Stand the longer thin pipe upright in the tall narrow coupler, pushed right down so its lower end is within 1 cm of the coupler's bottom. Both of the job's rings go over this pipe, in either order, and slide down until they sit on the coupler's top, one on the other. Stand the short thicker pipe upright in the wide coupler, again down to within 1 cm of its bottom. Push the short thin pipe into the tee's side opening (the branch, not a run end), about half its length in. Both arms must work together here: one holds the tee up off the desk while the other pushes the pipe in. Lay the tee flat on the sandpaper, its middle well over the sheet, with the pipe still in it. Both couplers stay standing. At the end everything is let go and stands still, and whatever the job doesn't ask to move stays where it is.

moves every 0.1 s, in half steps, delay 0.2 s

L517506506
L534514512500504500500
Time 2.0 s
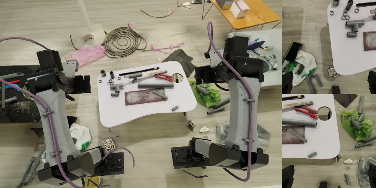C563 R567645347495587548599500510090 L429647334496589546600500510090

L557524521500512500494
L568530526500518500494
L566526525504518499500
L566526527504524499493
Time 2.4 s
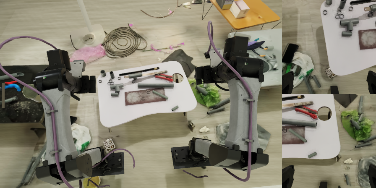C563 R567645347495587548599500510090 L437651337500590544600499502085

L567528530506530499493
L554520525506526501500
L557524527504534501493
L561528530504540499493
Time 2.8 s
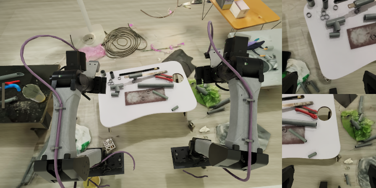C563 R567645347495587548599500510090 L447656340506589544599499488078

L571538531502550498490
L575542529500556498494
L576538528503558497491
L574534527505558497494
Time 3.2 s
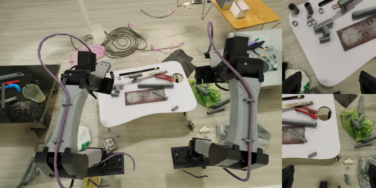C563 R567645347495587548599500510090 L456662345514589542595500468066

L573536523503560497492
L573534523503560497494
L571536522503560497492
L570534518503562495495
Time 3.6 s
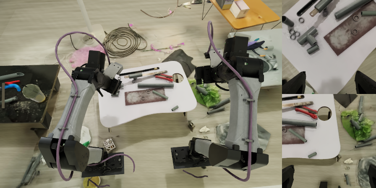C563 R567645347495587548599500510090 L467669350527589536581499441055

L570532518503562495493
L570530518503562495495
L572526518506562493493
L571520520506562493500
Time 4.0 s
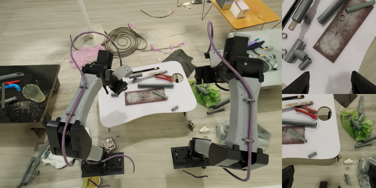C563 R567645347495587548599500510090 L475677353535590525562498421046

L570518518506562491495
L568522518506562491500
L567526511504562493500
L568528509502562492500
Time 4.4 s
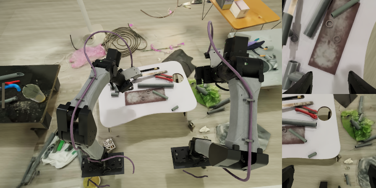C563 R567645347495587548599500510090 L484682357542589516538499407041

L568528507502562492500
L567532503499562494500
L564536498497562493500
L564538498495562493500
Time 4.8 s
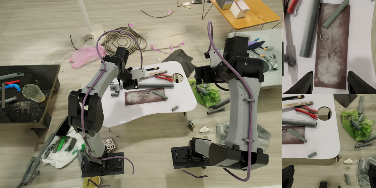C563 R567645347495587548599500510090 L492688362545589508514501401041

L564542496493562494500
L565544494493560494500
L568550491491560494500
L562550488491554496500
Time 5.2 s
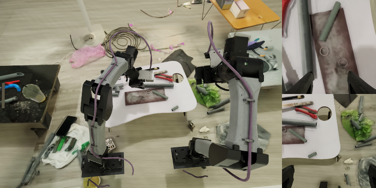C563 R567645347495587548599500510090 L503697367545589494482503402041

L549540482489544495500
L538532478487534495500
L532526477487526495500
L529522480487520495500
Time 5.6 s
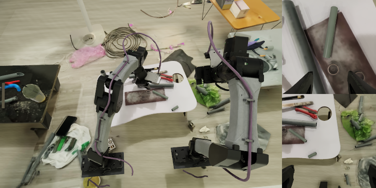C563 R567645347495587548599500510090 L511704369543589486462504408041

L528524478486516497500
L524520475486514497500
L520516474486512497500
L516514475486508497500
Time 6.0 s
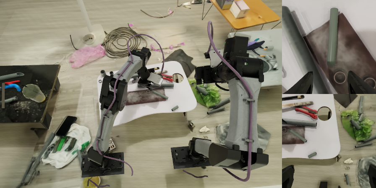C563 R567645347495587548599500510090 L514707370542589484456504410041

L516514477486506497500
L517516477486506497500
L519516480486506497500
L517514477486506497500
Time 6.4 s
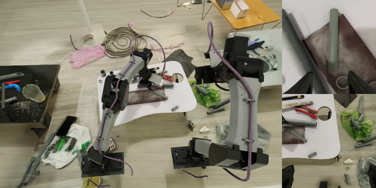C563 R567645347495587548599500510090 L516709371542589483454504411041

L512508476486504497500
L508504473486504497500
L508502473486502497500
L508502473486502497500
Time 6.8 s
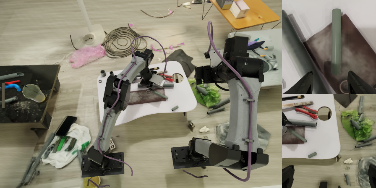C563 R567645347495587548599500510090 L516710371542589482453504412041

L508502473486502497500
L507504477486502497500
L504504482490502498500
L502504490494502499500
L499500496
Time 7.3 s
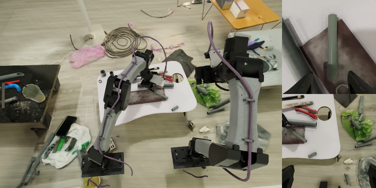C563 R567645347495587548599500510090 L517711368543588477453500412041

hold
hold
hold
L509506498
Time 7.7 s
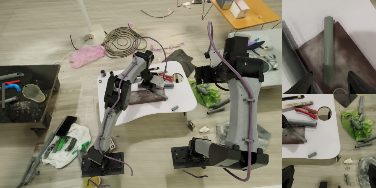C563 R567645347495587548599500510090 L517711367543587476452499412041

L518514494
L527524490
L529530488500502500500
L527528492
L519524496
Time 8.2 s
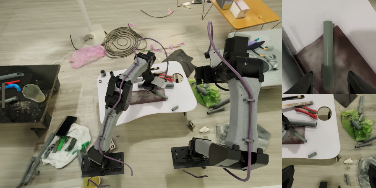C563 R567645347495587548599500510090 L521713365542587475450500414041

L511526498
L506528501
L505528503
L505524503
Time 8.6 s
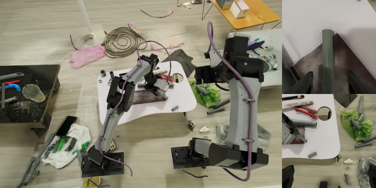C563 R567645347495587548599500510090 L523715364542587475449500414041

L504526501
L504526501
L504522501500496502482
L502518500500496502482
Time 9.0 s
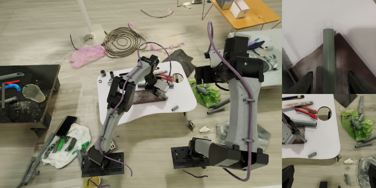C563 R567645347495587548599500510090 L523717364543587475449500414041

L502514500500496502490
L500514500
L500512502
L500512502
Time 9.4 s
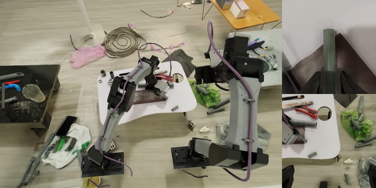C563 R567645347495587548599500510090 L524718364543587476450500414023

L500508502500498502490
L500508502500498502490
L498506500500500502495
L498504500
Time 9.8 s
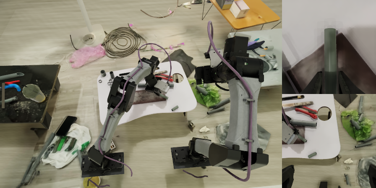C563 R567645347495587548599500510090 L524719364543587476451500413015

L498504500
L498504500
L498504500500500500485
L498504500500500500485
L498504500500500500487
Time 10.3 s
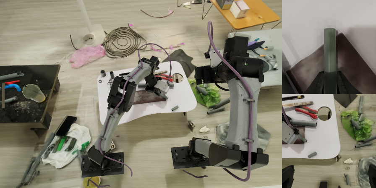C563 R567645347495587548599500510090 L524719364543587476451500413014

L498504500500500500487
L498504500500500500487
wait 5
L498486500
L498468500
L494438501498494502490
L489406502496486501490
L480394508489472502490
L471390512487460501490
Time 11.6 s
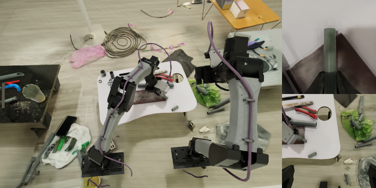C563 R567645347495587548599500510090 L524717364542587475452498412014

L466392513484452500490
L463388520484446496490
L465394521485444494490
L467402517483444494490
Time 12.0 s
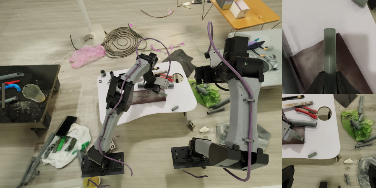C563 R567645347495587548599500510090 L519709366544587476473487405014

L469412511481444494490
L470418514479444493490
L470420514479444493490
L471418520481444492490
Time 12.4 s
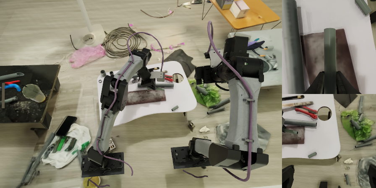C563 R567645347495587548599500510090 L513705367548585478500475403014

L469420518481444492490
L471420520484444490490
L473420520484446490490
L472422522484446488490
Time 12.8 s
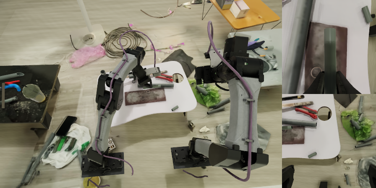C563 R567645347495587548599500510090 L507702368552583480526463411014

L472424524484446488490
L470426524484446488490
L469424526484446488490
L472424524484446488490
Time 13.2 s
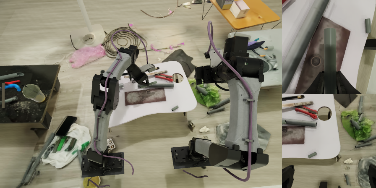C563 R567645347495587548599500510090 L503700370556581483545453424014

L470426524482448488490
L470426524482448488490
L470428524483448486490
L468428522483448486490
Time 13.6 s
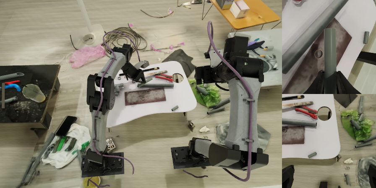C563 R567645347495587548599500510090 L497697372561578488563443448014

L468426523483448486490
L468426525485450486490
L468428525483450486490
L468430523483450486490
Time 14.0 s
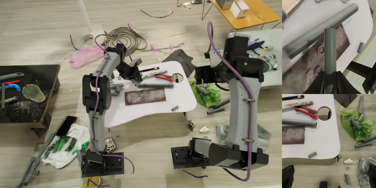C563 R567645347495587548599500510090 L492695374565575493572435474014

L466432523481450485490
L466432523481450483490
L466430523483450484490
L464430523481450483490
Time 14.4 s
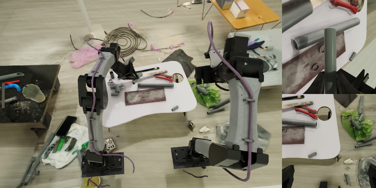C563 R567645347495587548599500510090 L487694375568573497573432499014

L466430525483452484490
L465430527481452483490
L464434525481452483490
L462434522480452481490
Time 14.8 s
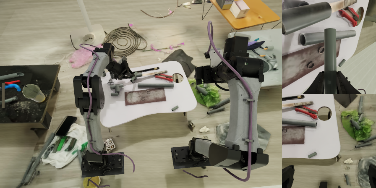C563 R567645347495587548599500510090 L482693377571570503567431527014

L462434522480454481490
L462432524482454481490
L462432524482454481490
L462434522480454481490
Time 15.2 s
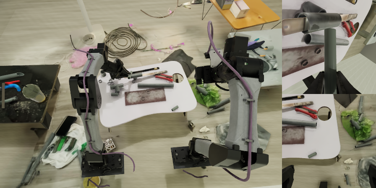C563 R567645347495587548599500510090 L477692380574567508554434552014

L462434522480454479490
L460434524480456479490
L460436524478456479490
L460436524478456479490
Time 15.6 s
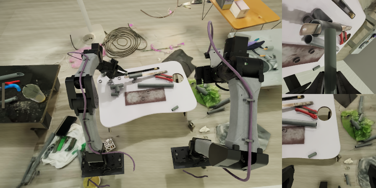C563 R567645347495587548599500510090 L471691382576564514535441573014

L459438526479456477490
L459442526479458477490
L457446525477458476490
L455450525475458476490
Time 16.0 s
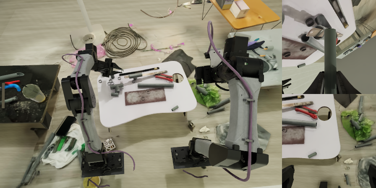C563 R567645347495587548599500510090 L466689384577560521514452587014

L455454525475458474490
L455458527473458473490
L455466529473460473490
L455474529473462473490
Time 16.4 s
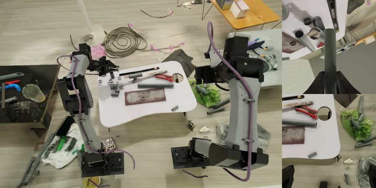C563 R567645347495587548599500510090 L459687387578556529488469594014

L458486529479468477490
L462488530486474480490
L469484528493482484490
L474482525500488490490
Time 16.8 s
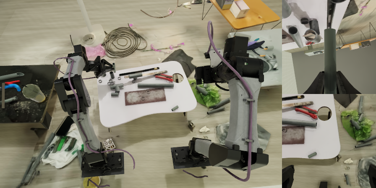C563 R567645347495587548599500510090 L455690390578553532472483595014

L478480524504492493490
L481478522507496495490
L481478520509496496490
L484474517509498496490
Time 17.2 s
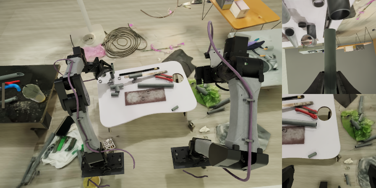C563 R567645347495587548599500510090 L453693391578552533468488594014

L482476516509498498490
L482478516509498498490
L484476515509498498490
L485472511509498498490
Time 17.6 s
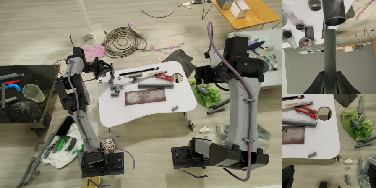C563 R567645347495587548599500510090 L452694393579552534467489594014

L485468511511498498490
L485468511511498498490
L487468511509498498490
L487468511509498498490
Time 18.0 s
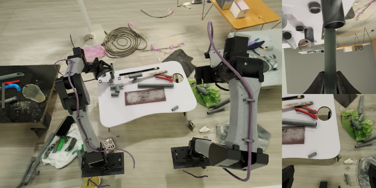C563 R567645347495587548599500510090 L452695393579552534467488594014

L490470510509498498490
L495478505
L500486502
L502488500
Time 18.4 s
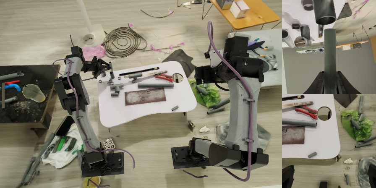C563 R567645347495587548599500510090 L450692394579550536466486593014

L500488500
L500490500
L500490500
L500490500
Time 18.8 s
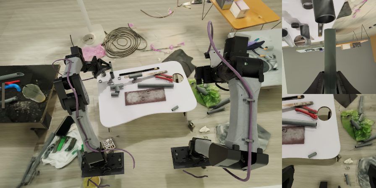C563 R567645347495587548599500510090 L450692394579550536466486593014

L500490500
L500490500
L500492500
L500492500
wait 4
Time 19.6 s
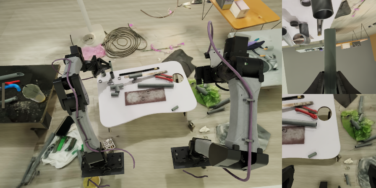C563 R567645347495587548599500510090 L450691394579549537466485593014

L497502497
L493502496
L491502494
L488500491
L492500492
L495500493
L499500496
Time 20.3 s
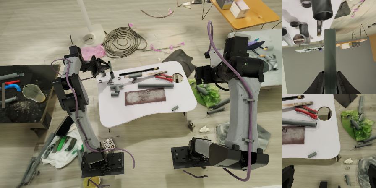C563 R567645347495587548599500510090 L449691394579550537466485593014

L499500496
L499500496
hold
hold
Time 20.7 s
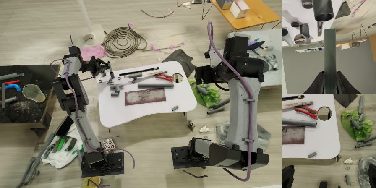C563 R567645347495587548599500510090 L449691393579550537466485593014

hold
hold
hold
hold
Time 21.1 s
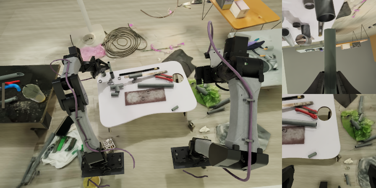C563 R567645347495587548599500510090 L448691393579550536466485593014

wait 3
L500506500
L500510500498500500490
L500516500496500499490
L500520500
L500524500494500499490
L500530500492500498490
L500534498492500498490
L500540498490500498490
L501546496488500497490
L501552496488500497490
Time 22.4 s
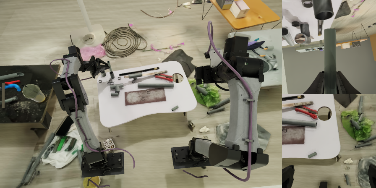C563 R567645347495587548599500510090 L448690393579550537466485593014

L501556496486500497490
L501558496486500497490
L501554496486500497490
L501548496488500497490
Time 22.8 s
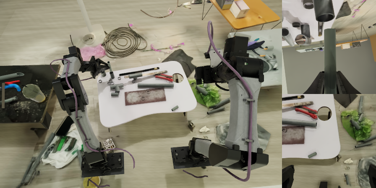C563 R567645347495587548599500510090 L448692393579550536466486593014

L501542496490500498490
L500540498490500498490
L500540498490500498490
L500540498490500498490
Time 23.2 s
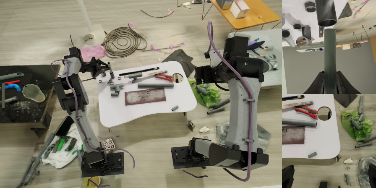C563 R567645347495587548599500510090 L448693393579550536466487593014

L501536496492500498490
L501524496
L501510496
L500506498
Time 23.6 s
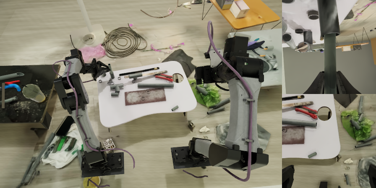C563 R567645347495587548599500510090 L448697393580550534466491594014

L500504498
L500504498
L500504498
hold
hold
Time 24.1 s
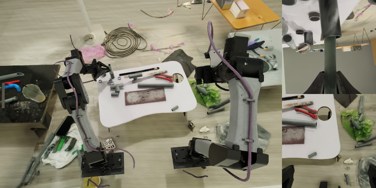C563 R567645347495587548599500510090 L448698393580550533466491594014

hold
hold
L500504502498500500490
L499512504
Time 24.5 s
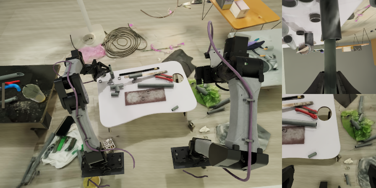C563 R567645347495587548599500510090 L448698393580550534466491594014

L499518504494500499490
L499524504494500499490
L499518504
L499512504496500499490
L499510506
L499512506496500499490
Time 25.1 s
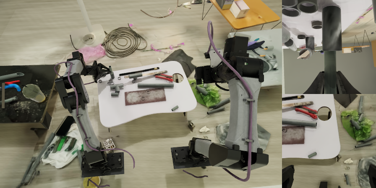C563 R567645347495587548599500510090 L448701393580550532466494594014

L499514506
L499516504494500499490
L499512504
L499506504496500499530
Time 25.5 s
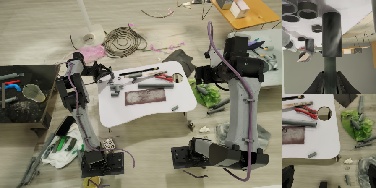C563 R567645347495587548599500510090 L448704393580551532466495594014

L500502502496500499530
L500498502498500500523
hold
hold
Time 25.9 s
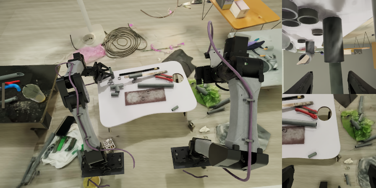C563 R567645347495587548599500510090 L448705393580551531466496594042

hold
hold
hold
hold
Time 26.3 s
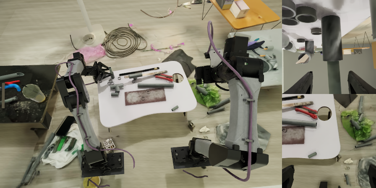C563 R567645347495587548599500510090 L448704393581551531466497594042

hold
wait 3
L492488500
L486474499
L472450498
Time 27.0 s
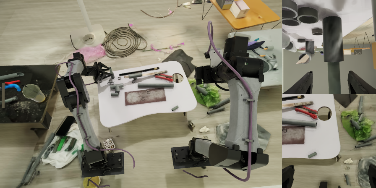C563 R567645347495587548599500510090 L448704393581551531466497594042

L461432493
L467442484509508506500
L479462475518516512500
L495490466523526516500
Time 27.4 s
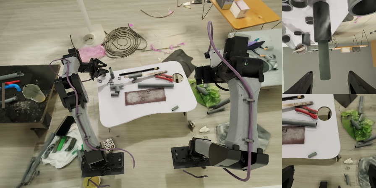C563 R567645347495587548599500510090 L442694395579551534466491594042

L503494470530530519500
L504494474536532523500
L501492478539532525500
L499492477541534528500
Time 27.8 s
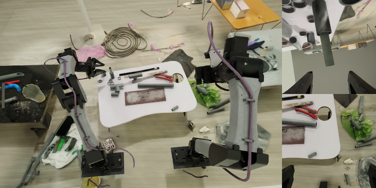C563 R567645347495587548599500510090 L441694392580552530479478595042

L501490476543534528500
L501486476543536526500
L501484476545536527500
L501478478547536527500
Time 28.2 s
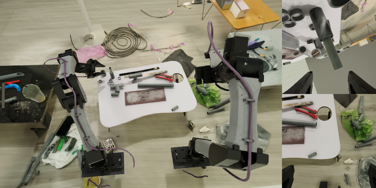C563 R567645347495587548599500510090 L441697389579555526499458591042

L501478476547536527500
L503476478547538527500
L502476480547538527500
L502478480547538527500
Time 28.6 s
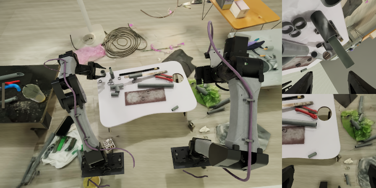C563 R567645347495587548599500510090 L441698387579557524515444581042

L503480476545540527500
L503480478545540527500
L505480479548540525500
L505480477546542525500
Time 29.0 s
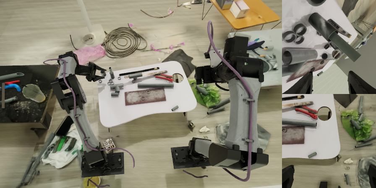C563 R567645347495587548599500510090 L441699385577560522534432565042

L505480479546542525500
L504480481548542525500
L505480479546542523500
L507480477546544523500
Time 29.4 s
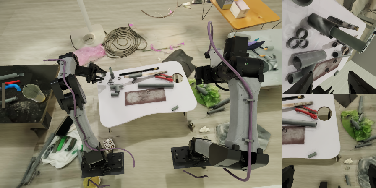C563 R567645347495587548599500510090 L440701382576562520550425543042

L506480481548544523500
L509482477546544523500
L509482477546546523500
L510482482546546523500
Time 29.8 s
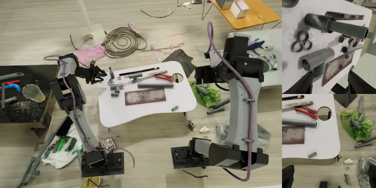C563 R567645347495587548599500510090 L440702380575564517562424519042

L510484482547548521500
L513484480545548520500
L513486478545548520500
L514484476545548520500
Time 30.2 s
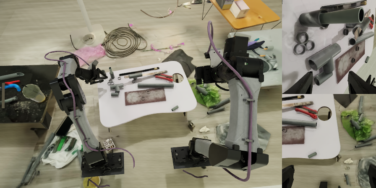C563 R567645347495587548599500510090 L440703378573567515568427491042

L514484476545548520500
L511484480545548518500
L510484482545548518500
L510486484545550518500
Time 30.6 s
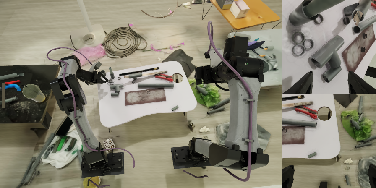C563 R567645347495587548599500510090 L441704375571569511568435465042

L510488482545550517500
L510488482545550517500
L511488480545550517500
L511488480545550517500
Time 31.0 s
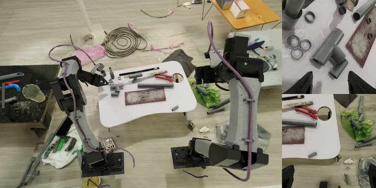C563 R567645347495587548599500510090 L442706373570571508560448439042

L510488482545552517500
L510490482546552515500
L510492482544552514500
L511494480544552514500
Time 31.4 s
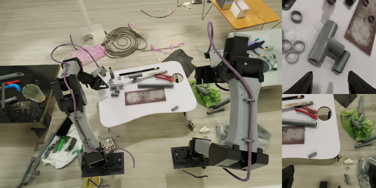C563 R567645347495587548599500510090 L443707371568573505548461421042

L510494482544552514500
L511494480542552512500
L511494480542550512500
L509490486533538510500
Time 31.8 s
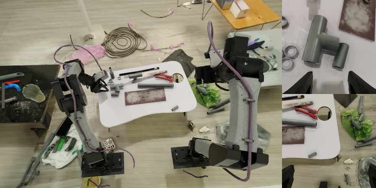C563 R567645347495587548599500510090 L444710368566575502529477407042

L509490486529532509500
L509490490527528508500
L509492486523526507500
L507492487521522507500
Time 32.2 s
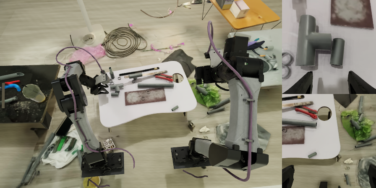C563 R567645347495587548599500510090 L444712366565576501513490401042

L509492488517518506500
L509492490515516506500
L508486494513512505500
L507482495511508505500
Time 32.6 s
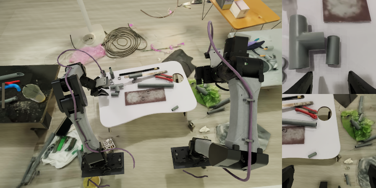C563 R567645347495587548599500510090 L445713365565576500507494400042

L507482495507506504500
L507480495507504504500
L507480495507504504500
L507482497505504503500
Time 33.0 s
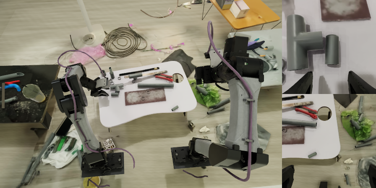C563 R567645347495587548599500510090 L445713365564576500505497400042

L504488499
hold
hold
hold
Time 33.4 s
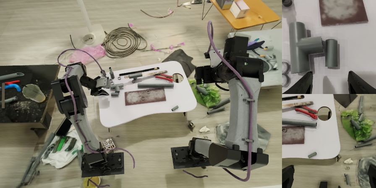C563 R567645347495587548599500510090 L446711365563577502503500400042

hold
L511514498
L521524497
L525526498
L520524502
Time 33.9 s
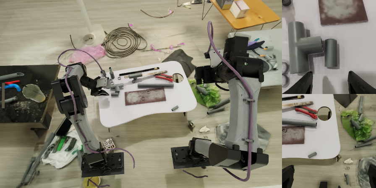C563 R567645347495587548599500510090 L448713363563577500502499400042

L512520509
L508520510
L508520508
L509522506
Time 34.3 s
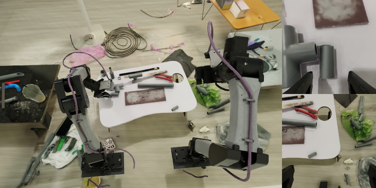C563 R567645347495587548599500510090 L450716363563578500501499400042

L507522506
L505524505
L503522505
L504520501497496497488
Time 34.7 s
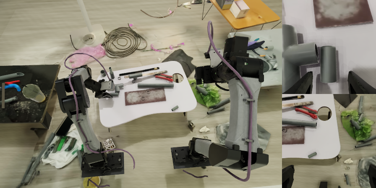C563 R567645347495587548599500510090 L450717364562578502501501400042

L504518499495496497488
L505518497495496497492
L504516499495496497500
L504516499495496497500
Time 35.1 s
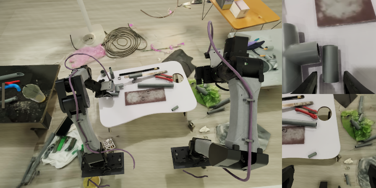C563 R567645347495587548599500510090 L450718364562578502502502400030

L504514499495498497500
L504512499495498497491
L504508499497500497491
L504500501500500498495
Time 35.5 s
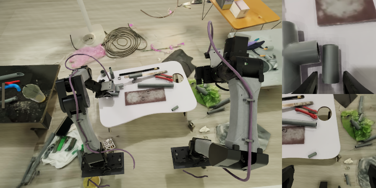C563 R567645347495587548599500510090 L450720364562578501503500400026

L502496502
L502496502
L502496502
L502496502500500498478
L500496502500500500478
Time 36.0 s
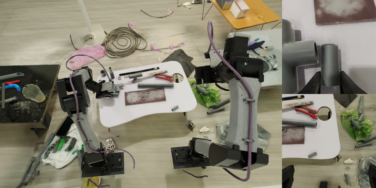C563 R567645347495587548599500510090 L451720364563578501503499400022

L500498502500500500480
L500498502500500500480
L500498502500500500480
hold
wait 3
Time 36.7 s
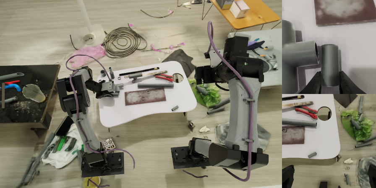C563 R567645347495587548599500510090 L451720364563578501503499400020

hold
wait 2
L500484498
L500468498
L500434498
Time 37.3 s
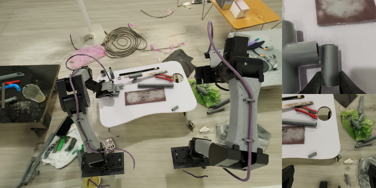C563 R567645347495587548599500510090 L451719364563578501503499400020

L500404498
L494368507
L490340516506498501490
L483342529504492501490
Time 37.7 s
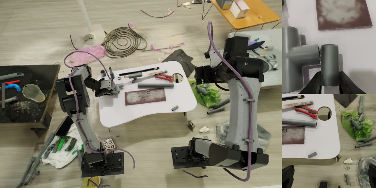C563 R567645347495587548599500510090 L450711365563577500503497400020

L478356532498486502490
L479396522490470500490
L483440512484458496490
L483482502477448493490
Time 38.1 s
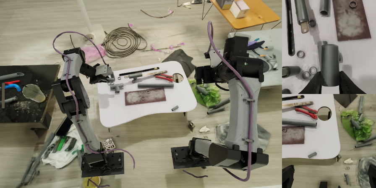C563 R567645347495587548599500510090 L448686375561578510507507400020

L479482510481442494490
L478470524491440494490
L476460532499440496490
L478460534500440492490
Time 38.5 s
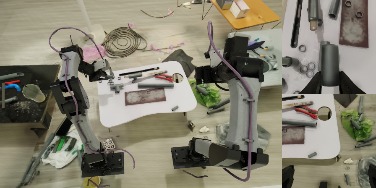C563 R567645347495587548599500510090 L447687374561578512531490405020

L476466535500440492490
L476470535499440487490
L476472535497442487490
L476470535497442485490
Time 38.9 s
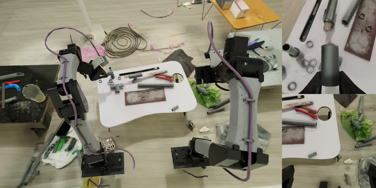C563 R567645347495587548599500510090 L446685377560577523554483418020

L476468535498444483490
L476468533498444481490
L476466533496444481490
L476466532496446481490
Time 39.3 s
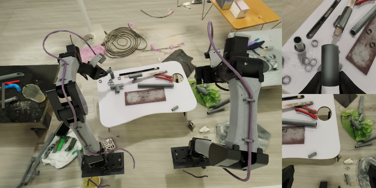C563 R567645347495587548599500510090 L445685379559574532572470437020

L476466533497448479490
L474468531495448478490
L474468531493450476490
L475468529493450476490
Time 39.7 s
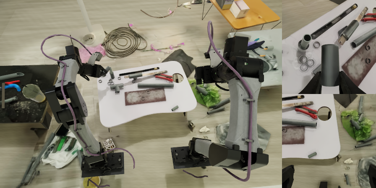C563 R567645347495587548599500510090 L444685381558572538580456460020

L477468528491452475490
L478468526491452475490
L475466527491454475490
L476470525489454475490
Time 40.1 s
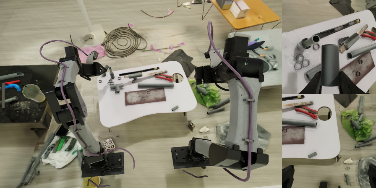C563 R567645347495587548599500510090 L443686383558569543579440487020

L474470525489454475490
L476474525487456475490
L476476525485456474490
L476478525485456474490
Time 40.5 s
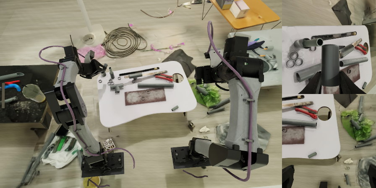C563 R567645347495587548599500510090 L443685384559567546572431509020

L473480527483458474490
L473484527483458474490
L473488529481458473490
L472490531481458473490
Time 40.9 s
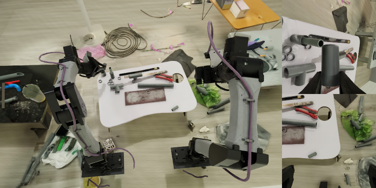C563 R567645347495587548599500510090 L442684385559565548555424534020

L472492533480460473490
L472492533480460473490
L470492532480460473490
L473494529477462474490
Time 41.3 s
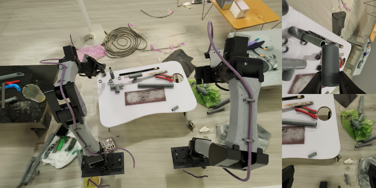C563 R567645347495587548599500510090 L442685387560564549538424552020

L473496529475462474490
L473498529473462473490
L474500523471462473490
L475502521471462473490
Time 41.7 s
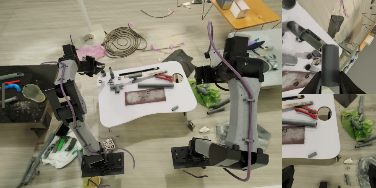C563 R567645347495587548599500510090 L441685389561563549518429569020

L475502521469462472490
L473504520469462474490
L472504522469464474490
L475508521467464474490
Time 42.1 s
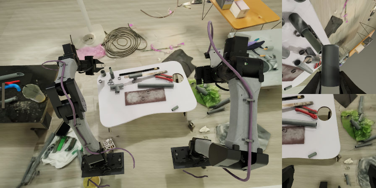C563 R567645347495587548599500510090 L441686391562562547493444583020

L475510519467464474490
L476514517465464474490
L476516517465464476490
L473520520465464476490
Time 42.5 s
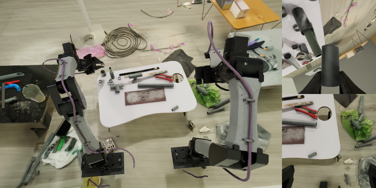C563 R567645347495587548599500510090 L440688394564562545474462589020

L473522520465466476490
L473528519471472481490
L474530517478478487490
L475528513485482493490
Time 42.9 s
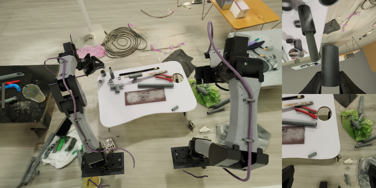C563 R567645347495587548599500510090 L439691396565562543460480589020

L475522513493486496490
L475516513498490500490
L472514516502492502490
L469514518503494503490
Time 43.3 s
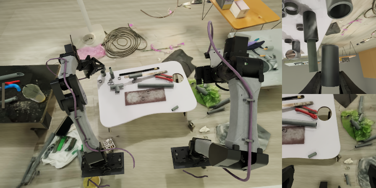C563 R567645347495587548599500510090 L439695397566563541455489589020

L469516518505494503490
L470514514505494503490
L475508513505494503490
L477504511505496503490
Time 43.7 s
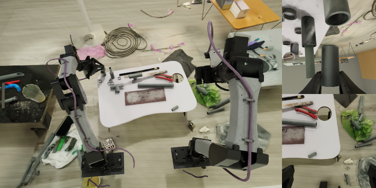C563 R567645347495587548599500510090 L438697398566563541454490588020

L479504512505496503490
L479504512505496505490
L479504512505496505490
L481502510505496505490
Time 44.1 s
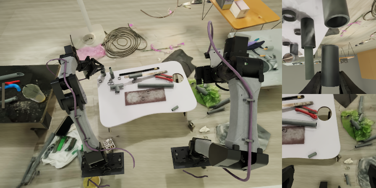C563 R567645347495587548599500510090 L437697398566563541454491588020

L484502509503496505490
L491502504
L495502503
hold
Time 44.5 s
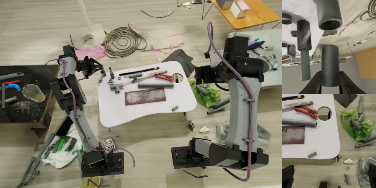C563 R567645347495587548599500510090 L435697399565562544452488587020

hold
hold
L498508500
L498512502
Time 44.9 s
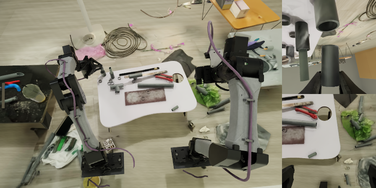C563 R567645347495587548599500510090 L434698399564563544452488587020

L498510502
L498506502
hold
hold
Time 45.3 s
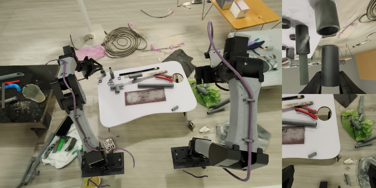C563 R567645347495587548599500510090 L434699399564564544452489587020

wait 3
L498504500
L498508502
L498510502
L498514502
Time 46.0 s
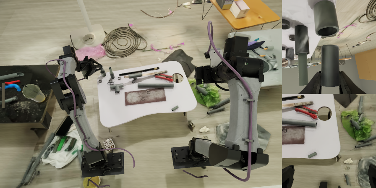C563 R567645347495587548599500510090 L434699400563564544452488587020

L498510500
L500506500
hold
hold
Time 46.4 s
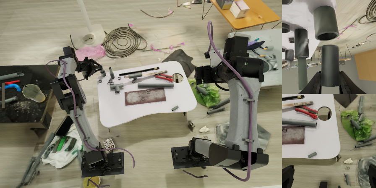C563 R567645347495587548599500510090 L434701400563564544451489587020

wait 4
L503502497
L503502497
L503502497
L503502497
hold
hold
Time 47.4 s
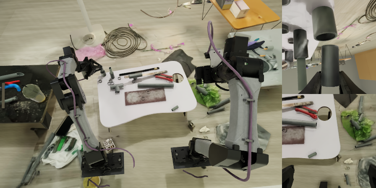C563 R567645347495587548599500510090 L434701400563564544452488587020

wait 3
L500502500
L500508500498502498490
L500512500
L500516500
L500518500497500497490
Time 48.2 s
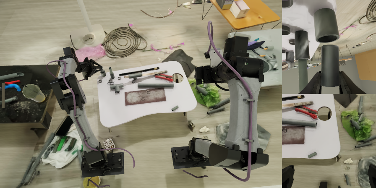C563 R567645347495587548599500510090 L434702399564564544452488587020

L500518500
L500520500
L500524500495500497490
L500522498495500497490
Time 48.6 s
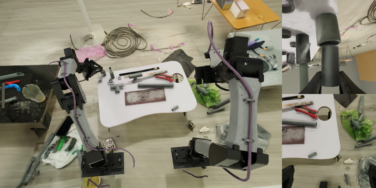C563 R567645347495587548599500510090 L434703399564564543452489587020

L500516500
L500506500
hold
hold
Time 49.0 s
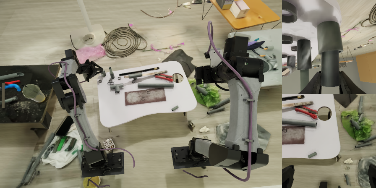C563 R567645347495587548599500510090 L434706399564564542452491587020

L499504504
L498508508497500497490
L498512508
L499514506
L500512500497500497490
L500510500
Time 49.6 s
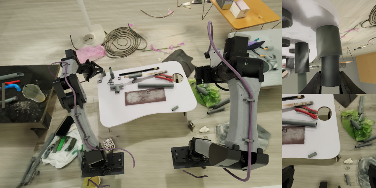C563 R567645347495587548599500510090 L433708400565565541452492587020

L500510500497500497490
L500512500
L500508500497500497530
L500504500498500498530
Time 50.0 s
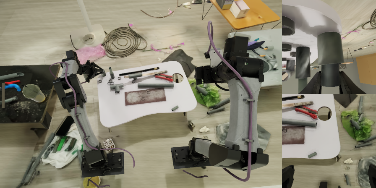C563 R567645347495587548599500510090 L434710400565565540452494588020

L500498502498500498525
hold
hold
hold
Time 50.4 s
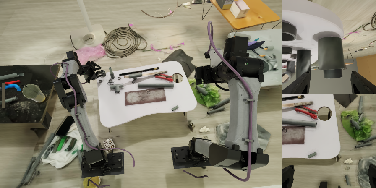C563 R567645347495587548599500510090 L434711400565565540452495588049

hold
hold
hold
hold
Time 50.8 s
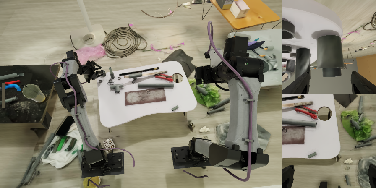C563 R567645347495587548599500510090 L434711400566565539452495588049

hold
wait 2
L498486502
L498470502
L495440503
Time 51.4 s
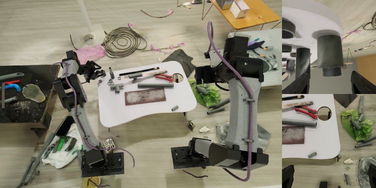C563 R567645347495587548599500510090 L434710400566564539452495588049

L496418501
L509402490501508513500
L525398473503516523500
L543422456501522533500
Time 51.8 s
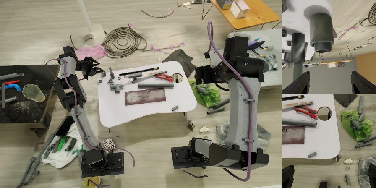C563 R567645347495587548599500510090 L432699402565564541452492588049

L552426450504526544500
L560430454511530550500
L558444454512532554500
L549464456514530555495
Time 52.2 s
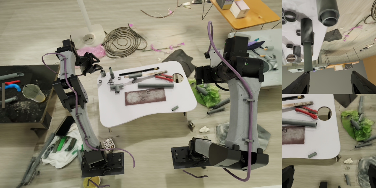C563 R567645347495587548599500510090 L438690397560572535464485592049

L541478456514530556495
L538484459516528557495
L536480467520530558500
L536480469522530556500
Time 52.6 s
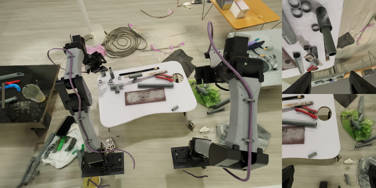C563 R567645347495587548599500510090 L448688389548583527484477596044

L535480471524530557500
L535484471524528557500
L534484475524528557500
L534486477526528557500
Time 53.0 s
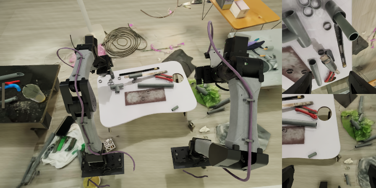C563 R567645347495587548599500510090 L458689381532592525510471595044

L532486477526528555500
L531488474526526555500
L532488478528526556500
L532490478528526556495
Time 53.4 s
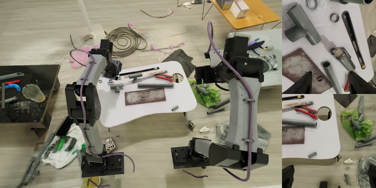C563 R567645347495587548599500510090 L466691375518595525530470591044

L534490479528526556495
L534492479529526554500
L532492478531526554500
L534492479531526554500
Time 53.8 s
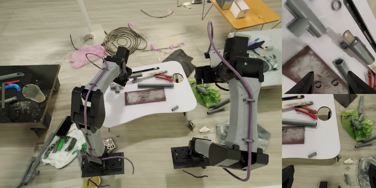C563 R567645347495587548599500510090 L475695369501596530552474582039

L535494479531524554500
L540496478531524552500
L540502476531524552500
L517494489528514539500
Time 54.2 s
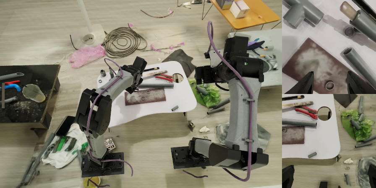C563 R567645347495587548599500510090 L486700361484591538572484567039

L517500489526512537500
L519510488525512536500
L520518484523512536500
L525526481519512533500
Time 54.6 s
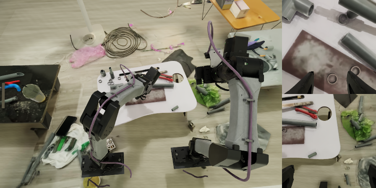C563 R567645347495587548599500510090 L491701358477586546579489560039

L515520489519508527500
L507514495519504523500
L505508497518502519500
L503504497517500516500
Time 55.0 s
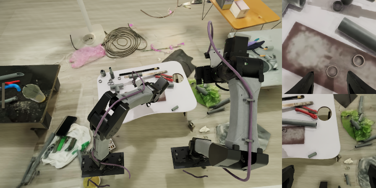C563 R567645347495587548599500510090 L497708354472582550585496553039

L498502498515500514500
L497502497514498511500
L497502497514498511500
L497504495514498511500
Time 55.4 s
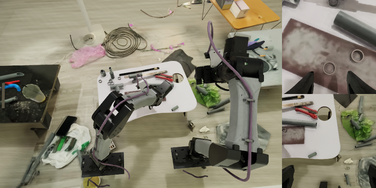C563 R567645347495587548599500510090 L499710353471580552586498551039

L499506496514498511500
L497502497512498509500
L492496500512498509500
L489492502512498509500
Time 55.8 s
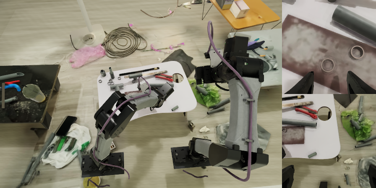C563 R567645347495587548599500510090 L500712352470580553586499551039

L489490502512498509500
L489490502512498509500
L489490502512498509500
L489490502511498507500
L491490502509498504500
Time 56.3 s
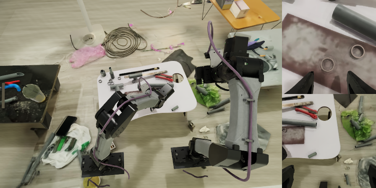C563 R567645347495587548599500510090 L500712352468578554586500551039

L495490505508498502500
L499490504
L502490502
L502494500
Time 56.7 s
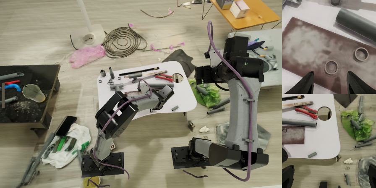C563 R567645347495587548599500510090 L499712352466575556586500552039

L502494500
L502494500
L502494500
L502494500
L502496498
hold
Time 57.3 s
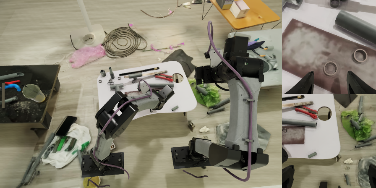C563 R567645347495587548599500510090 L499711353466575557586500552039

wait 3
L494514507
L491524514
L488528518
L490534518
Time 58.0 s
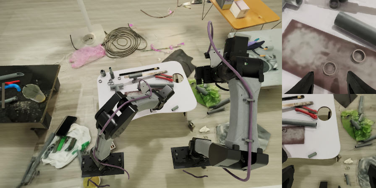C563 R567645347495587548599500510090 L499711353467575558586498552039

L488538516
L489544512495502503500
L490548508493502505500
L490548508493502505500
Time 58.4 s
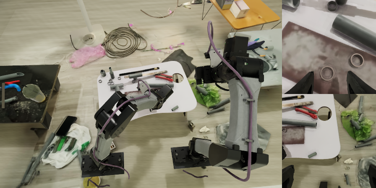C563 R567645347495587548599500510090 L499713355468574559586496551039

L490548508493500505500
L490548506493500505500
L489544502493500505500
L489536502493502505500
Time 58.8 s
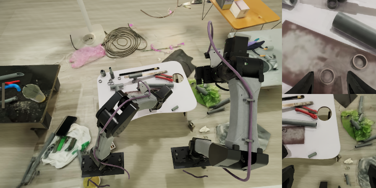C563 R567645347495587548599500510090 L498715356468574559586497551039

L489530502493500503500
L489530502493500503500
L490528500493500503500
L490528500493500505500
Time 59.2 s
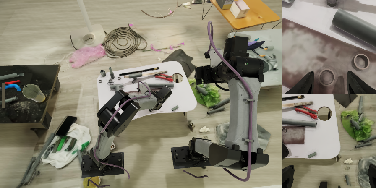C563 R567645347495587548599500510090 L498717356468574559586497551039

L492526498493500505500
L496520499495502503500
L500508500
hold
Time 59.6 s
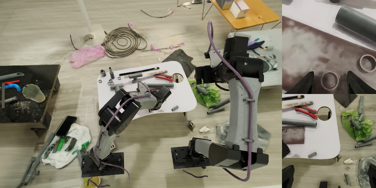C563 R567645347495587548599500510090 L497720356466575557586500551039

hold
hold
hold
L500498500500500500482
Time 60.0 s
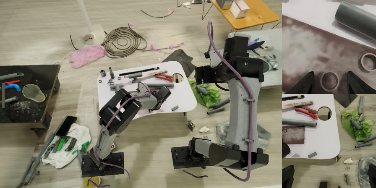C563 R567645347495587548599500510090 L497720356467575557586500551039

L500498500500500500482
L500498500500500500491
hold
hold
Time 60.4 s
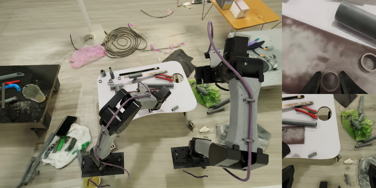C563 R567645347495587548599500510090 L497720356467575557586500551022

hold
L500498500500498500477
L500498500500498500478
L500498500500500500480
L500498500500500500480
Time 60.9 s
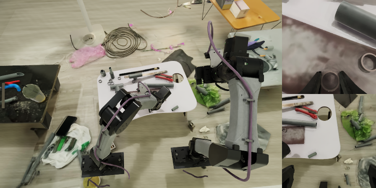C563 R567645347495587548599500510090 L497720356467575557586500551021

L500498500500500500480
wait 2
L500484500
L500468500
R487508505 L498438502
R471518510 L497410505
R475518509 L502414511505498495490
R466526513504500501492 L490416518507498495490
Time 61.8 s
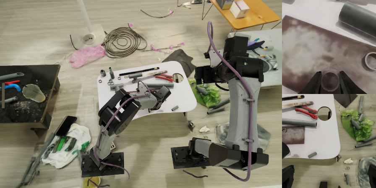C563 R565646348494588548599500511090 L496716355465576555586502551021

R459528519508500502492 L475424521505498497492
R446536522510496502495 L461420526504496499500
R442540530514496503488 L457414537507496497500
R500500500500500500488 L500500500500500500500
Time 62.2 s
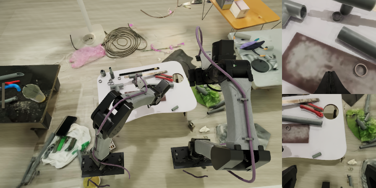C563 R556654349491588546599502517081 L492704359464575556584500554000

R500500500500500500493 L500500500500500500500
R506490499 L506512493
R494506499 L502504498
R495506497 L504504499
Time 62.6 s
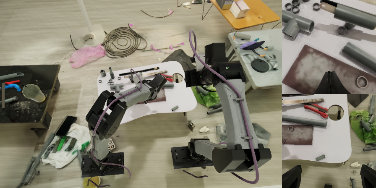C563 R556654350491588547599502516072 L490702360464575556584499555000

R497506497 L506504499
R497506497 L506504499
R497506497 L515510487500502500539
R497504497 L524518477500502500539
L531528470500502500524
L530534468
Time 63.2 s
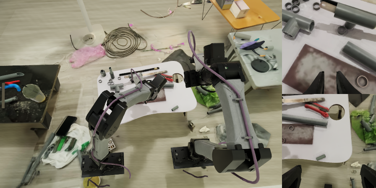C563 R555655350491588546599502517072 L492702359465575556584498554038

L520536474498502502500
L513530480
L511522486
L513518489
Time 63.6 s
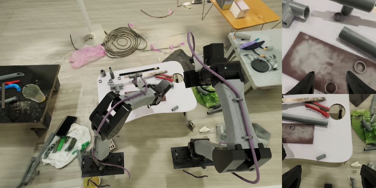C563 R555655349491588546599502517072 L495706355465576556585500553038

L512520491
L510522492
L508524492
L506524491
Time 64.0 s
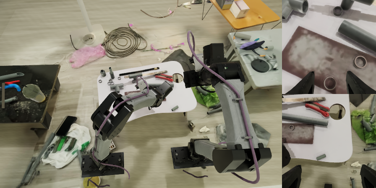C563 R555655349491588546599502517072 L497708354466576556585499553038

L506518493
L503512497
L502508498
L502506498
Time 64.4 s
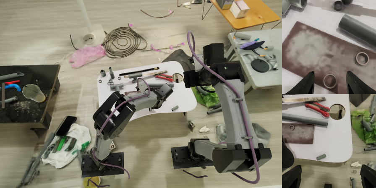C563 R555655349491588546599502517072 L497710353466576555585499553038

L500506498
L500508498
L500506498
L500504498
hold
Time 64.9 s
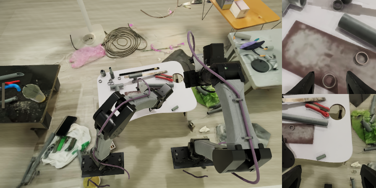C563 R555655349491588546599502517072 L497711352466576555585499553038

hold
hold
hold
hold
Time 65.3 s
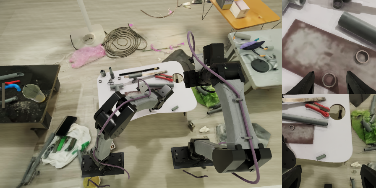C563 R555655349491588546599502517072 L498711352466576556585499553038

hold
L500508498500506500500
L503514497500510500500
L505524495500510500500
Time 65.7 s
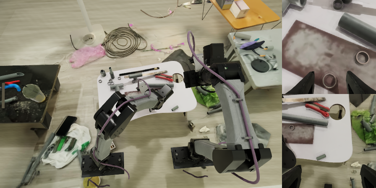C563 R555655349491588546599502517072 L497711352465575556585499553038

L510522500502508498500
L513520505503506497500
L511522505
L507514504
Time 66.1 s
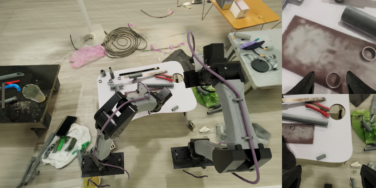C563 R555655349491588546599502517072 L497716351467575557586499551038

L507512504
L506514501
L506516501
L504516499
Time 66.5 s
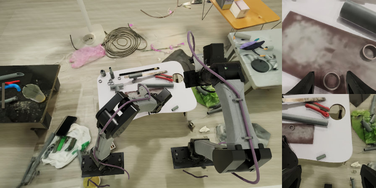C563 R555655349491588546599502517072 L497718351467575558586498551038

L504514501
L504508501
L504504501
L504502501
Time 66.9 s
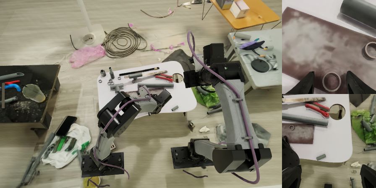C563 R555655349491588546599502517072 L497720351467575558586498551038

L504502501
L504502501
L504502501
hold
hold
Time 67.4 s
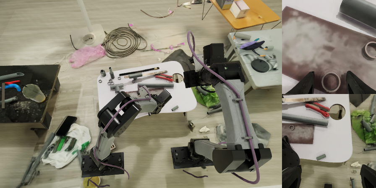C563 R555655349491588546599502517072 L498720351468575558586499550038

hold
hold
L502500500498502500484
L502500500498502500484
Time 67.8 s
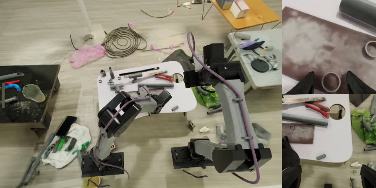C563 R555655349491588546599502517072 L498720351468575558587499549038

L502500500500500500491
hold
hold
hold
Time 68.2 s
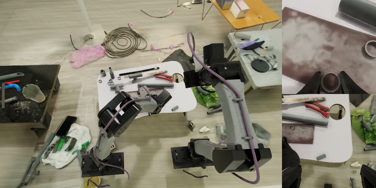C563 R555655349491588546599502517072 L498720351467575558587500549023

L502498500500500498477
L502498500500500498477
L502498500500500498480
L502498500500500498480
L502498500500500498480
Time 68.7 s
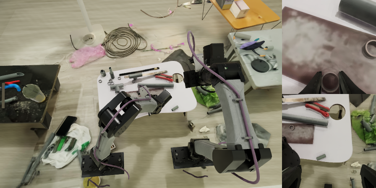C563 R555655349491588546599502517072 L498720351468575558587500549020

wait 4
L500482500
L500466500
L498438502
L495410505
L496412507
L480414516502498498490
L463424520502496502490
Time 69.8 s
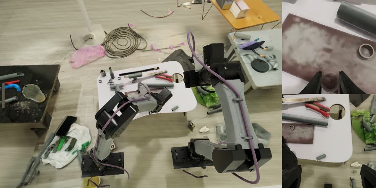C563 R555655349491588546599502517072 L499710352470575559587497549020

L449422527501494504490
L458434523502496502490
R491508504 L456436531503496503490
R480514508 L449440536503496503490
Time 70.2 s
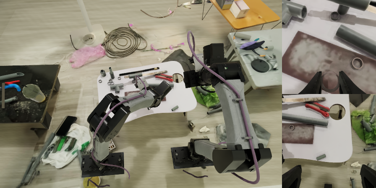C563 R555655349491588546599502517072 L494702356468574559586497551020

R471520512 L436434547506494501490
R480512514 L448442537506496499490
R472524522508506502491 L452444540508496500490
R461536528510506502491 L450448546508498500490
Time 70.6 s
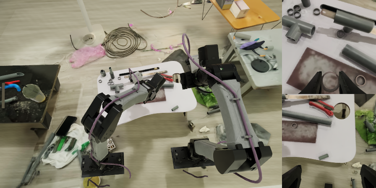C563 R551657349489589545598501521072 L486696361465573559584497554020

R445548533511504505495 L440446554509496498490
R462526532513506505500 L450450546509496498490
R462524539517508506490 L452448549511496496490
R458532542519508506490 L453450553513498497490
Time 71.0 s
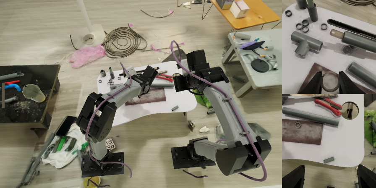C563 R543665351488588545597501524064 L477692367462572558582497557020

R446548541519506506494 L445450561513496495490
R459534536517506506500 L451454554513496495490
R458532542521508507491 L452454557515496495490
R454538547523508507491 L450462558513498497490
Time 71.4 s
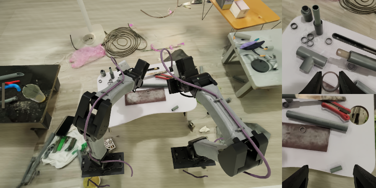C563 R535674353486585550597501525052 L469688375461571559580494560020

R445554545523504507495 L442464565515496497490
R458540542519506506500 L450470556513496497490
R459534544521506507494 L452484557511498498490
R454534547525506508494 L454494559508498500490
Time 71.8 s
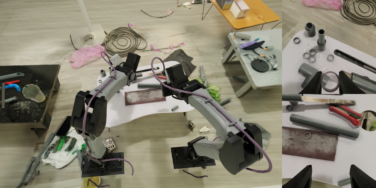C563 R528683356484582555596500527045 L460684382460568561578490562020

R447550545525504508500 L446498566509498498490
R458542540519506506500 L450494556511498498490
R458536542521506509500 L461498546511500498490
R454534547524506512500 L474504541508502500490
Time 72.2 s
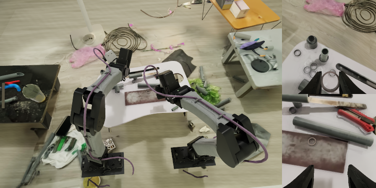C563 R521692358483579559596499529041 L453685388459568561576489564020

R449546542524504512500 L474512541508500500490
R459540536519506508500 L477514536506500499490
R465526535519506508500 L478508532506500499490
R469514538518508510500 L484502527508500500490
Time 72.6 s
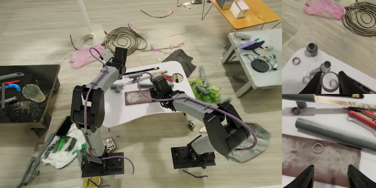C563 R514702361481575564595498531041 L450688392459567562576488564020

R474518531516506510500 L488500526508500500490
R480524524511506507500 L486502524506500499490
R483520521509506506500 L487506520
R485512519509506506500 L486504517
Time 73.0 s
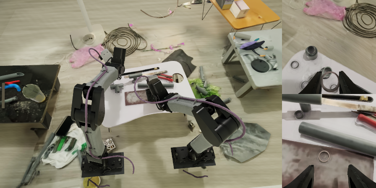C563 R511705363479571567595499531041 L449689393459566563576487563020

R488510518507506506500 L488502518
R491512514507506504500 L488504518
R493516513505506503500 L486506515
R493518513503506503500 L486506515
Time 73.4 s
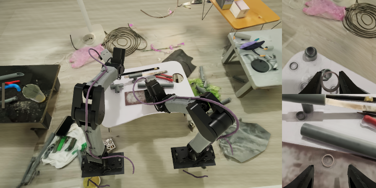C563 R508707365478569569595499531041 L449690394459566563576487563020

R495514511503506503500 L486504515
R498510510503506503500 L489504514
R498504510503506503500 L489504512
R500504508502506502500 L489502512
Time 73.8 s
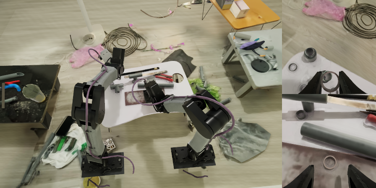C563 R507709365478569569595499531041 L448690394459566563576487563020

R502506509502506502500 L489502512
R503506507502506502500 L490502510
R501504506502506502500 L490502508
R501500504 L494500507
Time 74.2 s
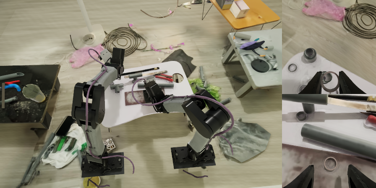C563 R507709366478568570595499530041 L448691395459566563576487563020

L499498504
hold
hold
hold
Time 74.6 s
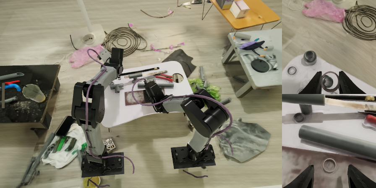C563 R507709366479568571596500528041 L447691396459565564576486563020

hold
L502502500
L504504499
L504504499
L506506499
L507506497
L505504497
L503504497
L501504496
L503504497
L501504496
L501504496
L501504496
L501504496
L500504498
hold
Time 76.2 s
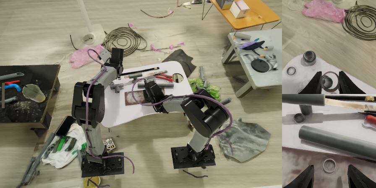C563 R507709366479568571596500528041 L447691396459565564576486563020

hold
hold
L500500498
L502500498
hold
L502500498
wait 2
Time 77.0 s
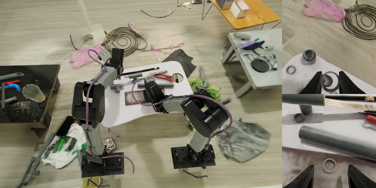C563 R507709366479568571596500528041 L447691396459565564576486563020

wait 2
L500504500
L500510500
L500514500498500500490
L502516500496500501490
L502514500
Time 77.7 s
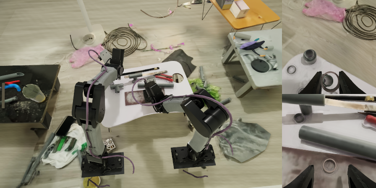C563 R507709366479568571596500528041 L447693395459566563576487564020

L502512502
L502510502498500500490
L500512502
L500512502496500499490
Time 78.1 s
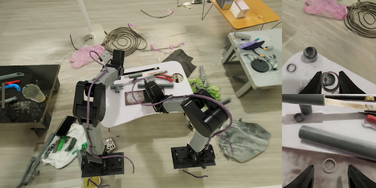C563 R507709366479568571596500528041 L447695395458567562576488564020

L500514500
L500510500
L500504502
hold
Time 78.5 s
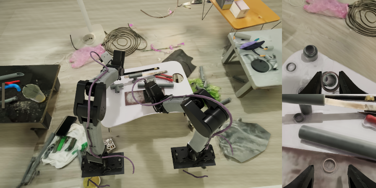C563 R507710366479568571596500528041 L447697395458567561576489564020

hold
L502508502498502500490
L501514504496502501490
L501518504
L501518504496500501490
L501514506496500499490
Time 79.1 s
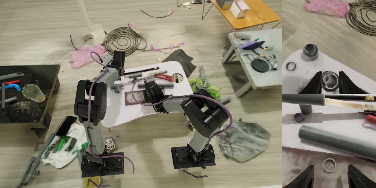C563 R507710366479568571596500528041 L447699395458568560576491564020

L501512506496500499490
L503510507
L502506509498502500490
L502506509498502500490
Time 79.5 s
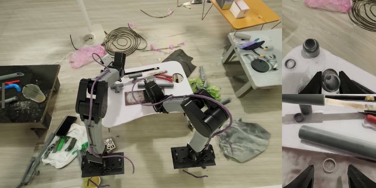C563 R507710366479568571596500528041 L447703394457570557576493565020

L502506511498500500490
L502502511
L502500511498500500490
L502500509
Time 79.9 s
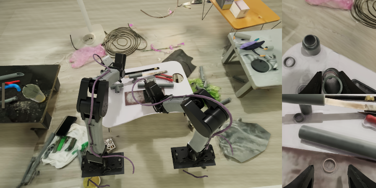C563 R507710366479568571596500528041 L447706394457571556576495565020

L502498509
L501496506500500500525
L503494507500502500525
L502492509500502500520
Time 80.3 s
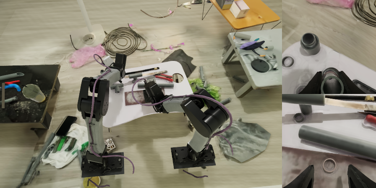C563 R507710366479568571596500528041 L447707394457572555576496565033

L502492509
L502492509
L501492506
L502494502
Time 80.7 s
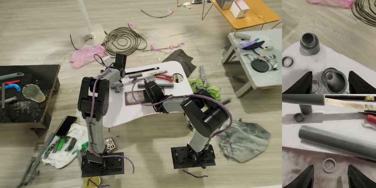C563 R507709366479568571596500528041 L447707395457571555576495565043

hold
hold
hold
hold
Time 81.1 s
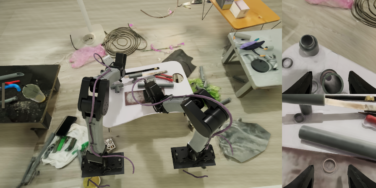C563 R507709366479568571596500528041 L447707395457571555576496565043

hold
R498514508
R496526516
R496528518
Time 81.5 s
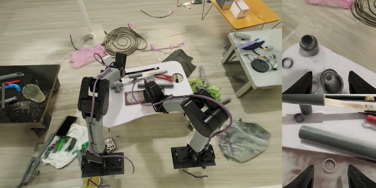C563 R507711366480568570596500528041 L447707395457571555576496565043

R496522518
R496510518
R496506519505500503500
R498508518505500503500
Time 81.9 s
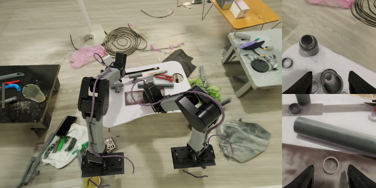C563 R506716367480570569596500529041 L447707395457572555576496564043

R498506516
R501508515
R503508513
R504504511
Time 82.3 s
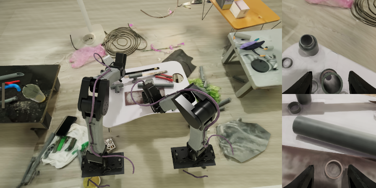C563 R505718368479570569596500529041 L447707395457572555576496564043

R506500512
R506496510
R506498508
R506498508
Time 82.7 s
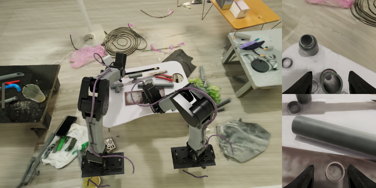C563 R505719368479569569596500529041 L447707395457572555576496564043

R508500508
R507500506
R505500503
R502502498
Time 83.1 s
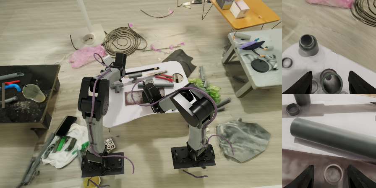C563 R506719370479568570596500528041 L447707395457572555576496564043

hold
R503504497
R503504497
R503504497
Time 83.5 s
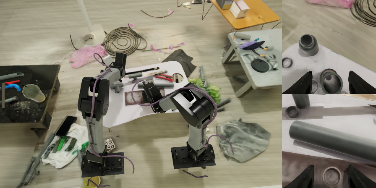C563 R506719370479568571596500529041 L447707395457572555576496564043

R503504497
R503504497
R503502497
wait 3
L506488493
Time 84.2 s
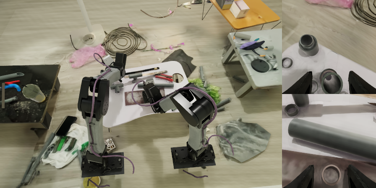C563 R506719369479568570596500529041 L448707395457572555576496564043

L513476487
L525454471
L536432459
L529436463
L512440458502510502500
L495448450499522504500
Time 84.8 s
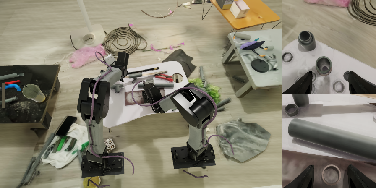C563 R506719369479568570596500529041 L453699393460572557578494562043

R500500500500500500482 L485460447497538505500
R500500500500500500482 L487460460499548504500
R500500500500500500468 L481466477501554504500
R500500500500500500477 L483474484501558504500
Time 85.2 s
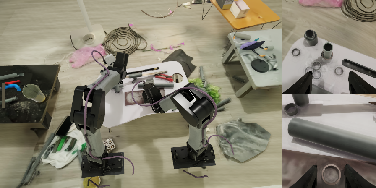C563 R506719369479568570596500529024 L453692385468572562586495551043

R500500500500500500481 L487480487501560504500
R500500500500500500481 L489482485502564502500
R500484500500500500481 L491482486503564503500
R500468500 L491482484503566503500
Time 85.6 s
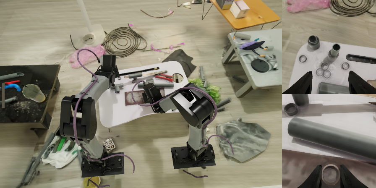C563 R506719369479568570596500529021 L446688382485572568597496525043

R498438502 L495484485503566503500
R492410506 L498484483503566503500
R487416511 L504492484502552500500
R475418519505496503490 L508494481502546500500
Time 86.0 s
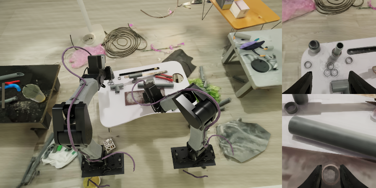C563 R506712369479569570596500529021 L441685381503571570600497499043

R467428517504494501490 L508492481502544500500
R459422519502492500490 L500488482502544500500
R465432517503494503490 L499486485502534498500
R454430520505490505490 L500482490502534498500
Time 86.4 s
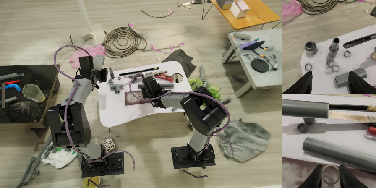C563 R503703373478568570596500529021 L440685379515572568598498481043

R444436520505488503490 L502486490502538498500
R428430529507486504490 L497488487502542498500
R439446523507488504490 L499498487500532498500
R439464523504488501490 L501508486497534497500
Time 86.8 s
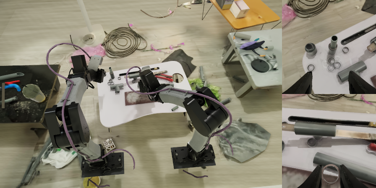C563 R497693377474565572595502532021 L438682379523571567595499468043

R437480523500486500490 L504512484495538495500
R421470531502484500490 L495508485497542495500
R435470522503486503490 L497508485497532495500
R433470522505486503490 L502508480497534495500
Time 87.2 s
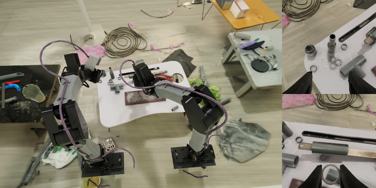C563 R487687382469563571593503538021 L435681378532571562589500454043

R429476525505486503490 L505508479497538495500
R412474535507484504490 L497506479497540493500
R429478525506486501490 L498508481497530493500
R429480523505486503490 L501510478495532493500
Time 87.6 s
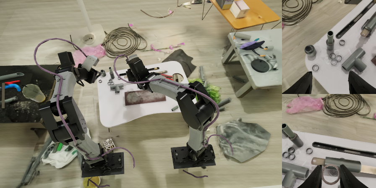C563 R479684387465561571591503542021 L433680377539572558582502442043

R426480526505486503490 L504510474495536493500
R410480537507484504490 L497506477496540491500
R429486523505486503490 L499508477496532491500
R428494518506486501490 L502510472494534490500
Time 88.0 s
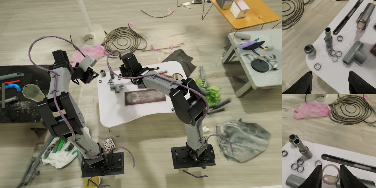C563 R470681392460558571588504547021 L430680377546572552573503431043

R423498521506486501490 L503510468494538488500
R411496529507484504490 L498508471494538488500
R416512520505486503490 L492510465492544488500
R426526510503488503490 L493510459491550488500
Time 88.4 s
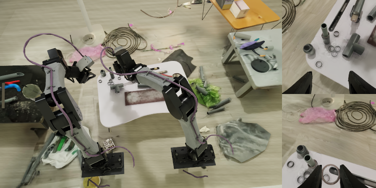C563 R460680398455555570586504551021 L427680376552573544561505421043

R446524502502492500490 L503508462491542486500
R457522498502494500490 L503512451489544485500
R464516498 L502512447489544485500
R467506499503496503490 L502508457489536485500
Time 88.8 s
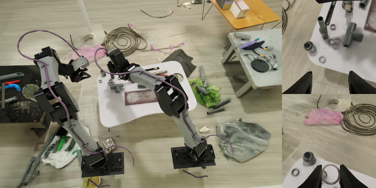C563 R453686399453556568584504555021 L422681375558575532543505410043

R469502499505496503490 L500516453491528486500
R473496500505498503490 L510514455489516487500
R475492501505498505490 L513510462487510487500
R477490501507498506490 L513510470487504487500
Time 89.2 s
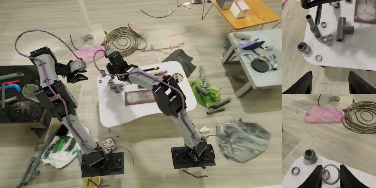C563 R451688398453557568583503555021 L420681373563574525528508404043

R477490501505498505490 L512510474487502487500
R477490501505498505490 L512510476485500486500
R477492501505498505490 L512510476485500486500
R482492500505498503490 L512510476485498486500
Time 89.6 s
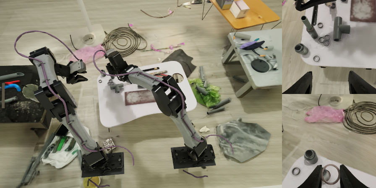C563 R451688399453556568583503555021 L420681372563574524526509404043

R487494501 L514506476484498488500
R495494503 L515502479486500489500
R499494504 L517496481488500489500
R503498505 L517494481488500489500
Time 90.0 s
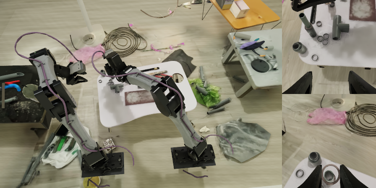C563 R448687398451554568582504556021 L420683372564574523526507404043

R503500503 L517490481488500489500
R503502503 L517490479490500491500
L515490479488500491500
L515492479487500493500
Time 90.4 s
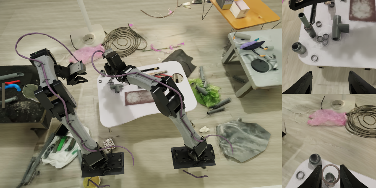C563 R448687398451554568583504556021 L420684372565573523526507404043

L515492479487500493500
R502504500 L513492478487500493500
R500508498 L513492478487500493500
R500510498 L515492479487500493500
R499514496 L513492478487500493500
R499518494 L513492478487500493500
R500522492 L513492478487500493500
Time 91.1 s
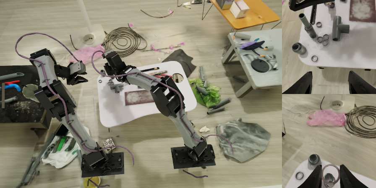C563 R448687399451553569583503556021 L420684372565573523527507404043

R500524490 L513492478487500493500
R500526490 L513492478487500493500
R500524490 L511492478487500493500
R500524490 L513492478487500493500
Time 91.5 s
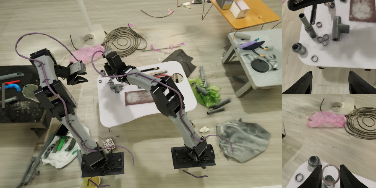C563 R448687399451552570583503556021 L420684372565573523527507404043

R500522490 L513492478487500493500
R501520488 L513492478487500493500
R500518490 L511492478487500493500
R500512492 L511492478489500493500
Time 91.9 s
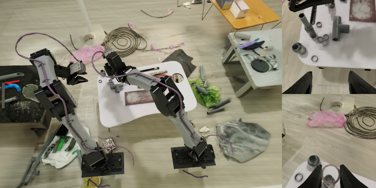C563 R448688399451553569583503556021 L420684372565573523527506404043

R499504496 L511492478489500493500
L513492478487500493500
L513492478489500493500
L513492478489500493500
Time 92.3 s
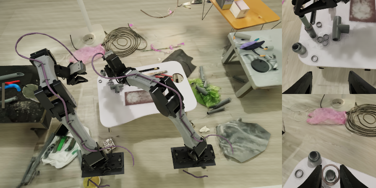C563 R448690398451554569583503556021 L420684372565573523527506404043

L513494478487500493500
L513494478487500493500
L513494478487500493500
L511494478487500493500
R500502500 L513494478487500493500
R500506500 L513494478489500493500
R502510500498500500490 L513494478487500493500
R500514500 L511494478487500493500
R500516502 L513494478489500493500
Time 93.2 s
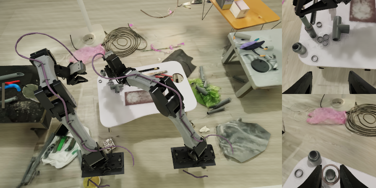C563 R448691398451554569583503556021 L420684372565573523527506404043

R500520502497500497490 L514494476487500493500
R500524500 L514494476487500493500
R500524500 L513494478487500493500
R502520500497500497490 L514494476487500493500
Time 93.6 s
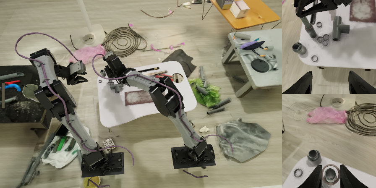C563 R448693398452555568583503556021 L420684372565573523527506404043

R502518500 L512494476487500493500
R500516500 L511494478489500493500
R502514500 L514494476489502493500
R502514500 L513494478487502493500
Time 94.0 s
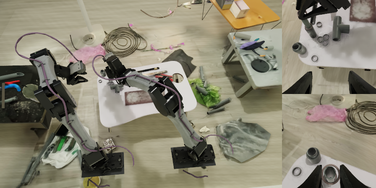C563 R448694398452555568583503556021 L420684372565573523527506404043

R502514500 L513494478487502493500
R502514500 L513494478487500493500
R502514500 L511494478487500493500
R502514500 L514494476487500493500
R502508500 L513494478489500493500
L513494478489500493500
R502494500 L513494478487500493500
R500494500 L513496478487500493500
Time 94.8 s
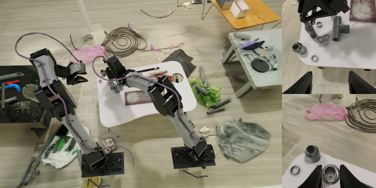C563 R448696398452556567583502556021 L420683372565573523527507404043

R500494500 L513498478487500493500
R500494500 L511498478487500493500
R500492500 L511498478487500493500
R500492502 L511498478487500493500
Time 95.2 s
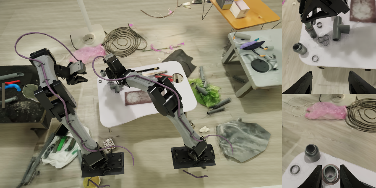C563 R448697397453557567583502556021 L420683372564573523527507404043

R500492502 L513498478488500491500
R500492502 L513498478487500493500
R498500502500500500490 L513498478487500493500
R495506503498500500490 L513496478487500493500
R495514503 L511496478489500493500
R495520505496500499490 L511496480489500493500
R497524503 L511496480489500493500
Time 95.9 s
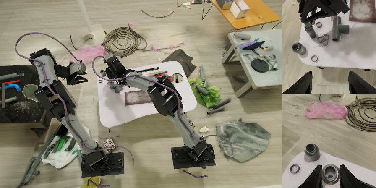C563 R448696398453557567583502556021 L420684372565573523527506404043

R498528502 L512492482489500493500
R496528499497500497490 L512492482489500493500
R496524501 L510492482489500493500
R498528502497500497490 L510492482489500493500
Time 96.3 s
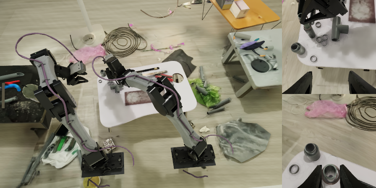C563 R448698398453558566583502556021 L420684372565573522527506404043

R499530504 L510492482489500493500
R497524503 L512492482489502493500
R498518502498500498525 L511494480489500493500
R497512503498500500525 L513496478487500493500
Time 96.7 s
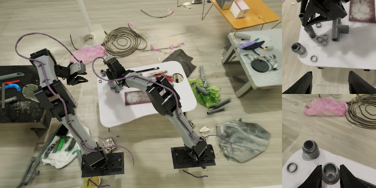C563 R448701398454560566583502556021 L420683372565573523527506404043

R497508503498500500520 L513496478487500493500
R497508503 L513498478487500493500
R498512502 L511498478487500493500
R498514500 L511496478487500493500
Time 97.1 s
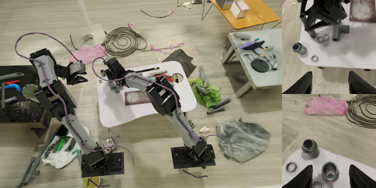C563 R447701398454560566583502556044 L420683372565573523527506404043

R500510498 L513496478487500493500
L513496478487500493500
R500496502 L513496478487500493500
R498496502 L511496478487500493500
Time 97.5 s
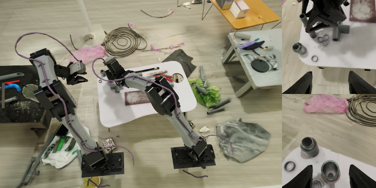C563 R447704398454561565583502556044 L420683372565573523527506404043

R498496502 L511496478487500493500
L511496478487500493500
L513496478487500493500
L513496478487500493500
L513496478487500493500
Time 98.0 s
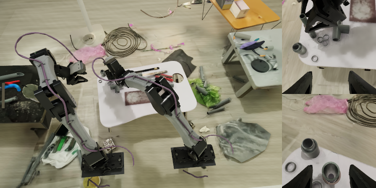C563 R447703398454561565583502556044 L420683372564573523527507404043

L513496478487500493500
L513496478487500493500
L511496478487500493500
L511496478488500491500
R506490491 L513496478488500491500
R512478482 L513496478488500491500
R522456466 L521486472488500491500
R531430454 L526474467488500491500
R523410464505500505500 L526474467488500491500
R527394463510510509500 L532460458488500491500
R539404454508518508500 L535450453488500491500
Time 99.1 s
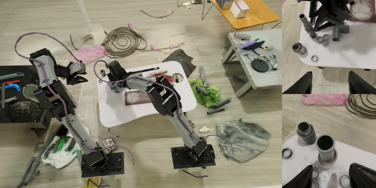C563 R452702393456564563583502556044 L420682371564573523527507404043

R554428445503526503500 L541446448486500491500
R564438445503534505500 L563466459484504490500
R573444449503542505500 L585492468480508487500
R569454458502538502500 L584512474478508487500
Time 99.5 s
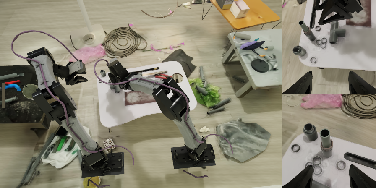C563 R457695386461564566587503549044 L423676368563573525528509404043

R565460466502540502500 L575536484480508487500
R567466466502540502500 L557546503488504491500
R574474462502542502500 L551556518494504492500
R577474458502542500500 L550568534501504496500
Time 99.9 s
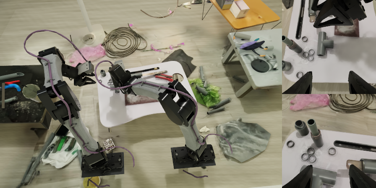C563 R467692379474565572595504531044 L436681364569572511521494403043

R577472460502544500500 L546582550507504497500
R575472460502542500500 L537594564515504499500
R584478454502548500495 L530602575518502500500
R596484448500552500495 L527604578522500501500
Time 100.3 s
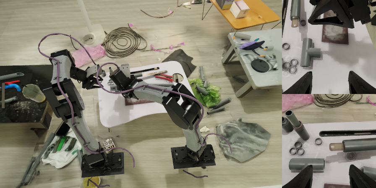C563 R475692375486566574599504515044 L445688363571570501517484403043

R581484459500542498500 L518582572524500501500
R586486456500544498500 L512566566527498500500
R593488453500548498500 L508556563527498500500
R580486457501540496500 L504546556527498500500
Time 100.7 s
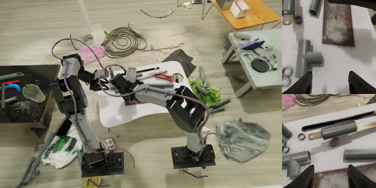C563 R484692369500568573600505494040 L449698366571570499516482403043

R585488452501542496500 L504540552525498499500
R594490450501546496500 L501536549525498499500
R584488456503538495500 L501532548525498499500
R589490453501540494500 L500530547524500501500
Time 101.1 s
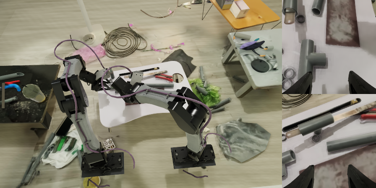C563 R493694364514570570597506475040 L449700367571570500516483403043

R594494448501544494500 L500530547524500501500
R584492454502538492500 L498526545522500501500
R590494449502540492500 L497520542522500503500
R596496446502542490500 L493514537520500502500
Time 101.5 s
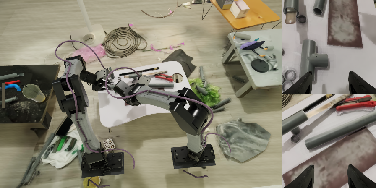C563 R503696358527572564590506456040 L450702368572569501516485403043

R589494451502536490500 L492506533519500504500
R594496448502536490500 L492504525516500504500
R598498447502538490500 L494504519512500503500
R596498450500536490500 L495502511508500502500
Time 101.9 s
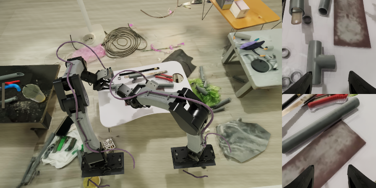C563 R512699352538573557580504441040 L450703372572569505517490402043

R596504448500536490500 L497500505
R600508449500536492500
R601512445498534491500
R580504455497526493500
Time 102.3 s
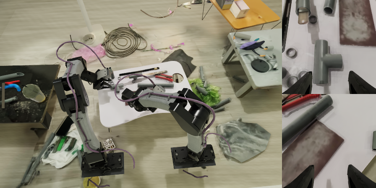C563 R524704345549573548567503426040 L449704373571570508517494402043

R564502461497520493500
R557504466497516493500
R559506464497512493500
R555504467497510493500
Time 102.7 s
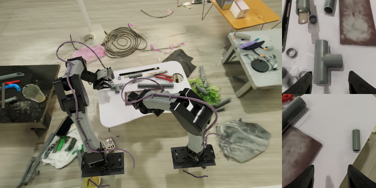C563 R530707341554573542560503420040 L450704373571570508517494402043

R545500473499508496500
R535494481499506496500
R535494481499504496500
R535496481499504494500
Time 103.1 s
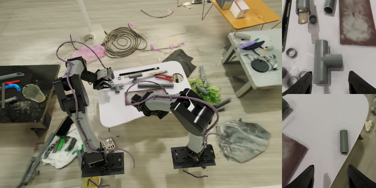C563 R534710338556573539556502417040 L450704373571570508517494402043

R537498480499502494500
R537498480497502493500
R535494483497502493500
R528488486499502494500
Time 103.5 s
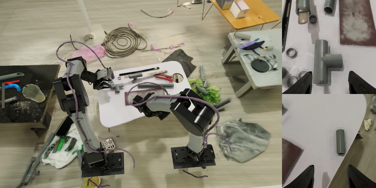C563 R536712337556573538555502416040 L450704373571570508517494402043

R525486487499500494500
R526486485498500491500
R526484485498500491500
R526484485498500491500
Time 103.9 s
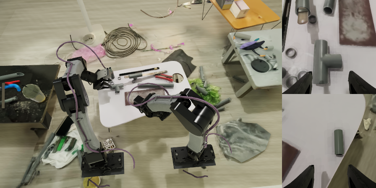C563 R536712337556574538554503416040 L450704373571570507517493402043

R524484487498500491500
R521488490498500491500
R513492495497498493500
R509496498
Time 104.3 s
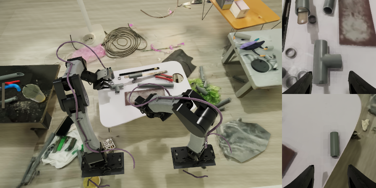C563 R539711335557573537554501416040 L450704373571570507517493402043

R506496501
R502498502
hold
hold
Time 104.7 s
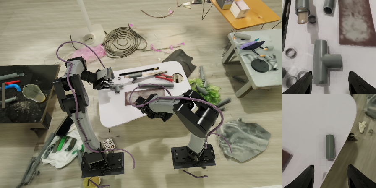C563 R540710335558572537554500416040 L450704373571570507517493402043

hold
R507510506 L503514503
R514520509 L505530505502500502500
R519528515 L504544509503500503500
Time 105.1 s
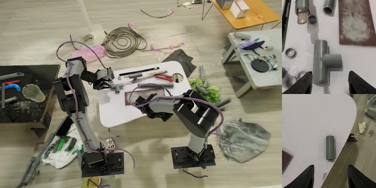C563 R541711335559572537554499416040 L450704373571570507517493402043

R512530519 L505550515505500505500
R505528522505498503500 L504550519507500506500
R501526521505498503500 L504550517505500505500
R498522516 L503544513
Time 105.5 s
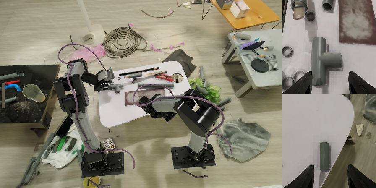C563 R545714336559572536554498416040 L450708373571570509517495402043

R497524512 L502544511
R496526509 L502542511
R496528507 L502544509
R499528506 L503544507
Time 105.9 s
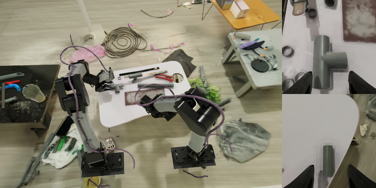C563 R545716337559572538554500416040 L450711374571570510517497401043

R497526505 L503542505
R497526505 L503540505
R497522505500500500484 L501534504498500502494
R497518503500500500484 L502530502498500502494
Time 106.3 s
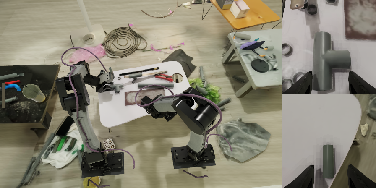C563 R545718338558572538554500416037 L450714374570570510517497401042

R497516503500500500491 L502526502
R497514503 L502524502
R498514502 L502524502
R500514502 L502524502
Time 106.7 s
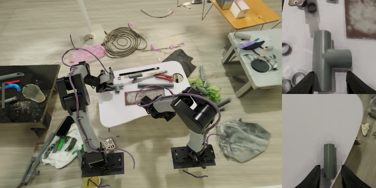C563 R545718338558572538554501416025 L450715374571570510517498401038

R500512502498500500490 L502522502498500502490
R500506502500500500490 L502518498495500503490
R498502502500500502494 L501514496495500503495
L500504498
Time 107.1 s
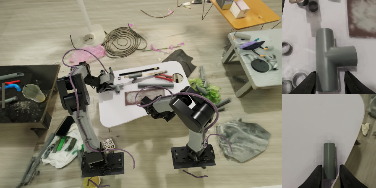C563 R545720338559572538554500416016 L451717375571570510517497401029

L498504500
L498504500
R500500500500500500485 L498504500499500504471
R500500500500500500485 L498504500499500504471
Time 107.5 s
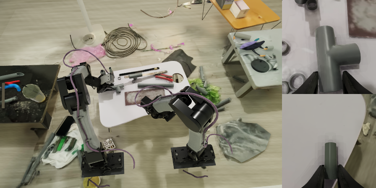C563 R545720338558572538554500416015 L451717375571570510517497402029

R500500500500500500488 L498504500499500504473
R500500500500500500488 L498504500500500502473
R500500500500500500488 L498502500500500502473
hold
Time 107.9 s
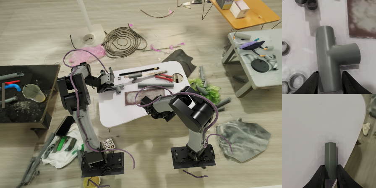C563 R545720338558572538554500416014 L451717375571570510518496402028

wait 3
L500502500502502502515
L500502500502502502515
L498502500502502502513
L502492502
L499488504502498492500
L499488504502498492500
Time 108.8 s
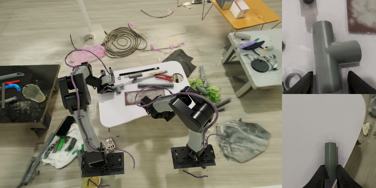C563 R545720338558572538554500416014 L451719374567573508516496401041

L499472504502498492500
L499454504504498493500
L490430506503498495500
L482406508507498495500
L481404510509498496500
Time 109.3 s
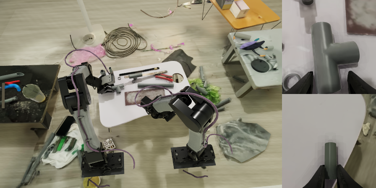C563 R545720338558572538554500416014 L451718373568573507516494401041

L485410505509500498500
L494428501507500497500
L498442500507500497500
L500452500507500497500
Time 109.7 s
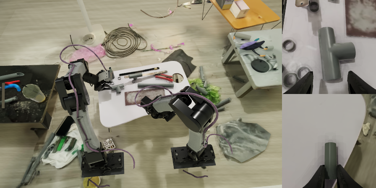C563 R545720338558572538554500416014 L448710375568573508516495402041

L499454504507500497500
L497456505509500498500
L498456508509500498500
L499462506509500498500
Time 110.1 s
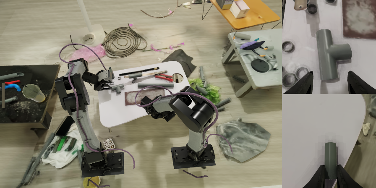C563 R545720338558572538554500416014 L448709374569572507516494401041

L499472506507500497500
L500486502
hold
L500504500
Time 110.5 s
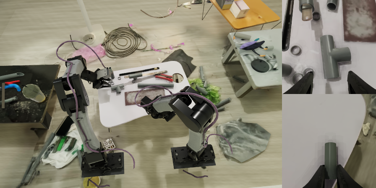C563 R545720338558572538554500416014 L448704375569571509516498401041

L500506500
L500506500
L500506500
L500506500
L500506500
L500504500
L500504500
L500504500
L504516499500496500500
L507526497500492500500
L513538495500482500500
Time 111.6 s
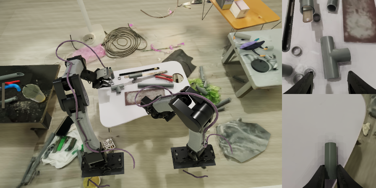C563 R545720338558572538554500416014 L448704375570571510516498401041

L517536498502474502500
L517526508507476504500
L512518521511484505500
L511516525512490503500
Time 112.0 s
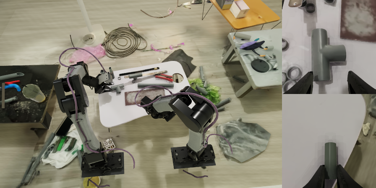C563 R545720338558572538554500416014 L450712370569571513526493404041

L510516519508494502500
L510512510506496501500
L510510509
L511514505
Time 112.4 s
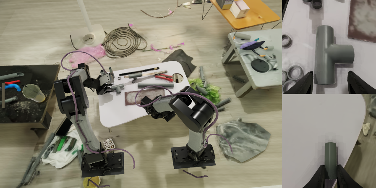C563 R545720338558572538554500416014 L450715373567572518530497405041

L512516503
L510518500
L510518500
L513516499498500500496
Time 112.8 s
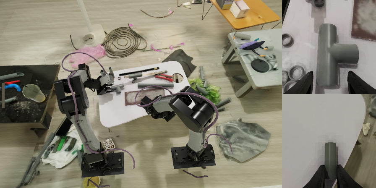C563 R545720338558572538554500416014 L450716373567572520530499405041

L511514498
L511514496
L511514496
L511516496
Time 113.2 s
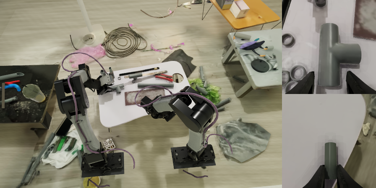C563 R545720338558572538554500416014 L450716374567572521530499405038

L511514496
L507512495498500500490
L503510497498500500490
L500506498498500500495
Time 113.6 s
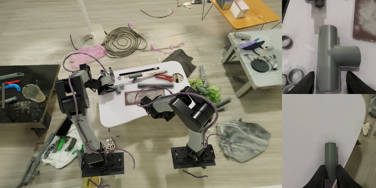C563 R545720338558572538554500416014 L451717373567572520530499405031

L500504500
L498504500
L498504500
L498504500500500502470
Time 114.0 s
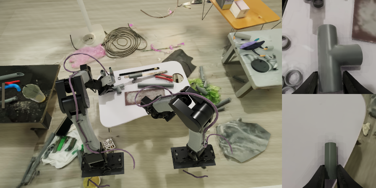C563 R545720338558572538554500416014 L452717373568571520530498405029

L496504499500500502470
L496504499500500502472
L496504499500500502472
L496504499500500502472
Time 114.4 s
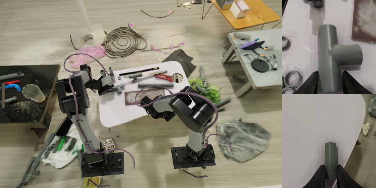C563 R545720338558572538554500416014 L452717373568571520530498405028

L496504499
L496504499
L496504499
L498504500
L498504500
L496504499
L496504499
L498504500
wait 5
R500484500
R500468500
R496442499500494502490
R489416504501486504490
R480416506500472508490 L498486500
R476430505498460510490 L498470500
R475452502494452507490 L507442497500496498490
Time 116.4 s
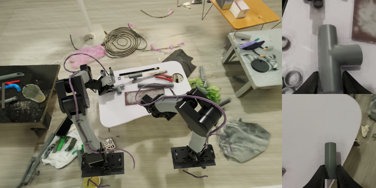C563 R544711339555573542558503418014 L452717373568571520530498405028

R471470500492448506490 L514414493501492496490
R469484501494458507490 L514412493503492495490
R462486506496456509490 L536396486509484488490
R457486507497454512490 L560392479515474479490
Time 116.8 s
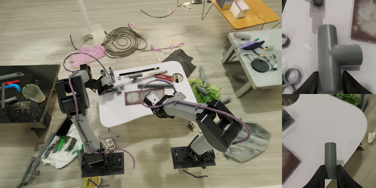C563 R543704339543575551575503433014 L451714372566573520534495406028

R461488508497460512490 L562404481516476477490
R457484511499456514490 L569402495523470472490
R454486512498452516490 L572402506528464467490
R450484511498446518490 L585408495529458462490
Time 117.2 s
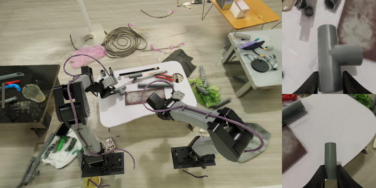C563 R540702339531577556586503449014 L458709364565571528547493412028

R448482513499444520490 L593404497532456460490
R445480516501442521490 L591406506538456459490
R444482514501440521490 L586412511539454462490
R448482513502452517490 L558416525536464469490
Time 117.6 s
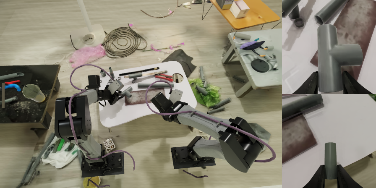C563 R537701339515580559594506468014 L471708356565564542562488422028

R445482514504450519490 L551420528537468472490
R444480514504448519490 L553424527539468474490
R444478514503444521490 L550438514536476477490
R437472514505438524490 L544442512533484481490
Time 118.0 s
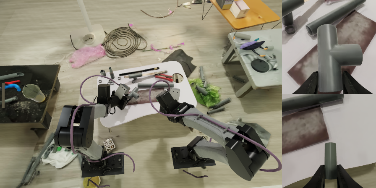C563 R534702340500582558599509487014 L479709353561556556574486434028

R433472515506436526490 L522430530533488483490
R433472514506434526490 L511432531530494486490
R429472513506432526490 L513436524525500487490
R429470513508432527490 L515442516523504491490
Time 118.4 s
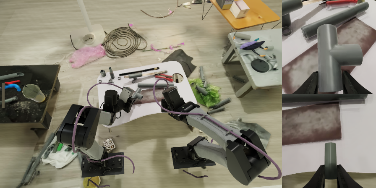C563 R530701341481583552598516511014 L483709353558551563579486440028

R427468514509432525490 L516448512521504490490
R427462516510432527490 L516448510520506492490
R423454521514432530490 L514452509518506492490
R425454522514432530490 L511460505514506493490
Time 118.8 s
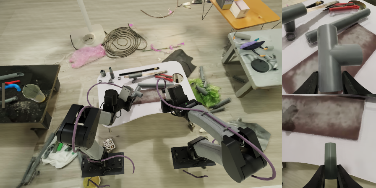C563 R525703341464584541591523535014 L483707354558548566579487440028

R425454522514434530490 L510470502510506494490
R427456522514436530490 L506484499505504497490
R429460523513446525490 L503496497
R436464520511458523490
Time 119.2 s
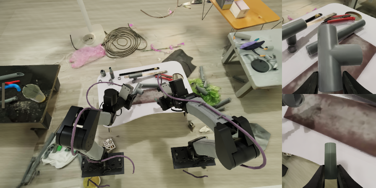C563 R517702344446580527575530559014 L485702355561542567577489438028

R442466520510468521490 L500504498
R448466519510478519490 L500504498
R453468518509484516490 L498504498
R455468518509488516490 L498504498
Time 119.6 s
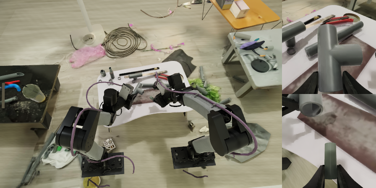C563 R513701346441578521567532566014 L485701355561542567577489437028

R455468518509488514490 L498504498
R454468520511490515490 L500504500
R454468522511490517490
R460468522511492517490
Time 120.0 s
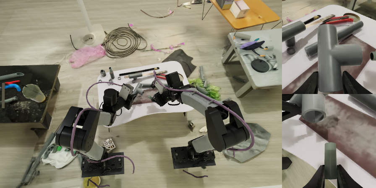C563 R511702347441578519566533568014 L485702355561542567577489437028

R465468521509494514490
R467466517509494514490
R468466515509494514490
R470468514509494514490
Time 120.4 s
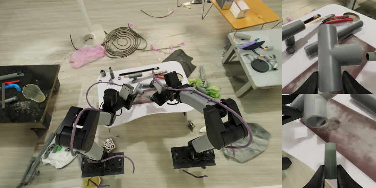C563 R510702348441578519565532569014 L485702355561542567577488437028

R470470514509494514490
R473472512507494514490
R480478508504496511490
R489488504503498507490
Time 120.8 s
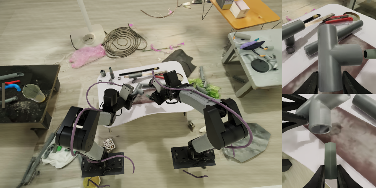C563 R507699349437575521562533571014 L485702355561542567577488437028

R494498499
hold
R501504496
R505504497
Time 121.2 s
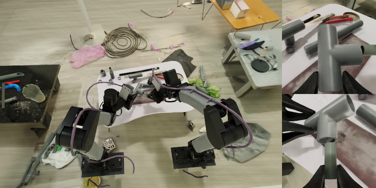C563 R506697350435573521561534572014 L485702355561543567577488437028

R505506497
R505506497
R503504497
R503506497
R503504497
R503504497
R503504497
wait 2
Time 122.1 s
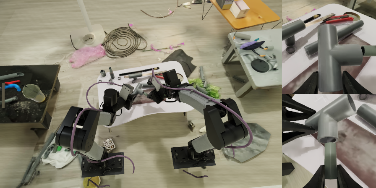C563 R506698350435573521561534572014 L485702355561543567577488437028

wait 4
L505502497
L510502494500504500490
L514502491
L516500491500506500490
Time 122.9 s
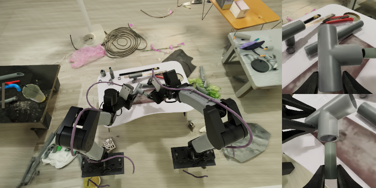C563 R506698349435573521561534572014 L486702355561542567577489437028

R497500503 L512500492
R492500506 L505500497
R488500508
R483500511
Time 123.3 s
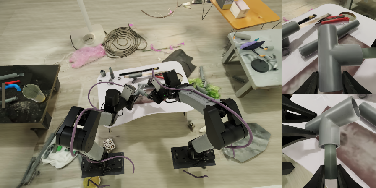C563 R506698349435573521561534572014 L488702354563542565575489435028

R482500514
R481500518
R479496522
R477496521
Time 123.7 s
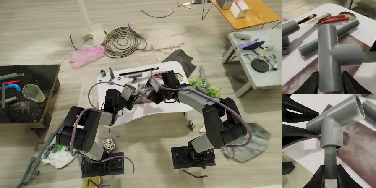C563 R504699349436574520561534571014 L488702354562543565575489435028

R481494518
R486494515
R491494514
R491494514
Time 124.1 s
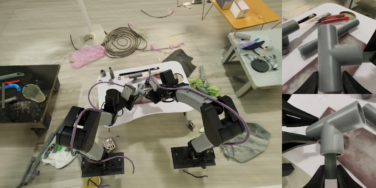C563 R503699350436574520562534571014 L488702354562543565575489435028

R491494514
R491494512
R491494510
R494494507
R497496505
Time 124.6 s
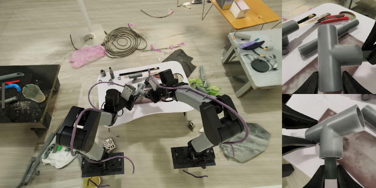C563 R502699351436574521561534571014 L488702353563543565575488435028

hold
hold
hold
hold
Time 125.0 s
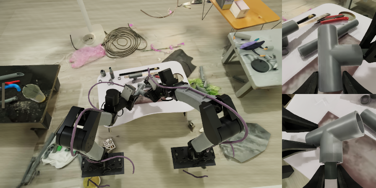C563 R502698352435573521561533572014 L488702353563542565575488435028

R500500500500500500514
R500500500498500500510
R500500498498500500508
hold
R501502496
R501502496
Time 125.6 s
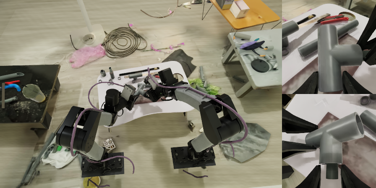C563 R501698352435573521561533572024 L488702353563542565575488435028

R501502496498500500515
R501502496498500500515
R501502496500500500509
hold
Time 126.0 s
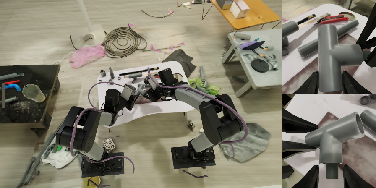C563 R502698352435573521561534571038 L488702353563542565575488435028

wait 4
R513500489
R527496481
R550480477502498498500
R567460478507498495500
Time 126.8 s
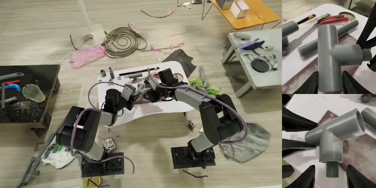C563 R502700350436574520562534571038 L488702353563542565575488435028

R561460483510496494500
R561462483514492483507 L496508501497500505490
R565466484516490473507 L493514505492500508490
R574458492520490466505 L488526506483502519490
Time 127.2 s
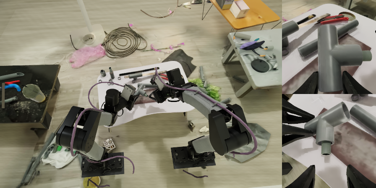C563 R511693349437574524563529572041 L488702354563542565575489435028

R575446505527492461500 L487536503475502527490
R572444508526492465500 L482548500467502536490
R569456505522492468500 L477556493464500539490
R557472501514494474500 L479554485470498532490
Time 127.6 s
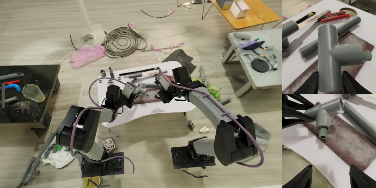C563 R520686348447579531563512577045 L488703357561551561574492433028

R544480498508496481500 L478562479471498528490
R533480497505496487500 L483566478473498527490
R529478500506498491500 L488558483477500521490
R522478503506498493500 L491544486484500515490
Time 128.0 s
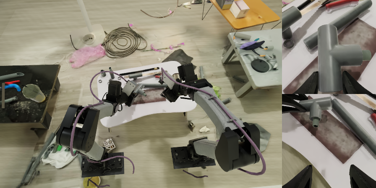C563 R526683348454582533562504578045 L485708357553565555575494435028

R516484504505498495500 L492536488490500510490
R511484505505500497500 L494534488492500508490
R511486507505500497500 L494532488494498507490
R509486506505500497500 L496530491497498505490
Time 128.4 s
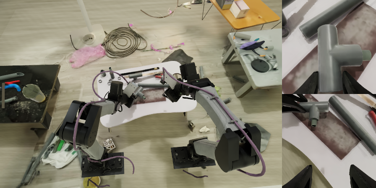C563 R527682348454583533562503579045 L485713356550570551575494434028

R509486506505500497500 L497528493
R509486506505500497500 L496526489
R507492504 L495522485495500505490
R504496501 L495518485495500505490
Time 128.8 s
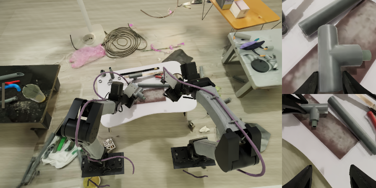C563 R528681348455583534562501579045 L485715357550570552575495435028

L495518485495500505490
L495518485495500503490
L495516485495498503490
L497516485495498503490
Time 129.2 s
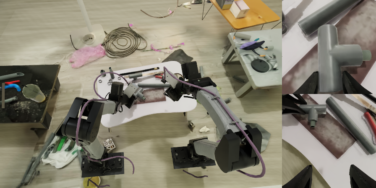C563 R529681348456583535562500579045 L485715357550570552575495434028

L498512489
L499506496
L498504498
L498502498
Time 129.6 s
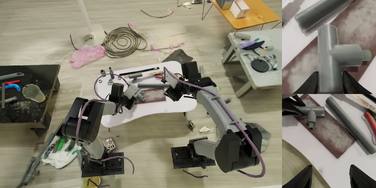C563 R529681348456583535562500579045 L484717356548571551576495435028

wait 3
L498502498498500500522
L498502498498500500522
L500502498498500500520
hold
hold
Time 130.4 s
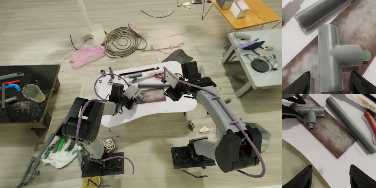C563 R529681348456583535562500579045 L484717355548571551576495435049

hold
L498486498
L498470498
L492436490
L486398489504500501500
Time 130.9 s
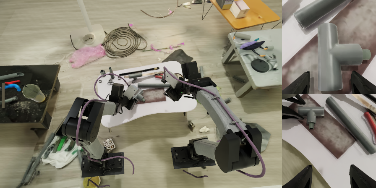C563 R529681348456583535562500579045 L484717354548573549576494435049

L477376483505498505500
L467376472502496511500
L459404462495494513500
L457428455491494514500
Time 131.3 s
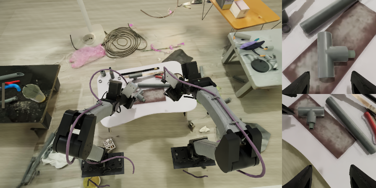C563 R529681348456583535562500579045 L483701352548571552576496435049

L465454463491496510500
L473464473494498509500
L482474488497500505500
L488476497
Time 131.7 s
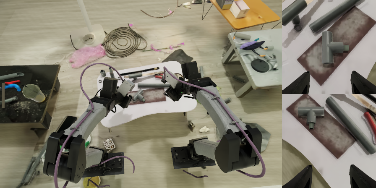C563 R529681348456583535562500579045 L478693346543575550578497437049

L493474505505500503500
L494474507508500502500
L495470511510500500500
L497470512510500500500
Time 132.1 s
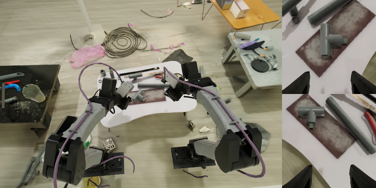C563 R529681348456583535562500579045 L477693344542578547578496438049

L497472512510500500500
L498482510506500501500
L497494503
hold
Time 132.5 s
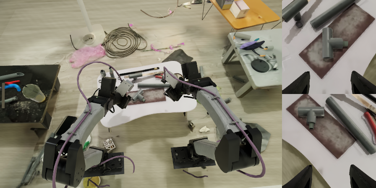C563 R529681348456583535562500579045 L477689346542576550578498437049

hold
hold
hold
hold
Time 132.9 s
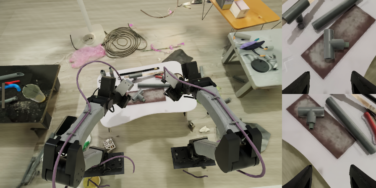C563 R529681349456583535562500579045 L477689346541576550578499437049

hold
hold
hold
hold
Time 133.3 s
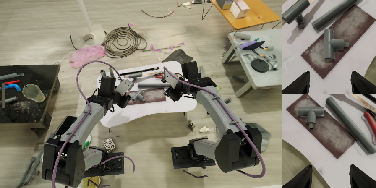C563 R529681349456583535562500579045 L477689346541576550578499437049

hold
hold
hold
hold
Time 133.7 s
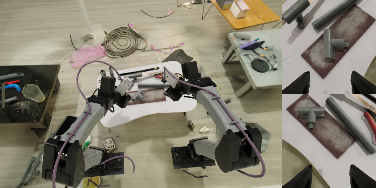C563 R529681349456583535562500579045 L477689346541576550578499437049

hold
hold
hold
hold
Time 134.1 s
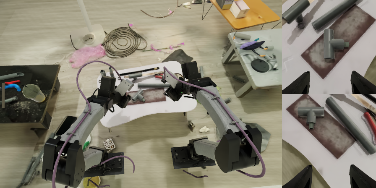C563 R529681349456583535562500579045 L477689346541576550578499437049

done
